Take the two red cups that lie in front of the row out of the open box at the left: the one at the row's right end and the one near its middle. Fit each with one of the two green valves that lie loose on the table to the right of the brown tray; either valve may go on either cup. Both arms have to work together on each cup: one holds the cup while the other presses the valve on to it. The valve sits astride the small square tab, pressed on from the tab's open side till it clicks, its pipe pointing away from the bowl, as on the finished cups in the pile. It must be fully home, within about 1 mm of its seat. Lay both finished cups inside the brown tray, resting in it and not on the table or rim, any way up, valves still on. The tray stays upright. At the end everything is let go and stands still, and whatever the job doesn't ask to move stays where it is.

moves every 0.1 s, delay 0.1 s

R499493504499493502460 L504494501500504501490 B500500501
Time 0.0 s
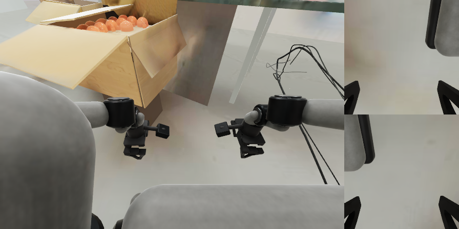C545 R563618326500600499503501600089e617531272 L470620326499600499502499400089e416531275

R497485508498485503460 L509488505502509501490
R501479513498482503470 L511483508503512502495
R504477518499482502491 L513482508503512502500
R502478515499482502500e496482497 L515482506503512502500e509482505
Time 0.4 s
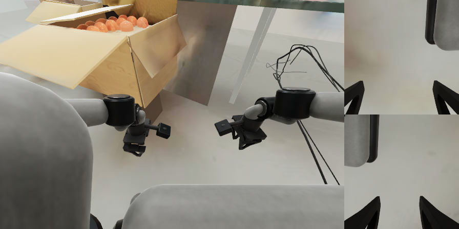C545 R561614327495600493483506598044e617527270 L471616326496600498492498400079e417529275

R501479513499482503500e495483498 L515482507503512501500e510480505
R500478512498482503500 L513480511504511501500
R498479512497482503500 L512480511504511502500
R498480512497483503500 L513484505502512502500
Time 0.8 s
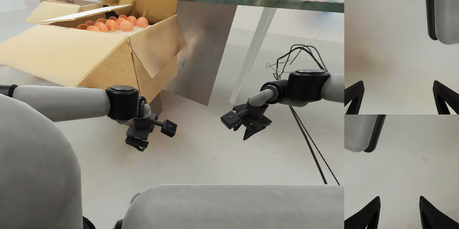C545 R562606331493599489458507591044e616522269 L476610328495600500478499402079e420522275

R497479512498482504500 L513484506503512502500
R496479511498481504500 L513483506503512502500e509483502
R497479512497482504500 L514483505502512502500e510482503
R496480511497482504500 L514481508503511502500
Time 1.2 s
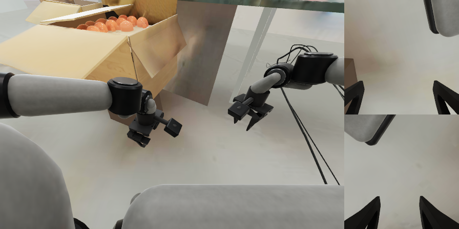C545 R562599335491598483436508577044e616522272 L479605328492600502463499407079e422518276

R496480511497481504500 L513482508503511502500
R496482510497481504500 L513483506502512502500
R496482511497481504500e490501519 L513482507503512502500
R495482510497481504500e487498520 L512482508504512502500e509485500
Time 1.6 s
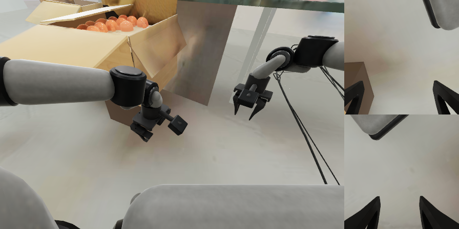C545 R562591339491597476418506558044e614524277 L484599330490599504451498413079e424514276

R495479511498481503500 L512483507503512502500e510484500
R494477511498481504500 L513482507503511502500
R495478512498481504500 L514483506502511502500
R497478513499481503500 L513483505502512502500
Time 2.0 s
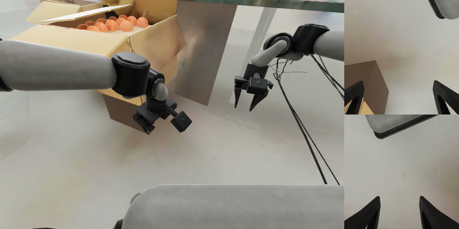C545 R561585342491594468406503535044e607522285 L487593332488599508438499421079e426510276

R493473515500480503500 L512484506503512502500
R492457512502488501500 L507466508501509500500
R492444509504495499500 L503447511500507499500e505472487
R491435508505496499500 L499436513501505499500e505462486
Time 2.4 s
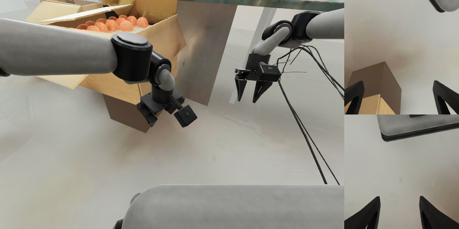C545 R562576344492592462402499519044e588507292 L491583333489599508427498431079e428506275

R494435508507497497500e458447496 L496436512501504500500e501461491
R492453507502496498500e481458503 L500460506500503499500e499465502
R492456504502497499500e492459502 L499458507501503499500e498463502
R499474501496497500500e499468508 L500472503e498466506
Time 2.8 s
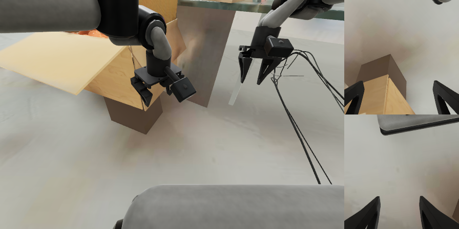C545 R558558337493595469402499518044e571493281 L488565327491599509424499435079e428496261

R500464500499498500500e498462503 L500457508500503499500e499463504
R499470501497498500500e499466507 L500469504e498465507
R499461500500499499500e499460501 L500456508500503499500e499463505
R499469502497497499500e500466506 L502470503500503499500e498465507
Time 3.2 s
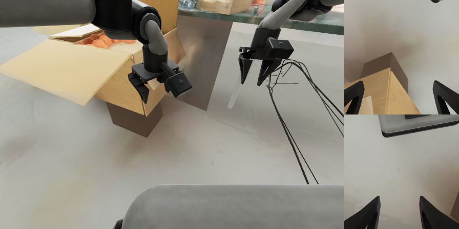C545 R556557340493595469401499517044e569492285 L485562331492599507423499436079e426495263

R499461501500498499500e499461502 L500458508500503499500e499463505
R499471501496498500500e500467507 L502470503500503500500e499465507
R499462500500499499500e499461502 L502457507500503499500e499463506
R500470501496497499500e500466507 L504469503500503499500e499465508
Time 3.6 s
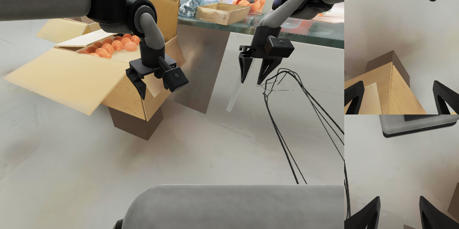C545 R560560340493595469402499517044e572495284 L487563333494600506421499439079e429498264

R499462500500498499500e499461502 L502457507500504499500e500463507
R499471501496497500500e500467507 L503470504500504500500e499465508
R499462500500499500500e500461502 L502458507500504499500e500463507
R499470501495498500500e501466507 L503470503500503500500e499465508
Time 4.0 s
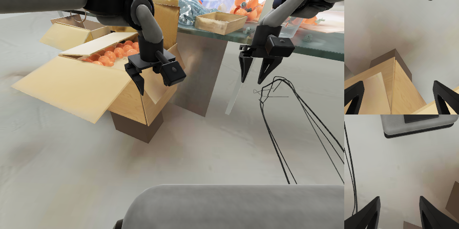C546 R557560339494595470401499517044e569495283 L484562334495600505418499442079e427498263

R499462500500499499500e499461502 L501458507500503499500e500463507
R499471501498498499500e500466507 L503469504e500465508
R500481502495497500500e502473512 L503481504e499467508
R500471501498498500500e502467507 L504469504500503500500e500465508
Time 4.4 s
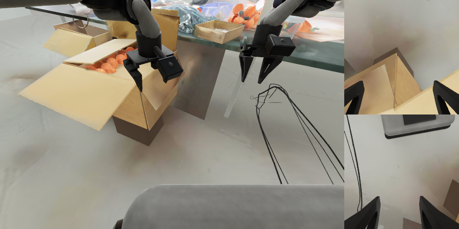C546 R561557341493595470401498517044e573492284 L488558338496600504417499444079e432495266

R500475501496498499500e502469508 L504472503500503500500e499466509
R498459501500498499500e499460501 L503456507500504499500e500463507
R499470501497498499500e501466506 L503470503500504499500e500465508
R500461500500499499500e500460501 L501458507500504499500e500463507
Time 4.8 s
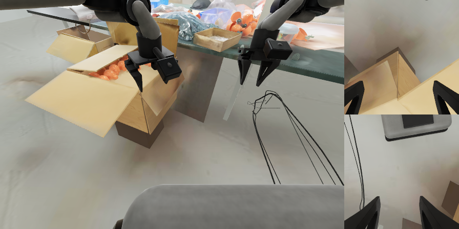C545 R559561339493595469401498517044e571496284 L485560337497600503415499447079e430498266

R500471501497498499500e501467507 L503470504500503500500e500465508
R499462500500499499500e499461502 L502457507500503500500e501463508
R500471501496498500500e501467507 L504470503499503499500e500465508
R500462501500499499500e500461502 L503458507500504499500e501463507
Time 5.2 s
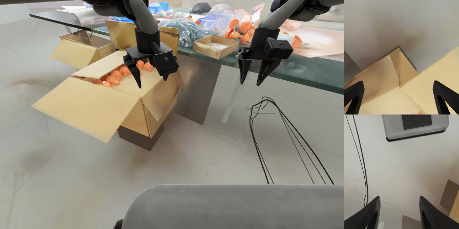C546 R560559341494595469401499516044e572494286 L485557341498600502414499449079e433496269

R499471501496498499500e501467507 L504470503500504499500e500465507
R499461501500499499500e499461502 L503458506500504499500e501463507
R500470502496498500500e500466507 L503469503500503500500e501464507
R499461501500499499500e500461502 L502457507500503499500e502462508
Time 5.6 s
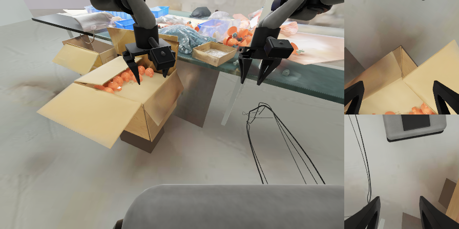C546 R559560341494595469401499516044e572495285 L484557342499600500412499452079e433497269

R500471501496498499500e501466507 L505469504500503499500e501464508
R499462500500499499500e500461501 L503457507500504499500e502462508
R500470501496498500500e501466507 L504470503500504500500e501464508
R500481501496498499500e500477507 L504481503e499474505
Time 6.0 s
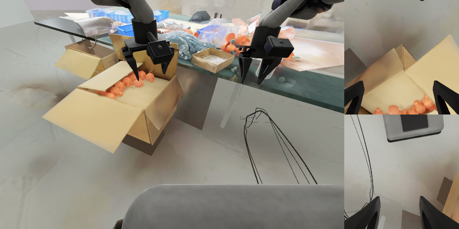C545 R563556343493595470401499517044e576492287 L488551346500600499410500456079e438494274

R500491501496497499500e500487507 L505493500e498485504
R500496501497498499500 L503497499
R499495501e500497498 L502496501e502498501
R499496501e501501495 L502498501e502503499
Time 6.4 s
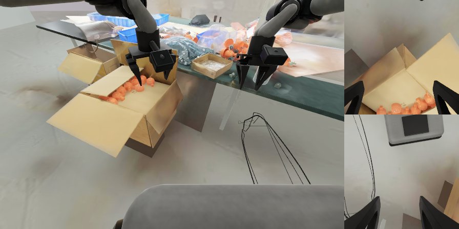C546 R557568337494594466401500516044e569501284 L483562341500600499409500458079e432502270

R499497501e501503495 L502501501e502506499
R499498501e501503495 Le502506499
R499498501e501503495 Le502506499
R499498501e500503495 Le503506499
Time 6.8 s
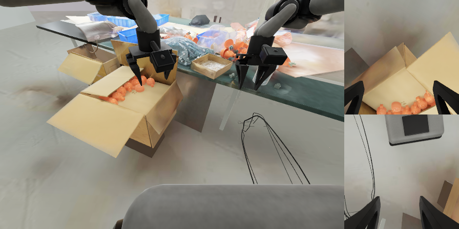C546 R557568338494594466401499515044e569501284 L484563341500600500409500458079e432502270

Re501504495 Le502506499
R497498501e502504495 L500498501e502506499
R498499500e502504494 Le502506499
Re503504494 Le502506499
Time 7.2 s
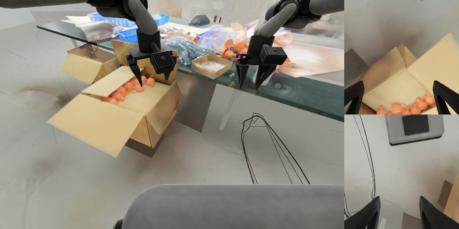C546 R557568338494594466401500515044e569501285 L484563341500600499409500458079e432502270

Re503505495 Le502506499
Re501504495 Le503506498
R502502499e502505495 L499502499e502506498
R498499501e502505495 Le502506498
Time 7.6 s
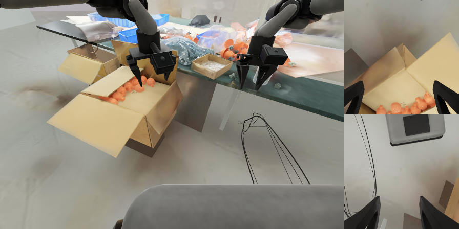C545 R557568342495594466401501516044e569501289 L483563346500600499409500458079e431502275

Re502504495 Le502506498
Re502505495 Le502506498
Re502505495 Le502506498
B505499499
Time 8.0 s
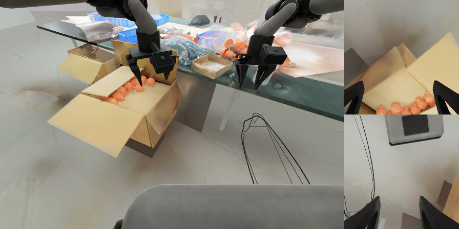C545 R557568342495594466401500516044e569501289 L483563346500600500409500458079e431502275

B510497498
B514496498
B518495498
B519495498
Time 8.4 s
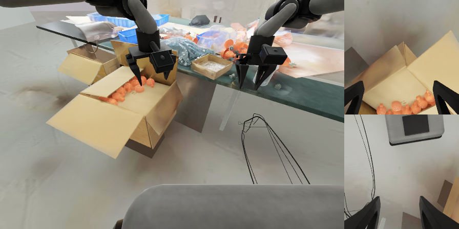C546 R558563339495594466401500515044e570497286 L484559343500600500409500458079e432497272

B519495498
B519495498
B519495498
B518495498
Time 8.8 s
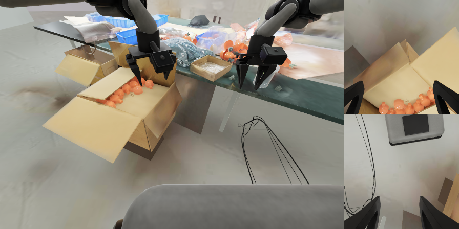C545 R560563342495594466401500515044e572496289 L486558345500600500409500458079e435496274

B518495497
B518495497
B519494497
B519494498
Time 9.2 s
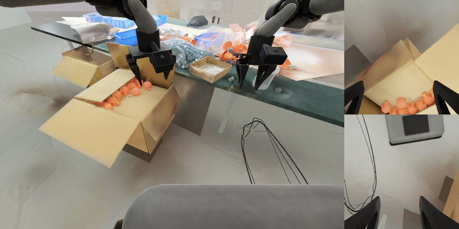C545 R556565343495594466401500515044e568498290 L482560346500600500410500457079e430499275

B519494498
B519495498
B519495497
B519495497
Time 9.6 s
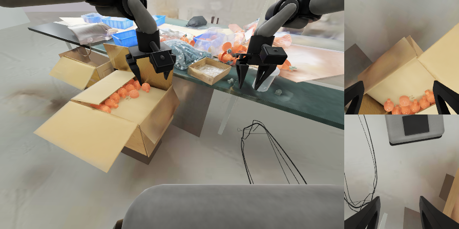C545 R558564342495594466401500515044e570497289 L484559346500600500409500457079e433498275

B519495497
B519494498
B519495498
B519494498
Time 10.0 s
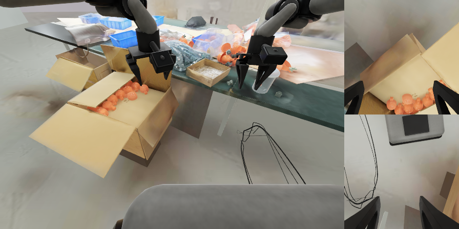C545 R560564345495594466401500515044e571497292 L486559348500600500409500458079e434497277

B519495497
B519495497
B519495497
B518495498
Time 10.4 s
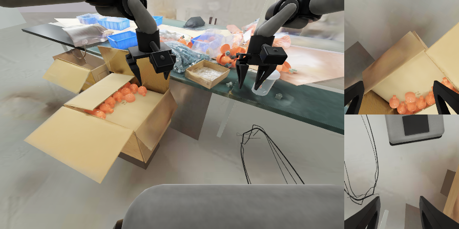C545 R556566340494594466401500516044e567499287 L482561345500600500409500459079e430500274

B518494498
B518494498
B519494498
B519495497
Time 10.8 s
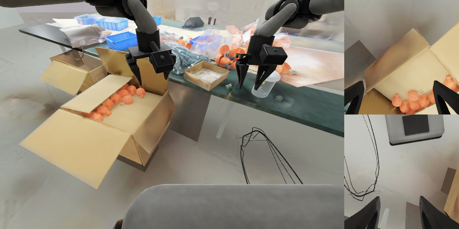C546 R560564345495594466401500515044e572497292 L486559349500600500410500457079e435498277

B519495497
B519495497
B519495497
B519495498
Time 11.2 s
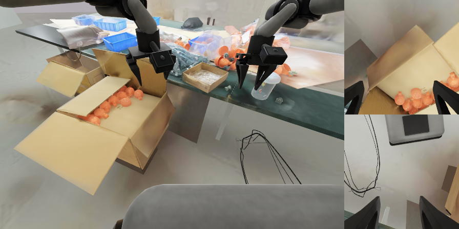C545 R559564341494594466401500516044e570498288 L485560345500600500409500459079e433498275

B519495498
B519494498
B519494498
B519494497
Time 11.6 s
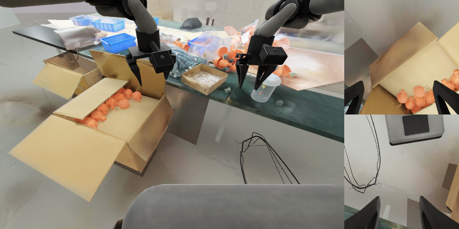C546 R559565341494594466401500516044e570498288 L485560345500600500409500458079e433498274

B519495497
B519495497
B519495498
B519495498
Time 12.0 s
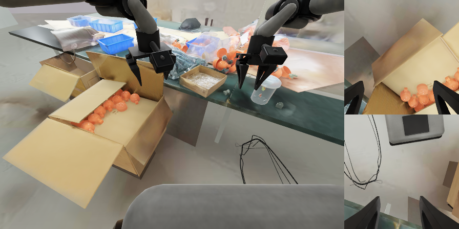C546 R558566339494594466401500517044e569499286 L484562344500600500409500459079e432500274

B519495497
B519495497
B519495497
B519494498
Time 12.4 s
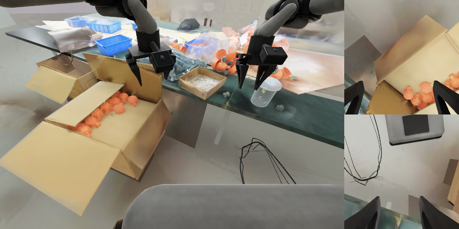C546 R558567335495594466401500515044e569500282 L484562339500600500409500458079e432500268

B519494498
B519494498
B519495497
B518495497
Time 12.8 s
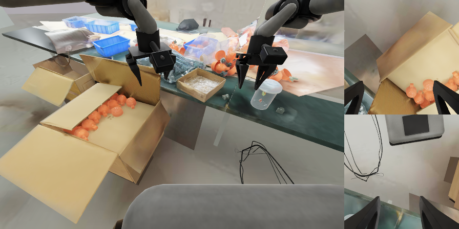C545 R560562341495594466401500515044e572496288 L486558345500600500409500458079e434496274

B518495497
B518495498
B519495498
B519495498
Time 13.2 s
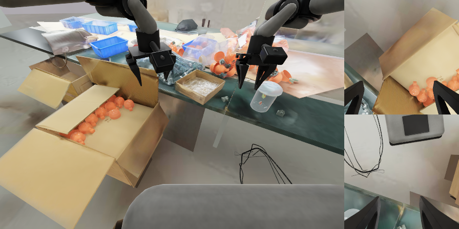C546 R560565341494594466401500516044e572498288 L486560345500600500409500458079e434499274

B519495497
B519494497
B519494497
B519494498
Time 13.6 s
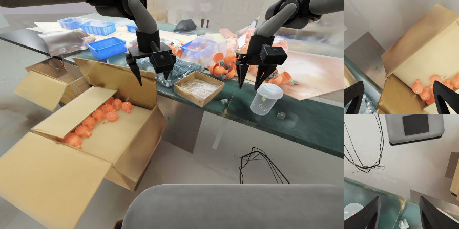C545 R558563342495594466401500515044e570496289 L484558345500600500410500457079e433496274

B519495498
B519495498
B519495497
B519495497
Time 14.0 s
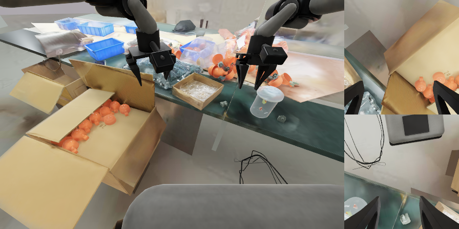C546 R559566341495594466401500515044e571499288 L485561345500600500410500457079e434500273

B519495498
B519495498
B519495498
B519495497
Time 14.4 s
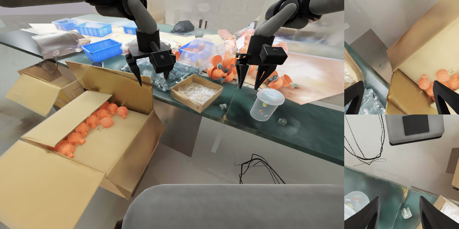C546 R559562341495594466401500516044e571495288 L485557345500600500409500458079e434496274

B519494497
B519494497
B519494498
B519495498
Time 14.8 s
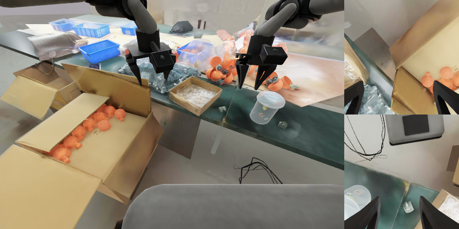C546 R558565337494594466401500516044e569499284 L484561342500600500409500458079e432499271

B519495498
B519495497
B519495497
B519495497
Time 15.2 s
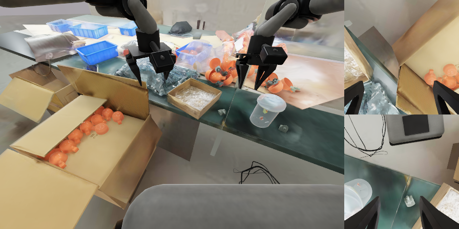C545 R558563342494594466401500516044e569496289 L484558346500600500409500459079e431496276

B519495498
B518495498
B518495498
B518495497
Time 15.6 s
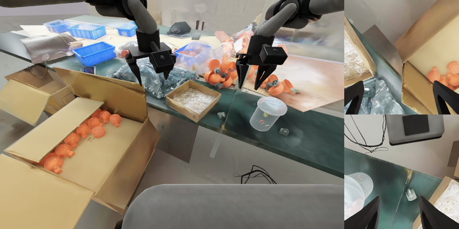C545 R559563345495594466401500514044e571496292 L485558348500600500410500457079e434497276

B519495497
B519494497
B519494498
B519494498
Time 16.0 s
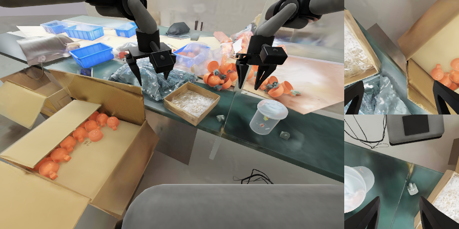C545 R559566341495594466401500515044e571499288 L485561345500600500409500457079e433500273

B519495498
B519495497
B519495497
B519495497
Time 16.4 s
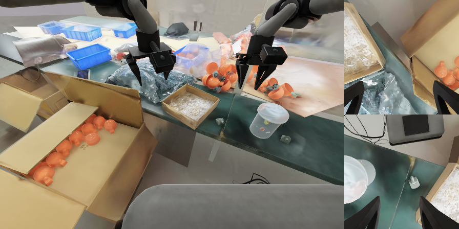C546 R560564342495594466401500516044e571498288 L486560346500600500409500458079e434498274

B519495498
B519495498
B519495498
B519495497
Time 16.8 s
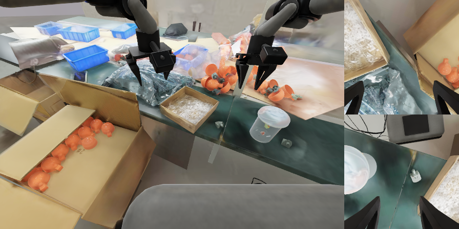C545 R557564344495594466401500514044e569497291 L483560347500600500410500457079e432498275

B519495497
B519495498
B519494498
B519494497
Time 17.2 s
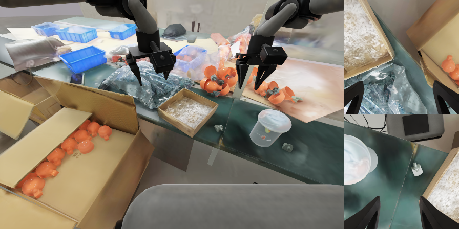C546 R558565341495594466401500516044e569498288 L484560345500600500409500458079e432499274

B519494497
B514496498
B509497499
hold
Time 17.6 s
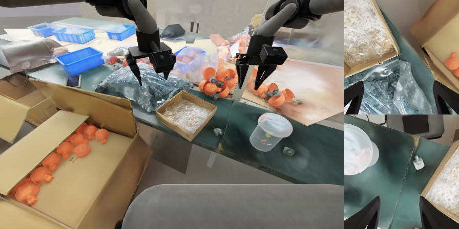C545 R554567337494594466401500517044e565500284 L481562342500600500409500459079e428501271

hold
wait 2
L491502494500499500500
L482503488501498501500
L472507483501497501500
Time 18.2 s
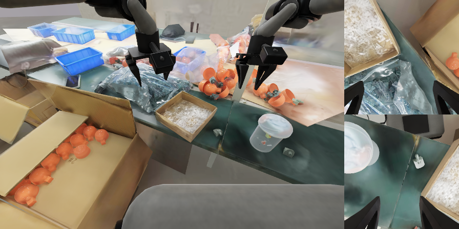C545 R554567337494594466401500517044e565500284 L479563340500600500409500459079e427501269

L467507484502496502500
L466509484502496502500
L468510485502497502500
L467512486502497501500
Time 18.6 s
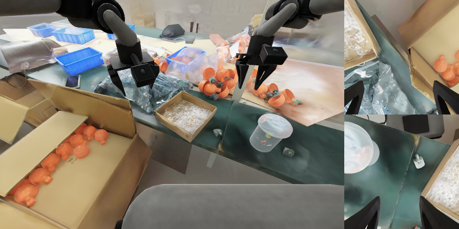C545 R554567337494594466401500517044e565500284 L467567334498600501411499454079e422501260

L468513486502497501500
L468514487502496502500
L469515488502497502500
L469515489502497501500
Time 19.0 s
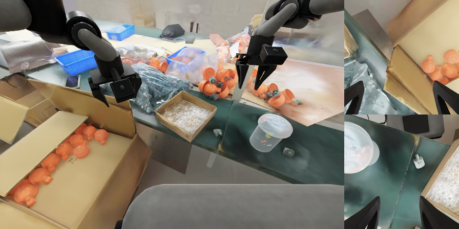C545 R554567337494594466401500517044e565500284 L455573329496600504413499450079e419501251

L469517489502497501500
L469520490502497502500
L470522489501497502500
L471522491501496501500
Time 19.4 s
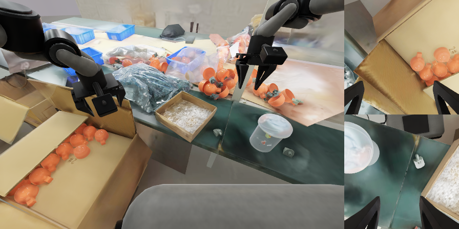C545 R554567337494594466401500517044e565500284 L442579326494600508416499446079e416503244

L471522492501496501500
L471523493501497501500
L469524494501496501500
L469525494501496502500
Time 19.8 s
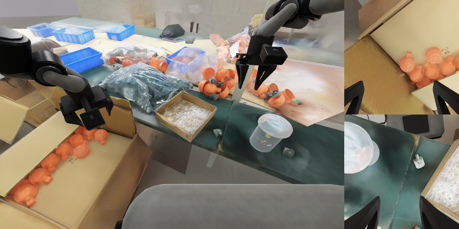C545 R554567337494594466401500517044e565500284 L431587324492599510418500443079e415505241

L470526494500496502500
L471526497501496502500
L470527499502495502500
L471527497501495501500
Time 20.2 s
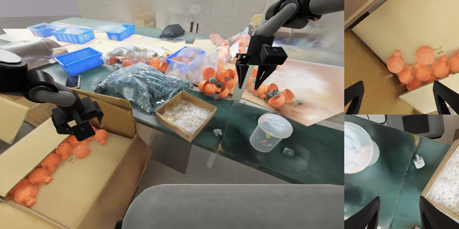C545 R554567337494594466401500517044e565500284 L421597323490599512420499440079e414507241

L471528498501496501500
L472529500501496502500
L474529499501496502500
L477530501501497502500
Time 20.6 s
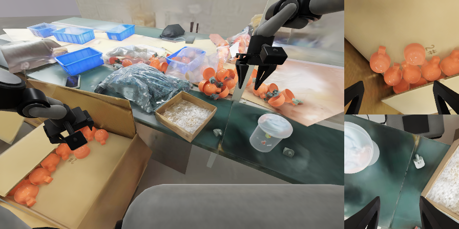C545 R554567337494594466401500517044e565500284 L409607323488598514424500434079e413509244

L477531503501497502500
L478531503501497502500
L479532503501497502500
L480530504501497502500
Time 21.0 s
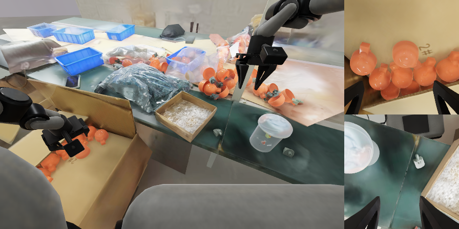C545 R554567337494594466401500517044e565500284 L399618324485598515428500431079e412513250

L483528504501497502500
L489519505
L494517505
L495515505501499501500
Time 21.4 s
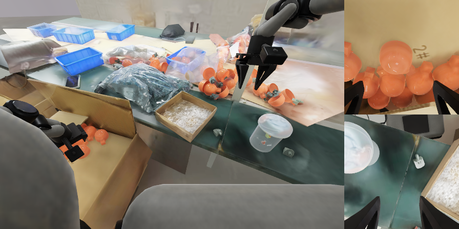C545 R554567337494594466401500517044e565500284 L393628325483597516430499428079e412518257

L495515503
L497513502
L496510503
L497507504
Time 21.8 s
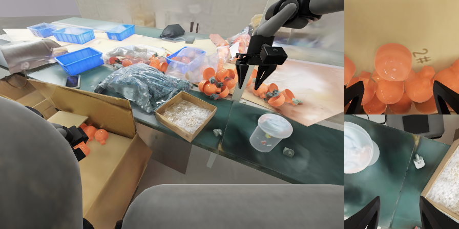C545 R554567337494594466401500517044e565500284 L391633325482597516431499428079e411521259

L498506503
L498506503501499501500
L498507503
L498507503
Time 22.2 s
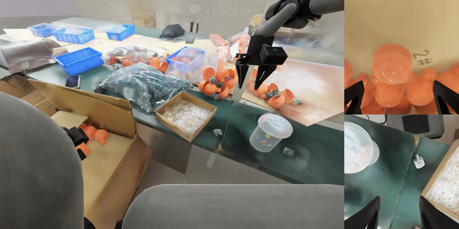C545 R554567337494594466401500517044e565500284 L390635326482597516432499427079e411522261

L499505503
L499503502
L499501502
L499500502
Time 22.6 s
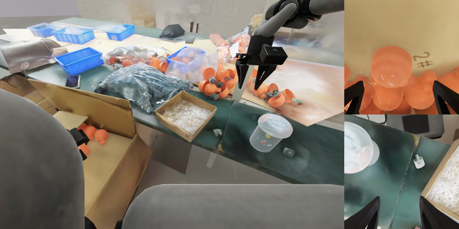C545 R554567337494594466401500517044e565500284 L390636326482597516432499427079e412523261

L499500502
L499500503
L500501502
hold
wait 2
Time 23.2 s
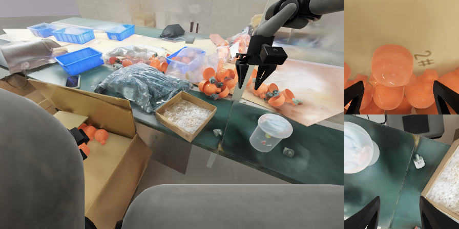C545 R554567337494594466401500517044e565500283 L390636326481597516432499427079e412523262

hold
R499507498503497501500
R497514496506495501500
R492522494510491501500
R484527493513489502500
R492520495510492502500e535497485
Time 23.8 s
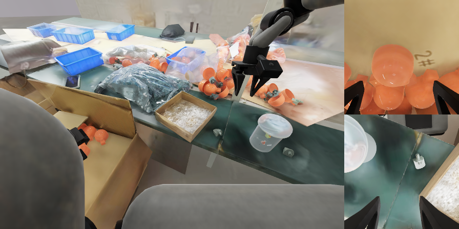C545 R551574335497596474400499507044e567498282 L390636326481597516432499427079e412523262

R497521495511493502500e535502485
R494527495513492501500
R491521491507493502500
R490520494508493502500
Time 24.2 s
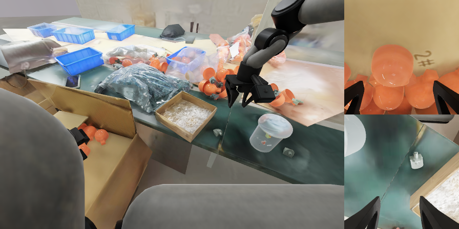C545 R549584332498599488400498495044e579498275 L390637326481597516432499427079e412523262

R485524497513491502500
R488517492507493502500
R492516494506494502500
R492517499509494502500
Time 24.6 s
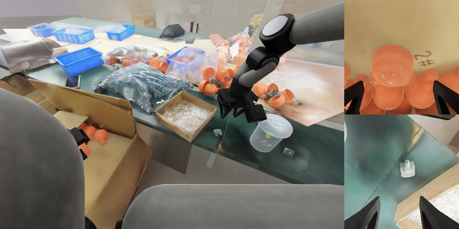C545 R544592331498600500401498484044e583499273 L390637326481597516432499427079e412523262

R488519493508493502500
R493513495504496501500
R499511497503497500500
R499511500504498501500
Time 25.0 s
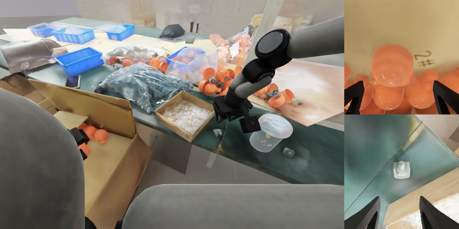C545 R541597330496599510403499476044e586500272 L390637326481597516432499427079e412523262

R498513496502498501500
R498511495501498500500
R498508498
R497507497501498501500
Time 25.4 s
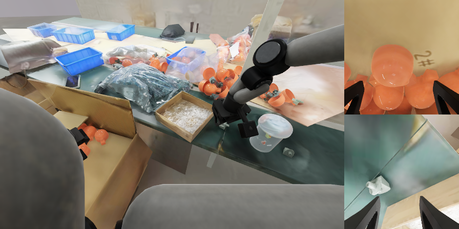C545 R540601330496599514403499474044e586502273 L390637326481597516432499427079e412523262

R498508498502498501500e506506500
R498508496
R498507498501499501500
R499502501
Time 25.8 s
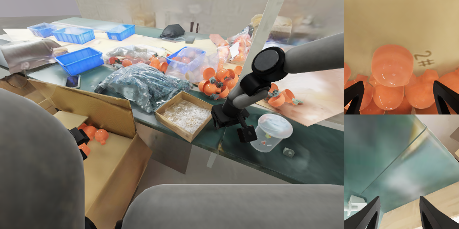C545 R540604329495599514404499472044e588503273 L390637326481597516432499427079e412523262

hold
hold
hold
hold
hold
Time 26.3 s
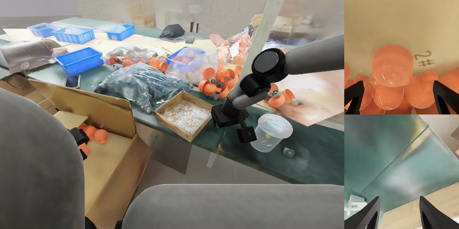C545 R540605329495599515404499472044e588503273 L390637326481597516432499427079e412523262

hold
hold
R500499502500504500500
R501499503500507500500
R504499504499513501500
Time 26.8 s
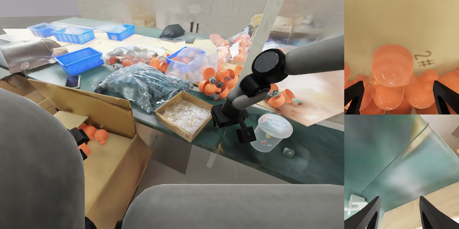C545 R540605330495599516403499474044e588504273 L390637326481597516432499427079e412523262

R506499506498518501500
R508499506498520501500
R509499508499520501500
R510500507498520501500
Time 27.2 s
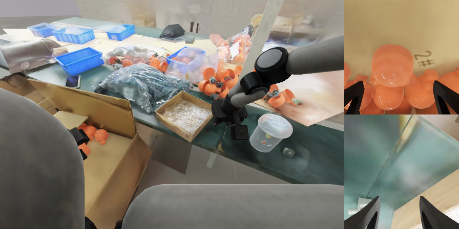C545 R540604332496599516400497497044e589504272 L390637326481597516432499427079e412523262

R510500506498520501500
R510501506498520500500
R509501505497520500500
R508501505497519501500
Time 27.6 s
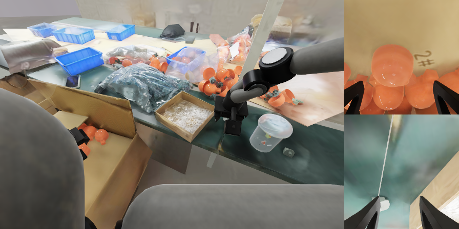C545 R543603334499599514404495528044e590504271 L390637326481597516432499427079e412523262

R509500506498519501500
R510499507498520501500
R508499507498520501500
R507499507498520501500
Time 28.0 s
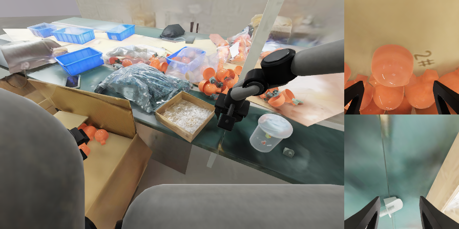C545 R545604336501599511413495550044e590504271 L390637326481597516432499427079e412523262

R506498507498519502500
R505498507498519502500
R506498507498520501500
R506498507498520501500
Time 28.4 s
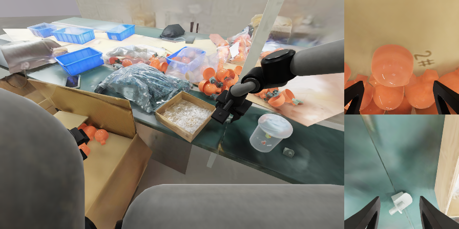C545 R548603339502600509430495571044e591505272 L390637326481597516432499427079e412523262

R505498507498519501500e503506503
R505499507498519502500e503506504
R504501505498519502500
R505501504498519502500
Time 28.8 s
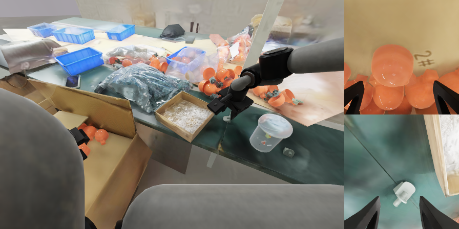C545 R550602342503600507453496588044e591506273 L390637326481597516432499427079e412523262

R503499507498518502500
R503498509498518502500
R503500508498519501500
R503501506498519502500
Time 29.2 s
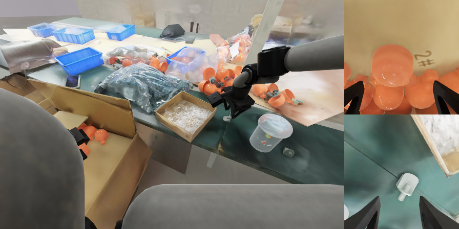C545 R553602344503600503478497597044e591508275 L390637326481597516432499427079e412523262

R502501507499518502500
R503501509499518502500
R502502507499516502500
R501502505499512501500
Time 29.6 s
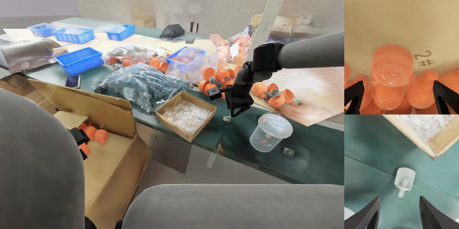C545 R555603346501600501504499600044e590510278 L390637326481597516432499427079e412523262

R500504504499509501500
R498504505500509501500
R499505503499510501500
R499505502499508501500
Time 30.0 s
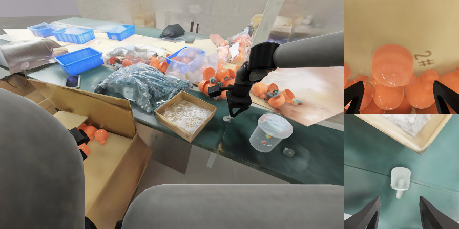C545 R555604347501600499518500598044e590512280 L390637326481597516432499427079e412523262

R499502503500504501500
R498500502
R498499503
R499499503
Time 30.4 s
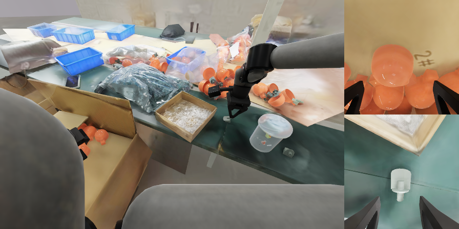C545 R556605347500600499522501598044e589513281 L390637326481597516432499427079e412523262

R499499502
R499499501
R499500501
hold
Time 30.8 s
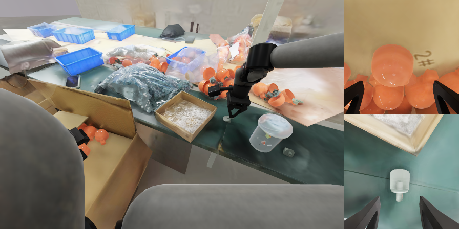C545 R555605347500600499523501597044e589513281 L390637326481597516432499427079e412523262

hold
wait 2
R498504500500502500500 L500505505
R496509500500503500500 L500510510
R497513499 L501516510500501500500
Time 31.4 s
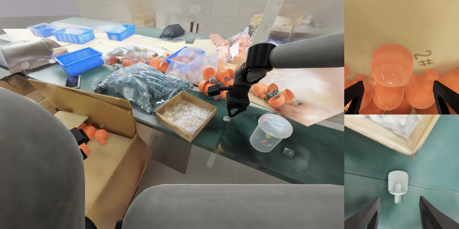C545 R555606348500600500524500597044e589513282 L389637327481597516432499427079e412524263

R499514498 L503518507
R501511499 L501517503
R501507499 L501510502
R501506500 L501507503
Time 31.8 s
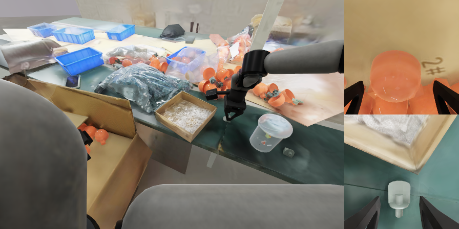C545 R554610347500600499525501597044e589516283 L389643329481597516432498427079e412529267

R501506500 L500507503
R501506499 L500507503
R501505499 L501507502
R501505500 L501506503
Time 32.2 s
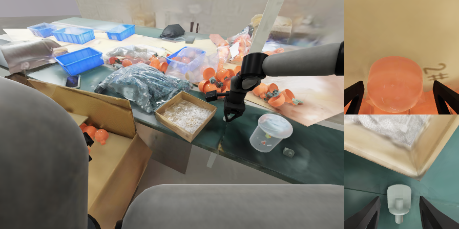C545 R554612347500600499526501597044e589517284 L389646329481597516432498427079e412531268

R501505500 L500506502
R501505499 L500506502
R501504499 L500504502
R501503499 L501502503
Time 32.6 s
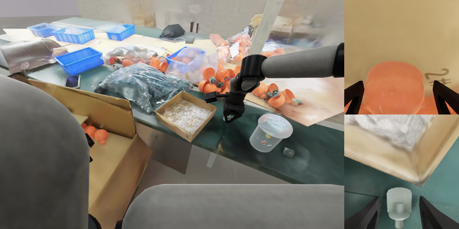C545 R554614347500600499526501597044e589518284 L389648330481597516431498427079e413532269

L501500502
L501500502
L501500502
L501500502
L501500502
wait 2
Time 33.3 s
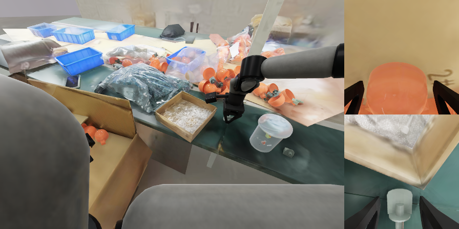C545 R554614347500600499526501597044e589518285 L389649330481597516431499427079e413533269

hold
hold
R500500500500501500460 L500499500500501500460
R500499500500501500460 L500499500500500500460
R500499500500500500470 L500499499500500500460
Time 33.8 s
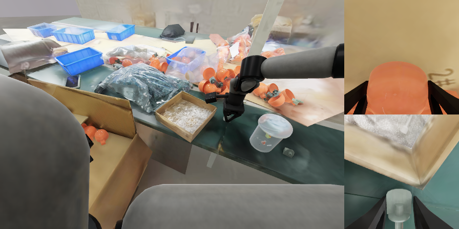C545 R554614347500600499526501597028e589518285 L389649330481597517431499428064e413533270

R500499500500500500475 L500499499500500500460
R500494496500500500475 L505491497500500500460
R499488492500500500475 L509482494500500500460
R494479486500498503490 L516467494502500496490
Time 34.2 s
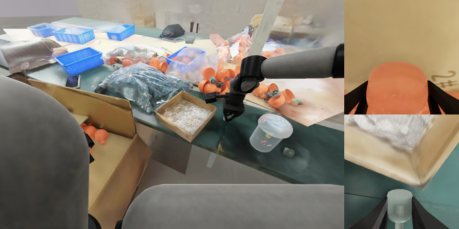C545 R553613347500600499525501597025e589518284 L392648330482597517430499429063e413531268

R492473484501497507490 L515456494503498493490
R488471485502494512490 L519452494505499488490
R484471486503491515490 L523453495506500484490
R481470488503491516490 L524455494507500482490
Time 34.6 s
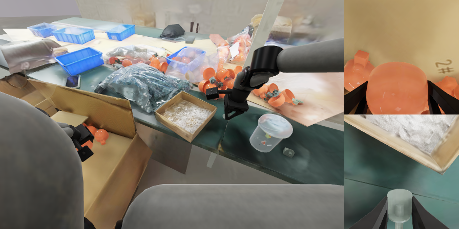C545 R549604342488599501518501598025e593512277 L401632329495597522430512429063e411521259

R478468491504491517490 L524455495507500482490
R474468492504490517490 L526455497507500482490
R474469491503490517490 L526454499508500482490
R472469492504490517490 L527453500508501482490
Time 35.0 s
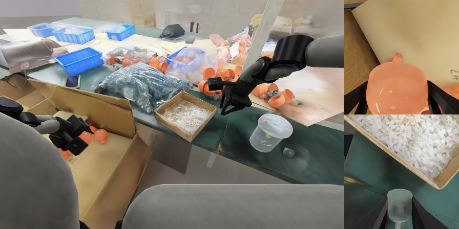C545 R540593339466594504505498600025e598510268 L411615327519593530436535432063e411514249

R471469493504490517490 L527453499507501482490
R469471492503490517490 L527453500507501482490
R468472492503490517490 L528453500508501482490
R467471493503490517490 L528454499508500482490
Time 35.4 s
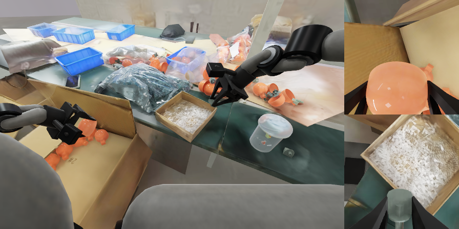C545 R528581337444583504492490599025e601509264 L422597327542582538447556437063e412510241

R466471493502490517490 L528454499508500481490
R465471494503489516490 L528453500508501481490
R465471494503489516490 L528453500507501482490
R463471494503489517490e502515514 L529453499507501482490
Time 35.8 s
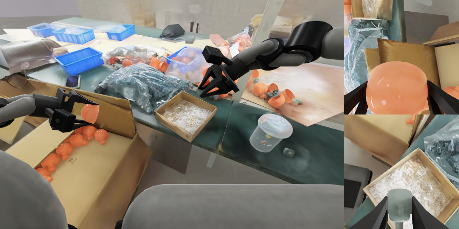C545 R515569336427568499482482597025e602512266 L433580327562565545464574443063e413509236

R463471495503489517490e500517517 L528453499508501482490
R463474493502489517490 L528453499508501481490
R461473493502489517490 L528453499508501481490
R462470498503490517490 L528453499508502482490
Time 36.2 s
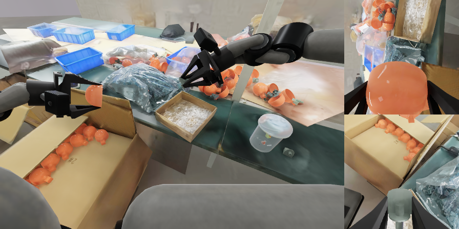C545 R500558335414550490474472592025e601517273 L445562327576542550484586451063e413508232

R462470499504490517490 L528454499507502482490
R461471497503489517490 L528453499507501482490
R461470498503489517490 L528452499508501482490
R461469498503489517490 L527453499508501481490
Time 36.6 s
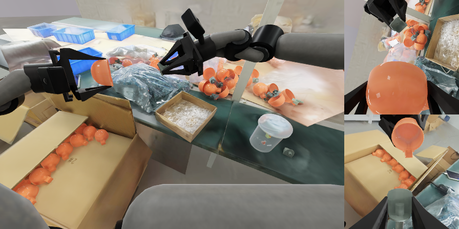C545 R485547335407530480469460586025e596525283 L456544328584517551506591460063e414507230

R460470497503489517490 L527454499507501481490
R476482496502493511490 L517473499504501489490
R491493496501497504490 L506490499502500497490
R501498499
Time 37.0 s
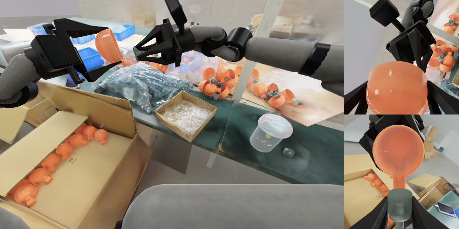C545 R473538335405514470468451581025e588532292 L464530327586496551524591467063e414507229

R501498499
R501498499
R501499499
R501499499
hold
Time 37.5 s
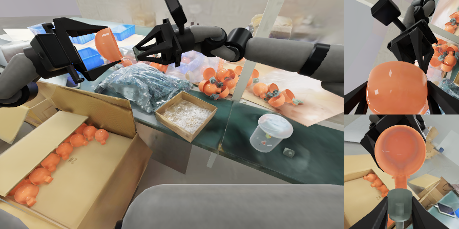C545 R473538335405514470468451581025e588532292 L464530327586496551524592467063e414507229

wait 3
R497500498
R493500497
R487500495
R483501495501500500490
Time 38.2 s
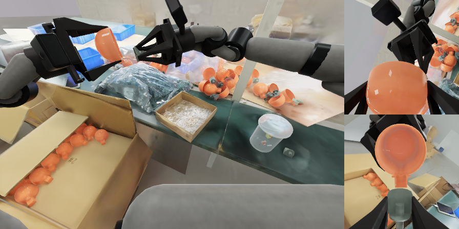C545 R472538335405514471468450581025e588532293 L464530327586496551524591467063e414507229

R481503493
R483504494
R487505496
R491504497
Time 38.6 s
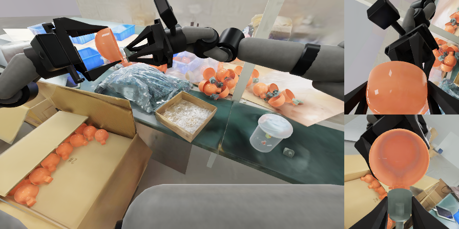C545 R467538333405514470468449580025e585533294 L464530327586496551524591468063e414507229

R492503497
R491503497
R490503497
R490503496
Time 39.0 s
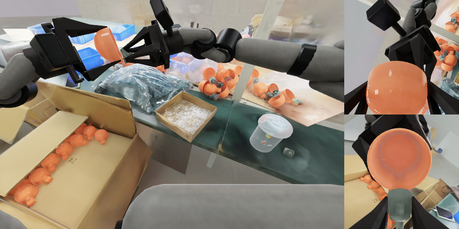C545 R465538333405514471468449580025e584533295 L464530327585496552524592468063e414507228

R490503495
R491503496
R492503496
R493502496 L502500500
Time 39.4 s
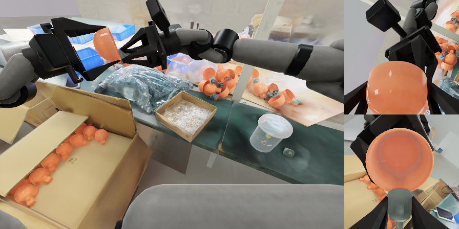C545 R464538333405514471468449580025e583533296 L463530328585496553524592468063e414507228

R494502496 L503500499
R494502496 L503500499
R494502496 L503500500
R494502496 L503500500
R494503496 L503500499
R494503496 L503500499
R502501499499500499535 L503500499
R510500502499500499535 L503500499
R523498506499500499529 L502499500
R532496511499500500509 L500500500
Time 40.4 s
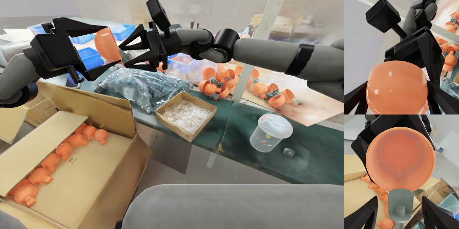C545 R465539333406515470467449580054e584533295 L464530327585496552524591468063e414507228

R525494510
R525499505501501497500
R531503501502501492500
R538501502504501491500
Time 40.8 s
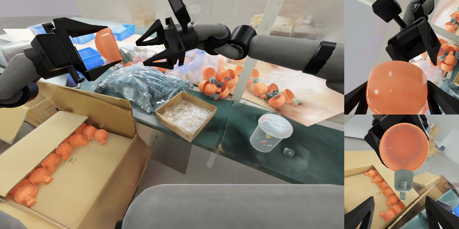C545 R477538335406518471465449579058e590531291 L464530327585496552524591468063e414507229

R524498501503501494500
R522499497502501495500
R528502492503500493500
R535503492504500491500
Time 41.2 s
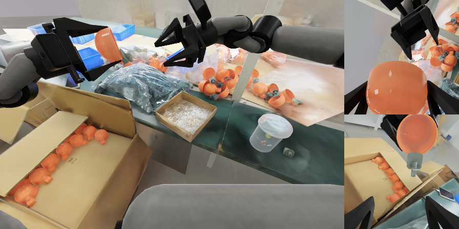C545 R488539335408529473461449577058e596526284 L464530327585496552524591468063e414507229

R524503498502501494500
R523504495502501494500
R528506491503500492500
R536507490505500490500e515490474
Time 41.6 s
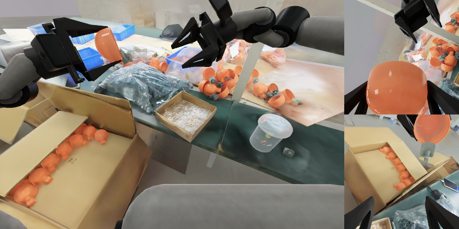C545 R500540333411539475457450575058e600521277 L464530327585496552524591468063e414507229

R524505496503501494500e510495484
R522505494502501494500
R529509492503501492500
R536510490504501490500
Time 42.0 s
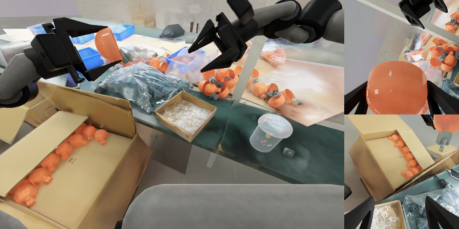C545 R511542330416549477452451572058e604517269 L464530327585496552524591468063e414507229

R524506495502501494500
R521506493502500494500
R527509490504500492500
R536510489505501490500
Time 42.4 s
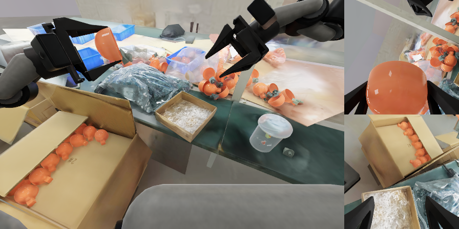C545 R522545327422559481447452570058e607514261 L464530327585496552524591468063e414507229

R524506494502501494500
R522507493502501494500
R527510490503500493500
R535511489504501491500
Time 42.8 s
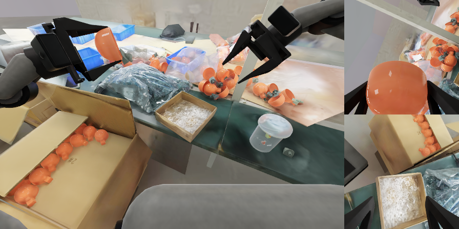C545 R533547324428568484442454568058e608511253 L464530327585496552524591468063e414507229

R523506494502501494500
R521507492502501494500
R527510490503500492500
R535513488504501490500
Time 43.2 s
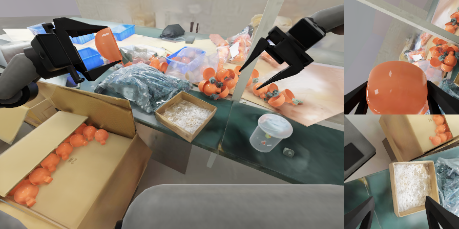C545 R543551321435575488438457566058e608509246 L464530327585496552524591468063e414507229

R523507493503501494500
R521507493502501495500
R526511490503500493500
R534514489504501491500
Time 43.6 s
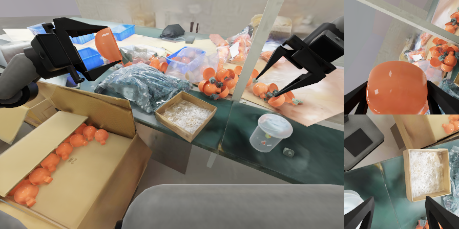C545 R554554318444582493434461564058e608507239 L464530327585496552524591468063e414507229

R522508492502501494500
R520508493502501495500
R526512491504501493500
R533515490504502492500
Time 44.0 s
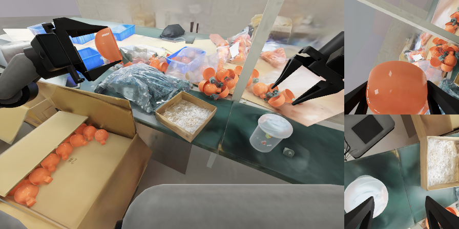C545 R565558314453588497430465562058e607505234 L464530327585496552524591468063e414507229

R521508494503502495500
R519509494503501495500
R526513492504501493500
R532517489504502492500
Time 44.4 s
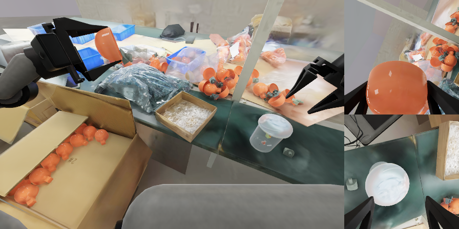C545 R575563311463593502427470561058e606504228 L464530327585496552524591468063e414507229

R519510494503501496500
R519511494503501496500
R525516494504501493500
R531520490504502492500
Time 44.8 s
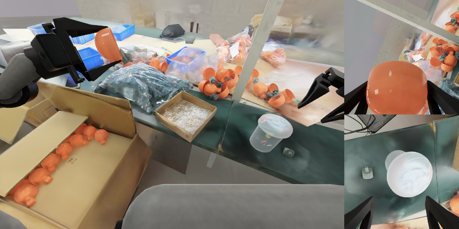C545 R585569308473596506424475560058e605503224 L464530327585496552524591468063e414507229

R518511494503502496500
R517514495503502496500
R520520495505501493500
R525527492505501492500
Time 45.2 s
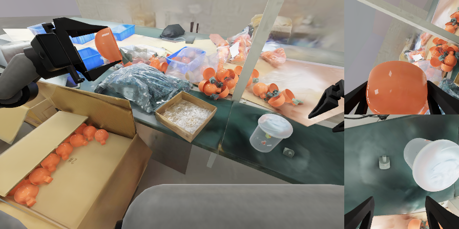C545 R595575305483598511422480559058e603503221 L464530327585496552524591468063e414507229

R512515496503501496500
R506518500503501495500
R504526501505501494500
R503529498504501495500
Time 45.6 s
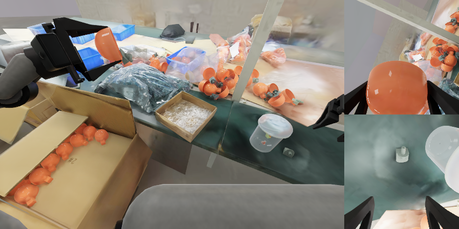C545 R602586303495598517420485559058e602504218 L464530327585496552524591468063e414507229

R504522499503501495500
R501511501502501498500
R496512500
R496513502501500501500
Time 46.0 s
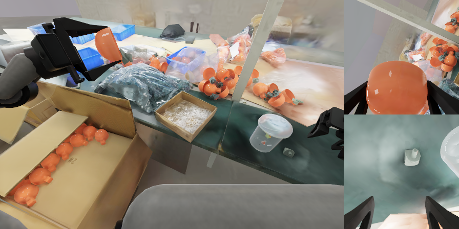C545 R603591303500598520420488559058e602504218 L464530327585496552524591468063e414507229

R495515500
R493512501
R493509503
R494509502500500501500
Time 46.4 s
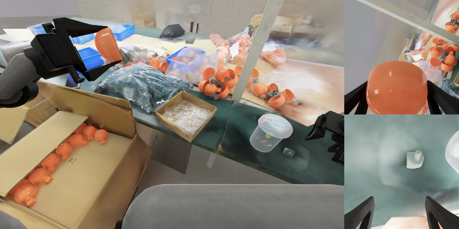C545 R604595303501598520421488560058e603505219 L464530327585496552524591468063e414507229

R494509501
R494509501
R493509501
R495507501
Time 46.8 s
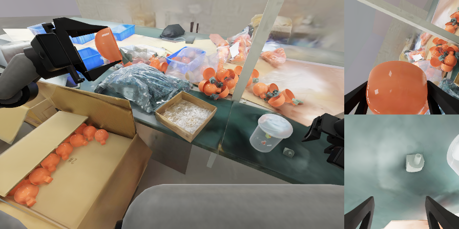C545 R603597303501598520421489560058e603505220 L464530327585496552524591468063e414507229

R495505500
R496503501
R496503500
R496503500
R496502501
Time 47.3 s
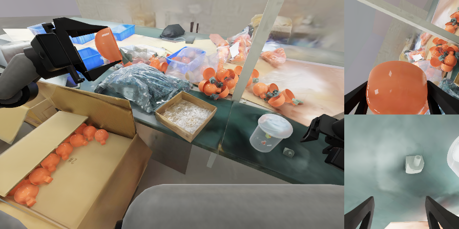C545 R603598304501598520421488560058e604505221 L464530327585496552524591468063e414507229

R497502501
R498501500
hold
hold
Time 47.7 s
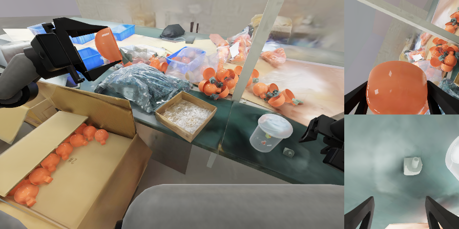C545 R602599304500598520421488560058e604505221 L464530327585496552524591468063e414507229

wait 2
L502505500499500504490
L504511500497499507490
L509520502495498514490
L513525502494498518490
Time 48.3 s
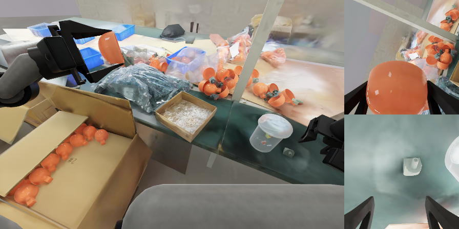C545 R602599304500598520421488560058e604505221 L466533328586503552518592465063e414507228

L513525502494498519490
L513525502494498518490
L514525503494497519490
L515524503494497519490
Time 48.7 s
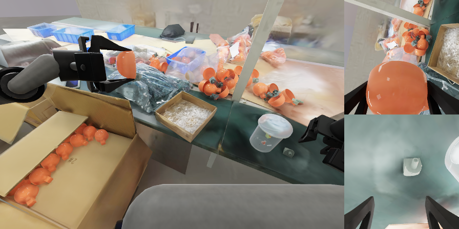C545 R602599304500598520421488560058e604505221 L471544329580529552495590457063e415506226

L516523503494498519490
L515524504494498519490
L518523504493499519490
L520523504493499518490
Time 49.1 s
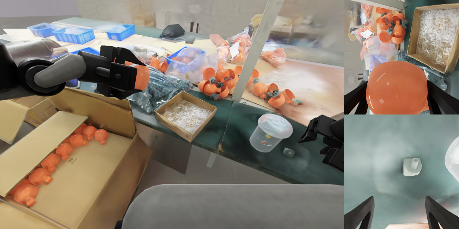C545 R602599304500598520421488560058e604505221 L476553330566554552474582449063e415506227

L520522505494499518490
L520521505494499519490
L520521505494499519490
L521520505494499519490
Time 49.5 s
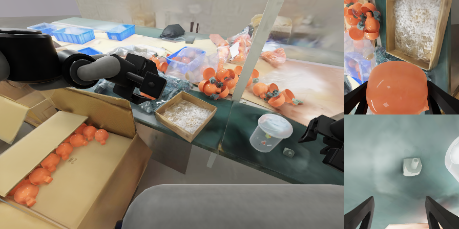C545 R602599304500598520421488560058e604505221 L483563332548574547456567440063e416504235

L521520505494499519490
L521519506494500519490
L522520505494500519490
L521520506494499519490
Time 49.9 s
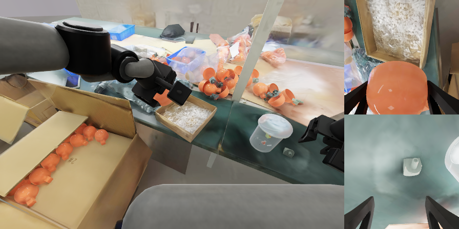C545 R602599304500598520421488560058e604505221 L490572334526588540442547434063e420502251

L520519508494499519490e532489548
L521518508494499519490e538491548
L521519506494499519490
L522521504493499519490
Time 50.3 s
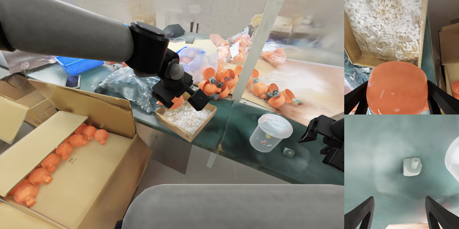C545 R602599304500598520421488560058e604505221 L497580337500594533434525430063e432499270

L520520506493498519490
L520521506494498519490
L520522506493498519490
L520523504493499519490
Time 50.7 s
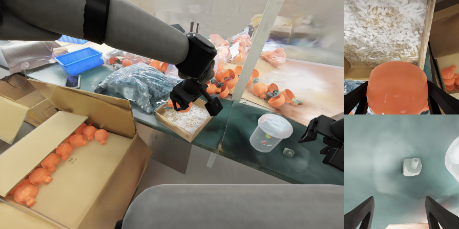C545 R602599304500598520421488560058e604505221 L504587340474593524433500426063e450500285

L516524504495499515490
L511524501496499511490
L505520500497499508490
L503516500499499504490
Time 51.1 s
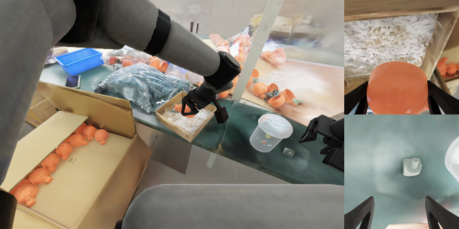C545 R602599304500598520421488560058e604505221 L509596342456588518435482426063e465505294

L501513499
L499512499
L499510501
L500508501e507501501
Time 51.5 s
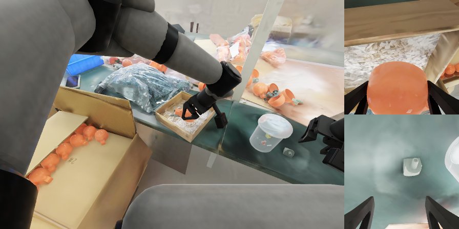C545 R602599304500598520421488560058e604505221 L510601341454587516436480426063e468508296

L500507501e507500500
L500505500
L501504500
L500506499
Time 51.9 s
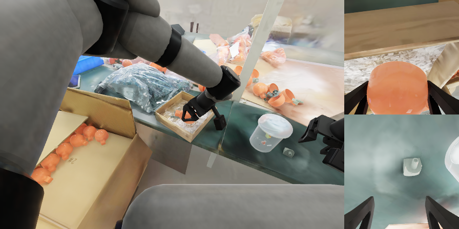C545 R602599304500598520421488560058e604505221 L510603342454587518435480426063e470509296

L499505499
L499503500
hold
hold
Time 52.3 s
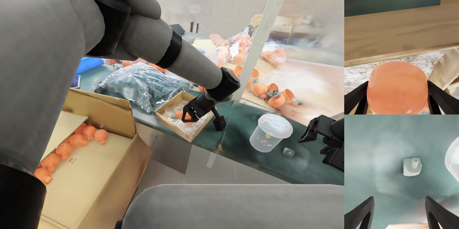C545 R602599304500598520421488560058e604505221 L510604342454587518435480426063e470509296

hold
hold
hold
hold
hold
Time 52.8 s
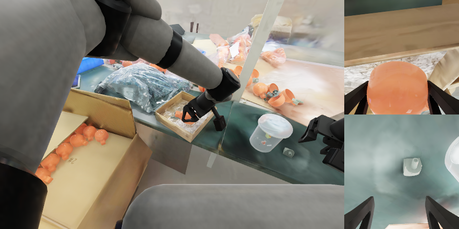C545 R602599304500598520421488560058e604505221 L510604342454587518436481426063e470510296

L500501499499500500514
L500502499500500500513
L500493499500500500512
L500483499
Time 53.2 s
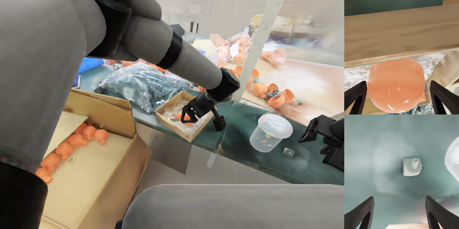C545 R602599304500598520421488560058e604505221 L510605342453587517436481426073e470509296

L500467499500502500500
L498456499500503499500
L486463491500505499500
L476475482500506499500
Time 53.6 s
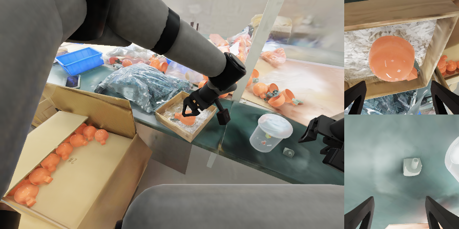C545 R602599304500598520421488560058e604505221 L510593341455587519433481428074e467503292

L473484479500507499500
L471491482501507499500
L469495484502507499500
L467499483501507499500
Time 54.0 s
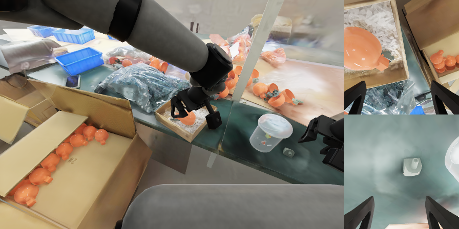C545 R602599304500598520421488560058e604505221 L500589332459588522426482435074e456495283

L468501486501508498500
L467502489502508498500
L466505489501508498500
L468505492501508498500
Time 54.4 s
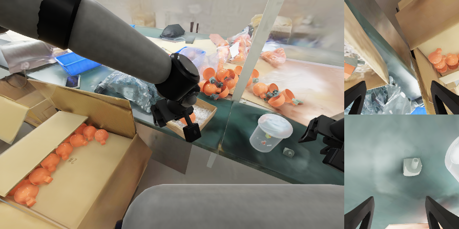C545 R602599304500598520421488560058e604505221 L486592326463589527420484443074e445492273

L468507494502508498500
L468508494502507498500
L468509495501508498500
L468509499501508499500
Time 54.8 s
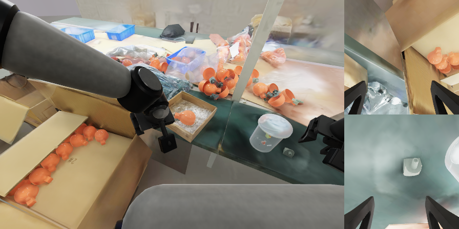C545 R602599304500598520421488560058e604505221 L473596324469590531414487451074e436493263

L467510500501507499500e476511479
L467510503502507498500e474515480
L466514501501507497500
L465515501500507498500
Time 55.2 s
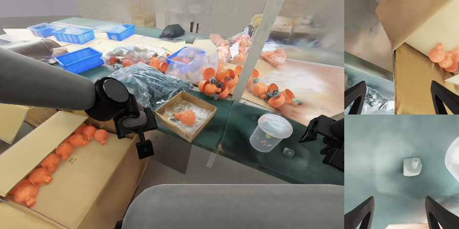C545 R602599304500598520421488560058e604505221 L460601324474590536408490461074e428496256

L466514504500507499500
L467514506501507499500e481517490
L467516505501507499500e479520490
L465518504500506498500
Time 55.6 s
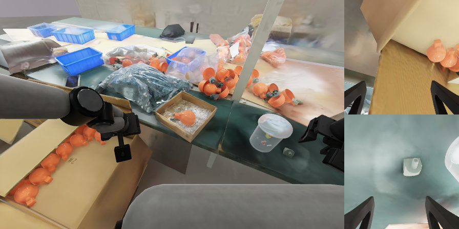C545 R602599304500598520421488560058e604505221 L447607327480590540405492471074e423500253

L465518506499507499500
L468516508500507499500
L469518508499507499500e489516504
L470519508499508499500e488518506
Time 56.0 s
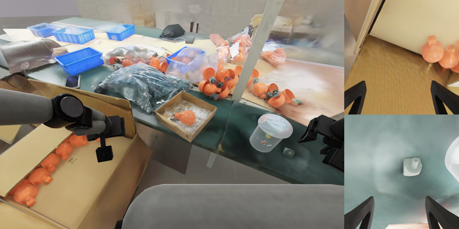C545 R602599304500598520421488560058e604505221 L434613331487590542402495480074e420505253

L468519508499507499500
L466521507498506499500
L471518512500507499500
L476516515500509499500
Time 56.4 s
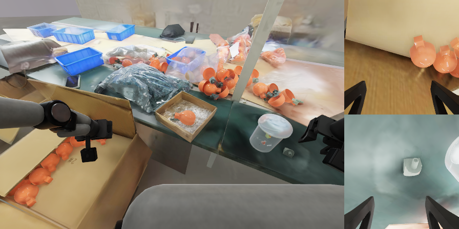C545 R602599304500598520421488560058e604505221 L420621335492590543401497489074e417511258

L476518516500509499500
L476517517500508500500e498520520
L481516515500507500500e498520517
L487514508499505499500
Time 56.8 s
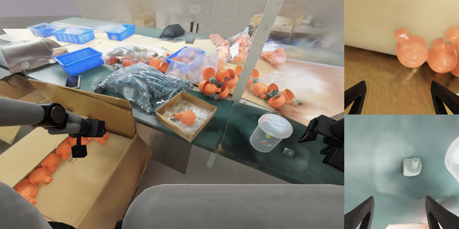C545 R602599304500598520421488560058e604505221 L410626343499589545400499500074e417517266

L490514504499504500500
L493512506499503500500
L496509509500503500500
L497508508
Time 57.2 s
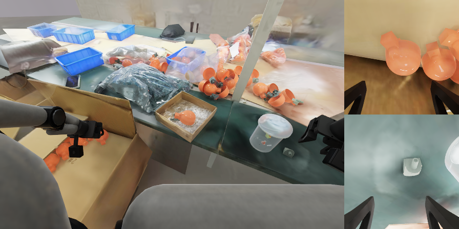C545 R602599304500598520421488560058e604505221 L406631345501590544400499504074e417523270

L497507505500502500500
L497505504
L498503505501502500500
L499503505
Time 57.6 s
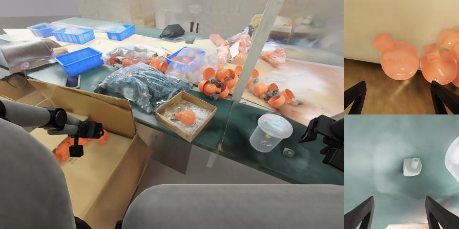C545 R602599304500598520421488560058e604505221 L404634347502590544400500505074e418526273

L498503504
L498504504500502500500
L499502504
L500500503e496503497
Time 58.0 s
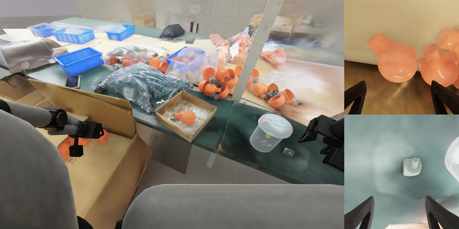C545 R602599304500598520421488560058e604505221 L404636348503590544400501507074e418528274

L501499502e496502496
L500501497
L494503493
L495501495
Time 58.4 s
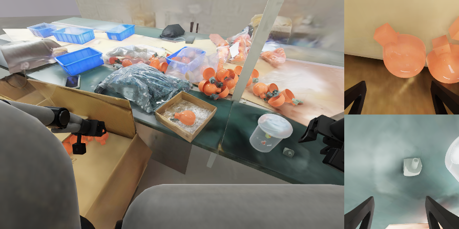C545 R602599304500598520421488560058e604505221 L406636350506589545400502509074e418529275

L497499498
L498499499
hold
L502499501
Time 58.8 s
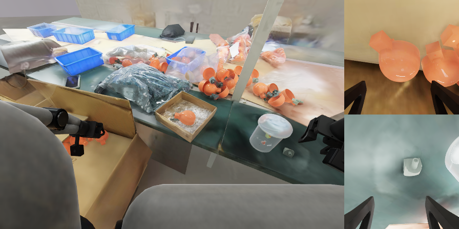C545 R602599304500598520421488560058e604505221 L404636349504590544400501508074e417528274

hold
hold
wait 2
R497505502500501499500 L499504504
R494510503 L499509507
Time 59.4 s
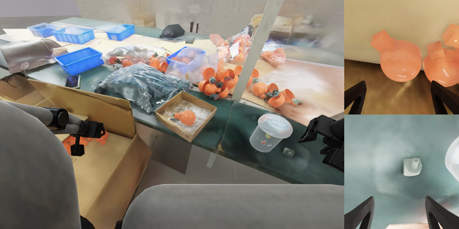C545 R602599304500598521421488560058e604506221 L405636349504589544400501508074e417529274

R490519502499500499500 L499516507500501500500
R489522502499501499500 L505519507
R491517501 L507514505
R494514501498500499500 L505510505
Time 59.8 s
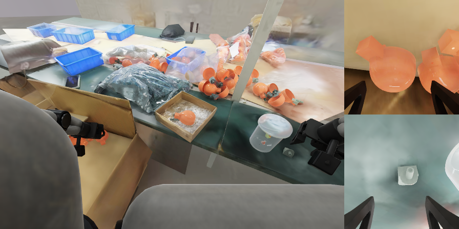C545 R599605305502598521422488562058e605507224 L403641350503590544400500508074e418533277

R498513501498500497500 L503509506
R498514499497500498500 L503510505
R499510498 L505508504
R500508499499500499500 L504507503e497508499
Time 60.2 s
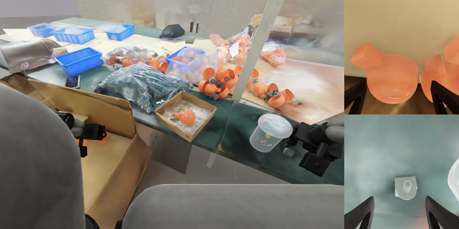C545 R597609306503598519422491562058e606508228 L403644351503590544400500508074e419536279

R502508499499500498500 L503506504e497508499
R501508498 L503509499
R501508498498500498500 L498510495
R502508498498500498500 L499507499
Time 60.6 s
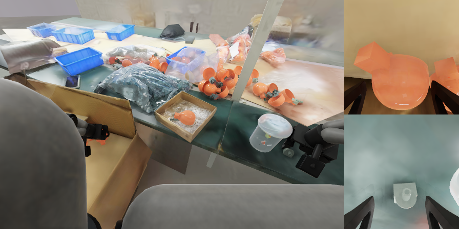C545 R597612306505598518422492562058e607509229 L405646353505589545400501509074e419539279

R502508498 L500507500
R503506498 L501507499
R504504499 L502507498
R503502500 L501505498
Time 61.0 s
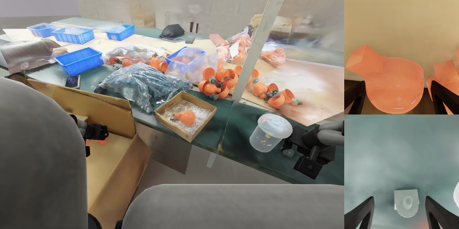C545 R597614305506598517421494561058e607509230 L404647354504589545400500508074e419539280

R503502500 L501505498
R503502500 L501505498
R503502499 L501504498
R502501499 L501504498
L501504498
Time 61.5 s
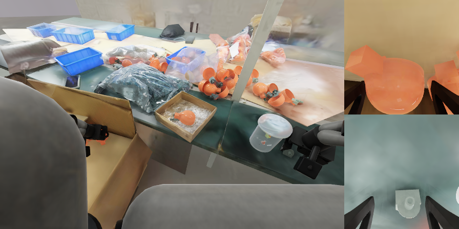C545 R597614305506598517421494561058e607509231 L404647354504589545400500509074e419540280

L501504498
L500503497
L500502497
L501503497
R500500500499500499460 L501502497499500500460
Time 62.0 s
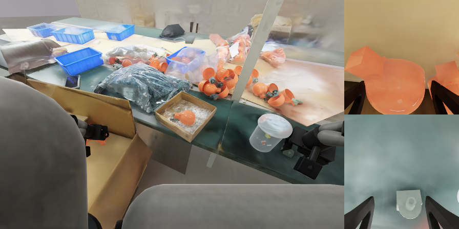C545 R598614305506598517421495562058e607509231 L404647354504589545400500509074e419540280

R501500500499500499460 L500502497499500500460
R500499501500500500460 L500500500500500500460
R500499501500501500475 L501499501500500500460
R500499500500501500476 L501499500500500500460
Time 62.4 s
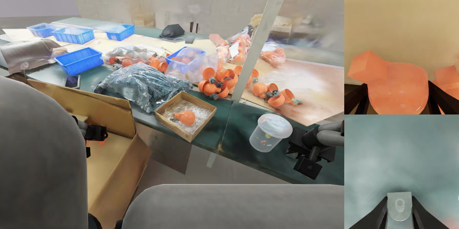C545 R598614305507599516421496561025e607509231 L404648353504589545400500509062e419540280

R500498501500500500476
R504493494 L503493492
R509488487 L505487483
R501476477499501504490 L511473474499498496490
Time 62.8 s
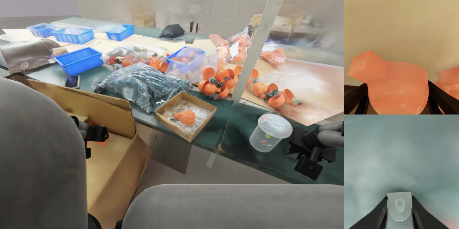C545 R599614304507599515421496562025e607509229 L406648350505590543401500511062e418538278

R489466471497502507490 L510461471499494494490e483463462
R472464474494503513490 L513450477499490490490e486462460
R465465480493504515490 L516451478497488487490
R461465489493504516490 L520453479495488486490
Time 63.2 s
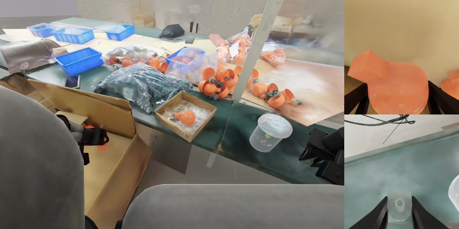C545 R593602293494600508425491566025e603505218 L414636337513591539401513502062e413526266

R457467492492503517490 L524453482495489486490
R458468497492503516490 L527451487496489485490
R456469498492503516490 L528452489496488485490
R455469501492503517490 L530452492496488485490
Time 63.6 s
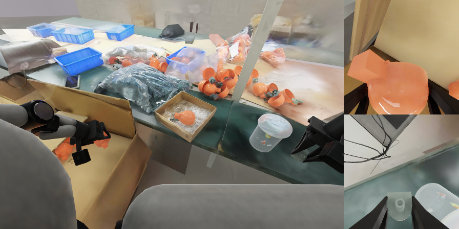C545 R577589291471596498434482573025e601504217 L425619329526591533407532485062e412516254

R456469504491502517490 L531452494496489485490
R457469508491503516490 L533452497496489485490
R456470509491503517490 L533451500496489485490
R457470511491502517490 L535451501496490485490
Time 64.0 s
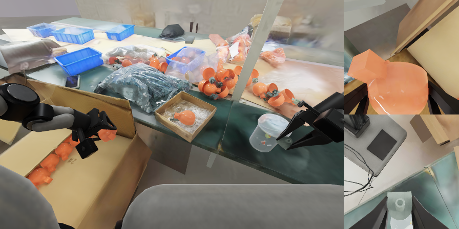C545 R560577294448585490445476580025e603504220 L439603324540587530420549466062e413510245

R458470513491502517490 L535452502496490485490
R459469516491503517490 L536452503496490485490
R461470517491503516490 L536453504496489485490
R463470519491503516490 L536453505496489485490
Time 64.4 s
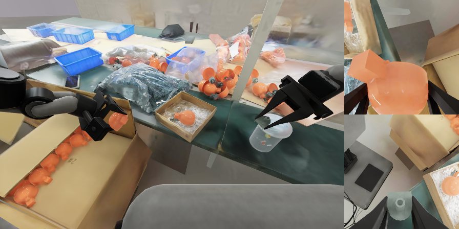C545 R544564300428567484456474586025e606506228 L454586324554579529438560450062e413508238

R464470521491504516490 L535453507496489485490
R465469524491504517490 L535453508496489486490
R465468525492504517490 L535455508496489486490
R467469527492504517490 L536455509496489485490
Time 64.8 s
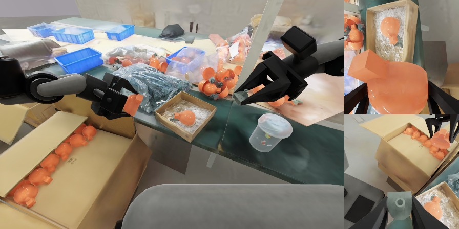C545 R530552309413546481467476591025e608509239 L469570325565569531460566437062e414506233

R467469526491504517490 L536455509496489485490
R468469528491504517490 L536455509496489485490
R469469529491504517490 L537455509495489485490
R470469530491504517490 L538456510495489485490
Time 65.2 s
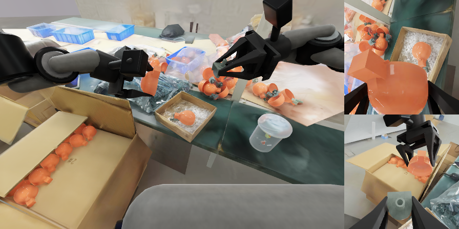C545 R518539321404521483479481596025e609513251 L484554328573557537486566426062e415505231

R470469530491504517490 L541456510496490485490
R481481517495502510490 L526473505498495492490
R492493505499500503490 L510488501
L500497501
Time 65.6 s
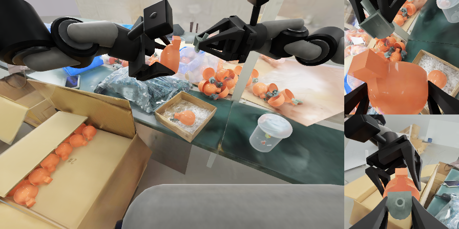C545 R509530330401503486485487598025e608518262 L496541331577548542504562422062e416503234

L499496502
L499496502
L499496501
L499497501
L500497501
hold
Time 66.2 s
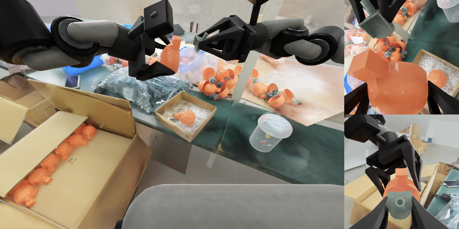C545 R509530330401503486485487598025e608518263 L496541331577548542504562422062e416503234

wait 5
R496499500500500502490
R492498499500499503490
R486498498499498504490
R481495497500498505490
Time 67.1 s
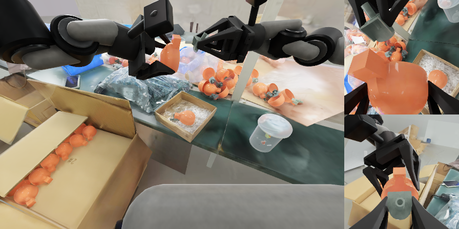C545 R508530331401501486486487598025e607519263 L496541331577548542504562422062e416503233

R487496497500498503490
R489497495
R488497495
R486497495
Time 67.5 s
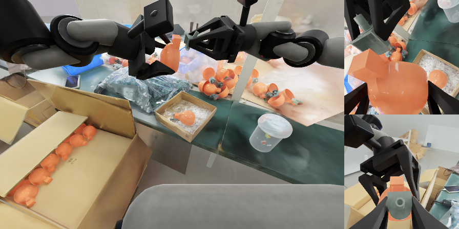C545 R503529331401498486486487598025e606520267 L496541331577548542504562422062e416503233

R490498494
R491498493
R490498494
R489498493
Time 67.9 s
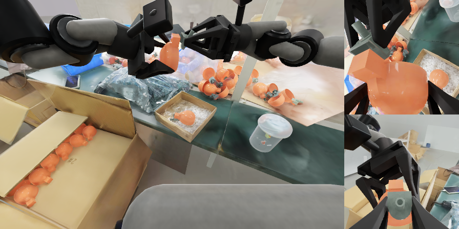C545 R501529331401497486487488598025e606521268 L495540332577548543505562422062e416503233

R489498492 L502501498
R489498493 L503501498
R489497493 L504501497
R491499493 L504501497
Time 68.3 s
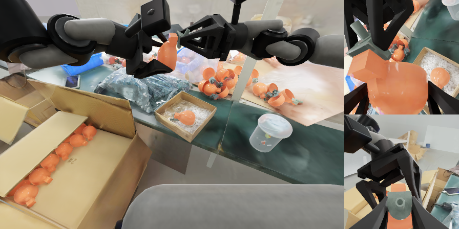C545 R499528331401497486487488598025e605521269 L494540332576548544506563422062e416503233

R492498493 L505501497
R493498493 L505501496
R495498493 L505501496
R496499495 L504501497
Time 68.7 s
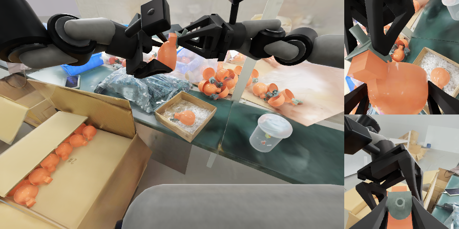C545 R498528330401497486486488598025e605521270 L494540332576548544506563422062e416503233

R496499495 L504501497
R496499495 L504501497
R496499495 L504501497
R496499495 L504501497
R496499495 L504501497
R496499495 L504501497
R503500497501499500521 L504501497
R510501498501499500521 L504501497
R522502503500499500519 L504501497
R529502508
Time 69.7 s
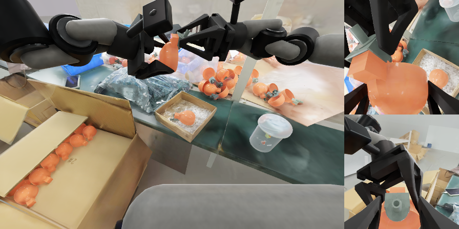C545 R499528330401498484485487598043e605521269 L495540331577548543505562422062e416503233

R529501512
R518501508
R515486509
R519472513
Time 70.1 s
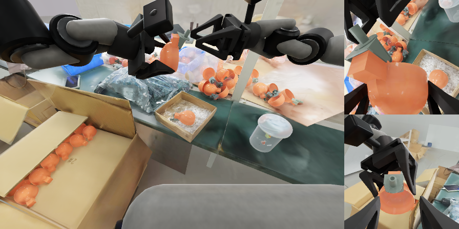C545 R507528333401498485485488598044e607520266 L495540331577548543505562422062e416503233

R515478512
R505493502
R500502497
R500503498
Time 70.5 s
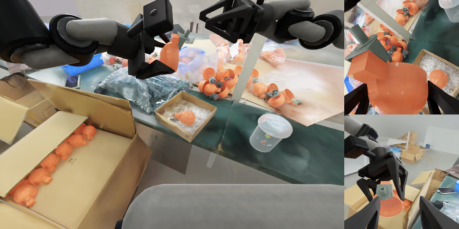C545 R512521337401498486486486598044e607518266 L495540331577548543505562422062e416503233

R500503498
R500503498
R500503498
R500502498
hold
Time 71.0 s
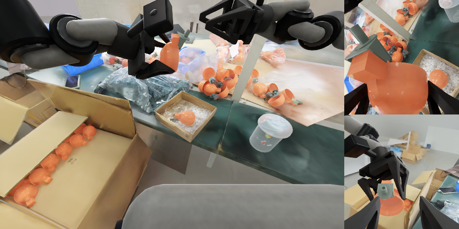C545 R512521336401498485486487598044e607518266 L495540331577548543505562422062e416503233

hold
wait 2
L495505502500502503490
L490510504500503507490
L489521511500505513490
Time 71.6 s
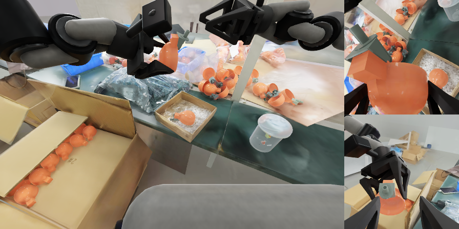C545 R512521336401498485485487598044e607518265 L494541332576549542502563422062e416503235

L493529516500507516490
L500532520500508517490
L505532520500508517490
L508531520499508518490
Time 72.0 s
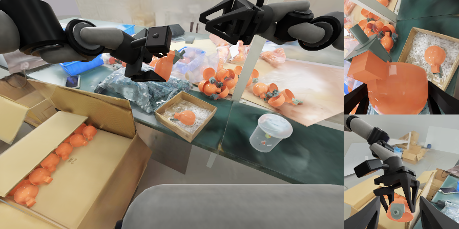C545 R512521336401498485485487598044e607518265 L492554339566567535478561424062e417503246

L507531521499507518490
L509531521500507518490
L511531520500507517490
L513530520500508517490
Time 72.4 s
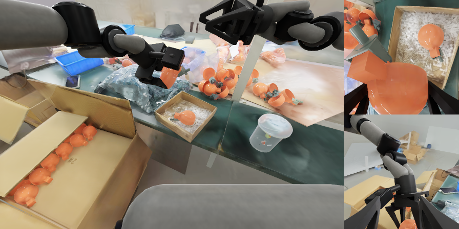C545 R512521336401498485485487598044e607518265 L494565347552580530459554427062e420504259

L513529520500507518490
L513529520500507518490
L514529519500508517490
L509518512500504510490
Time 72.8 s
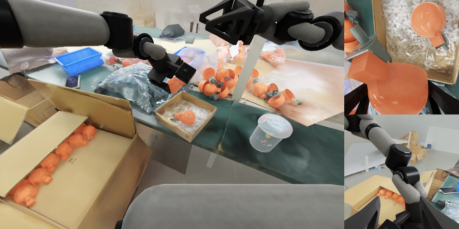C545 R512521336401498485485487598044e607518265 L498576355534591525439541432062e427506274

L510519511500504510490
L509525515500505515490
L511532517500506518490
L515534511499508517490
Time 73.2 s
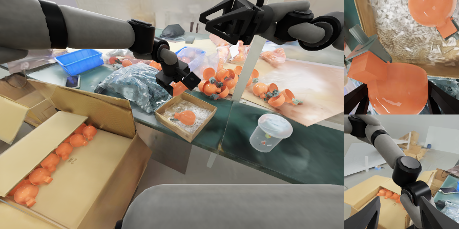C545 R512521336401498485485487598044e607518265 L501585361518595524428529437062e435509284

L509522506499505510490
L504519503500502506490
L501521502500502506490
L498522504500501507490
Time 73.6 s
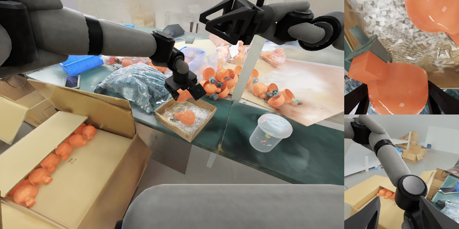C545 R512521336401498485485487598044e607518265 L504594363506597523420518442062e442512291

L502515500500501504490
L502511500e500509505
L499510502
L500513499
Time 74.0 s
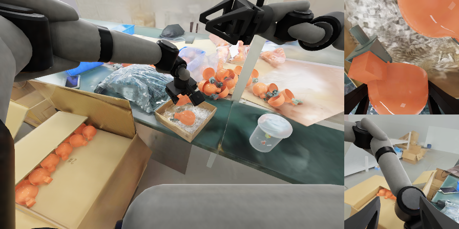C545 R512521336401498485485487598044e607518265 L504601364501597523419514444062e444515294

L500509500
L500507501
L500507501
L499506501
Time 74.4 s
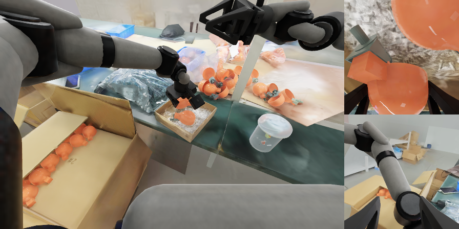C545 R512521336401498485485487598044e607518265 L504604363501598522419514444062e444517294

L500506502
L500506502
L500505502
L500502501
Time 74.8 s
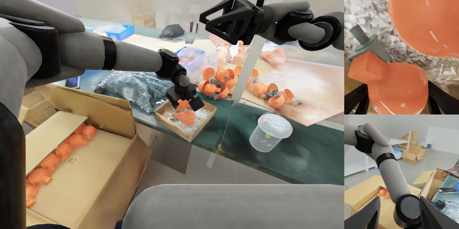C545 R512521336401498485485487598044e607518265 L504606363501598522419514443062e444518295

L500500502
hold
hold
hold
hold
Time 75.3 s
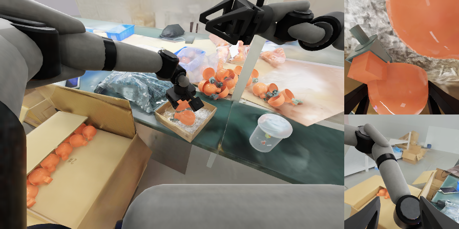C545 R512521336401498485485487598044e607518265 L504606363501598522419514443062e444519295

hold
hold
hold
L500501500500500500514
L500501500500500500514
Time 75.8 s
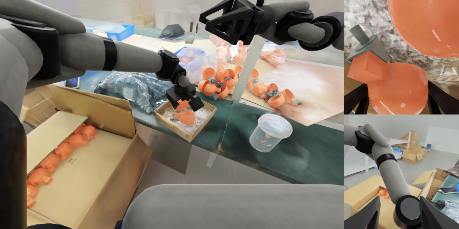C545 R512521336401498485485487598044e607518265 L504606364501597523419514443062e444519295

L500493500500500500513
L500484500
L500470500
L501458500
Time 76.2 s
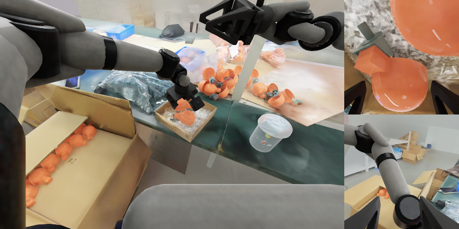C545 R512521336401498485485487598044e607518265 L505604363501597523419514444074e444517294

L493451499
L487451496
L490469496
L495487499
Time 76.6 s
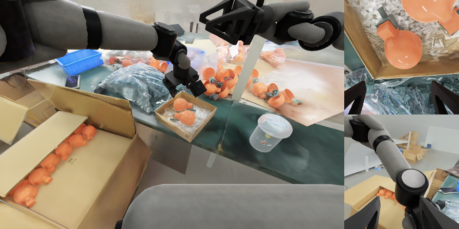C545 R512521336401498485485487598044e607518265 L503587363501597524419515444074e442510290

L500499497
L500501496
L500501496
L500501496
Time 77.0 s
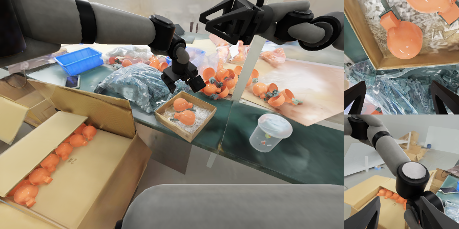C545 R512521336401498485485487598044e607518265 L502585364501597525419515444074e442509289

L500501497
L500500498
hold
hold
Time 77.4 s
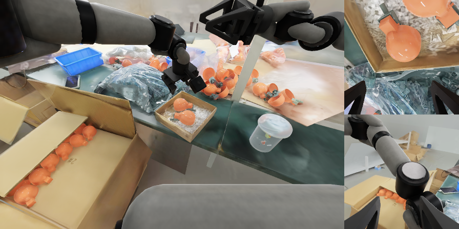C545 R512521336401498485485487598044e607518265 L503585363501597523419515444074e442509289

hold
hold
hold
hold
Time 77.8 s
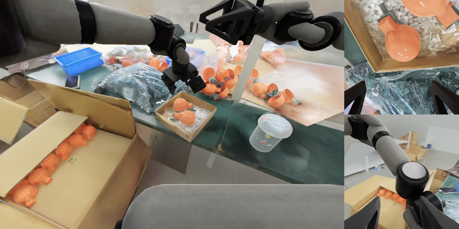C545 R512521336401498485485487598044e607518265 L502585363501597523419515444074e442509289

hold
hold
hold
hold
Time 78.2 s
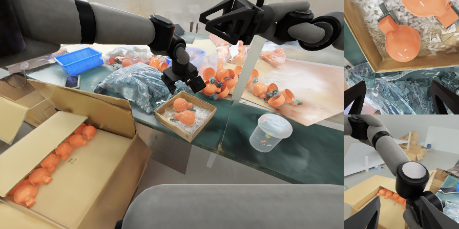C545 R512521336401498485485487598044e607518265 L502585363501597523419515444074e441509289

hold
hold
hold
hold
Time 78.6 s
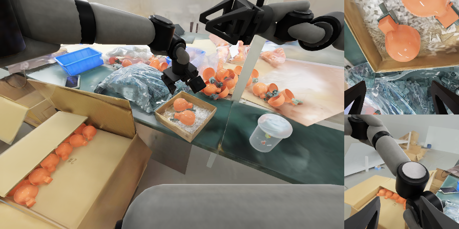C545 R512521336401498485485487598044e607518265 L502585363501597523419515444074e441509289

done
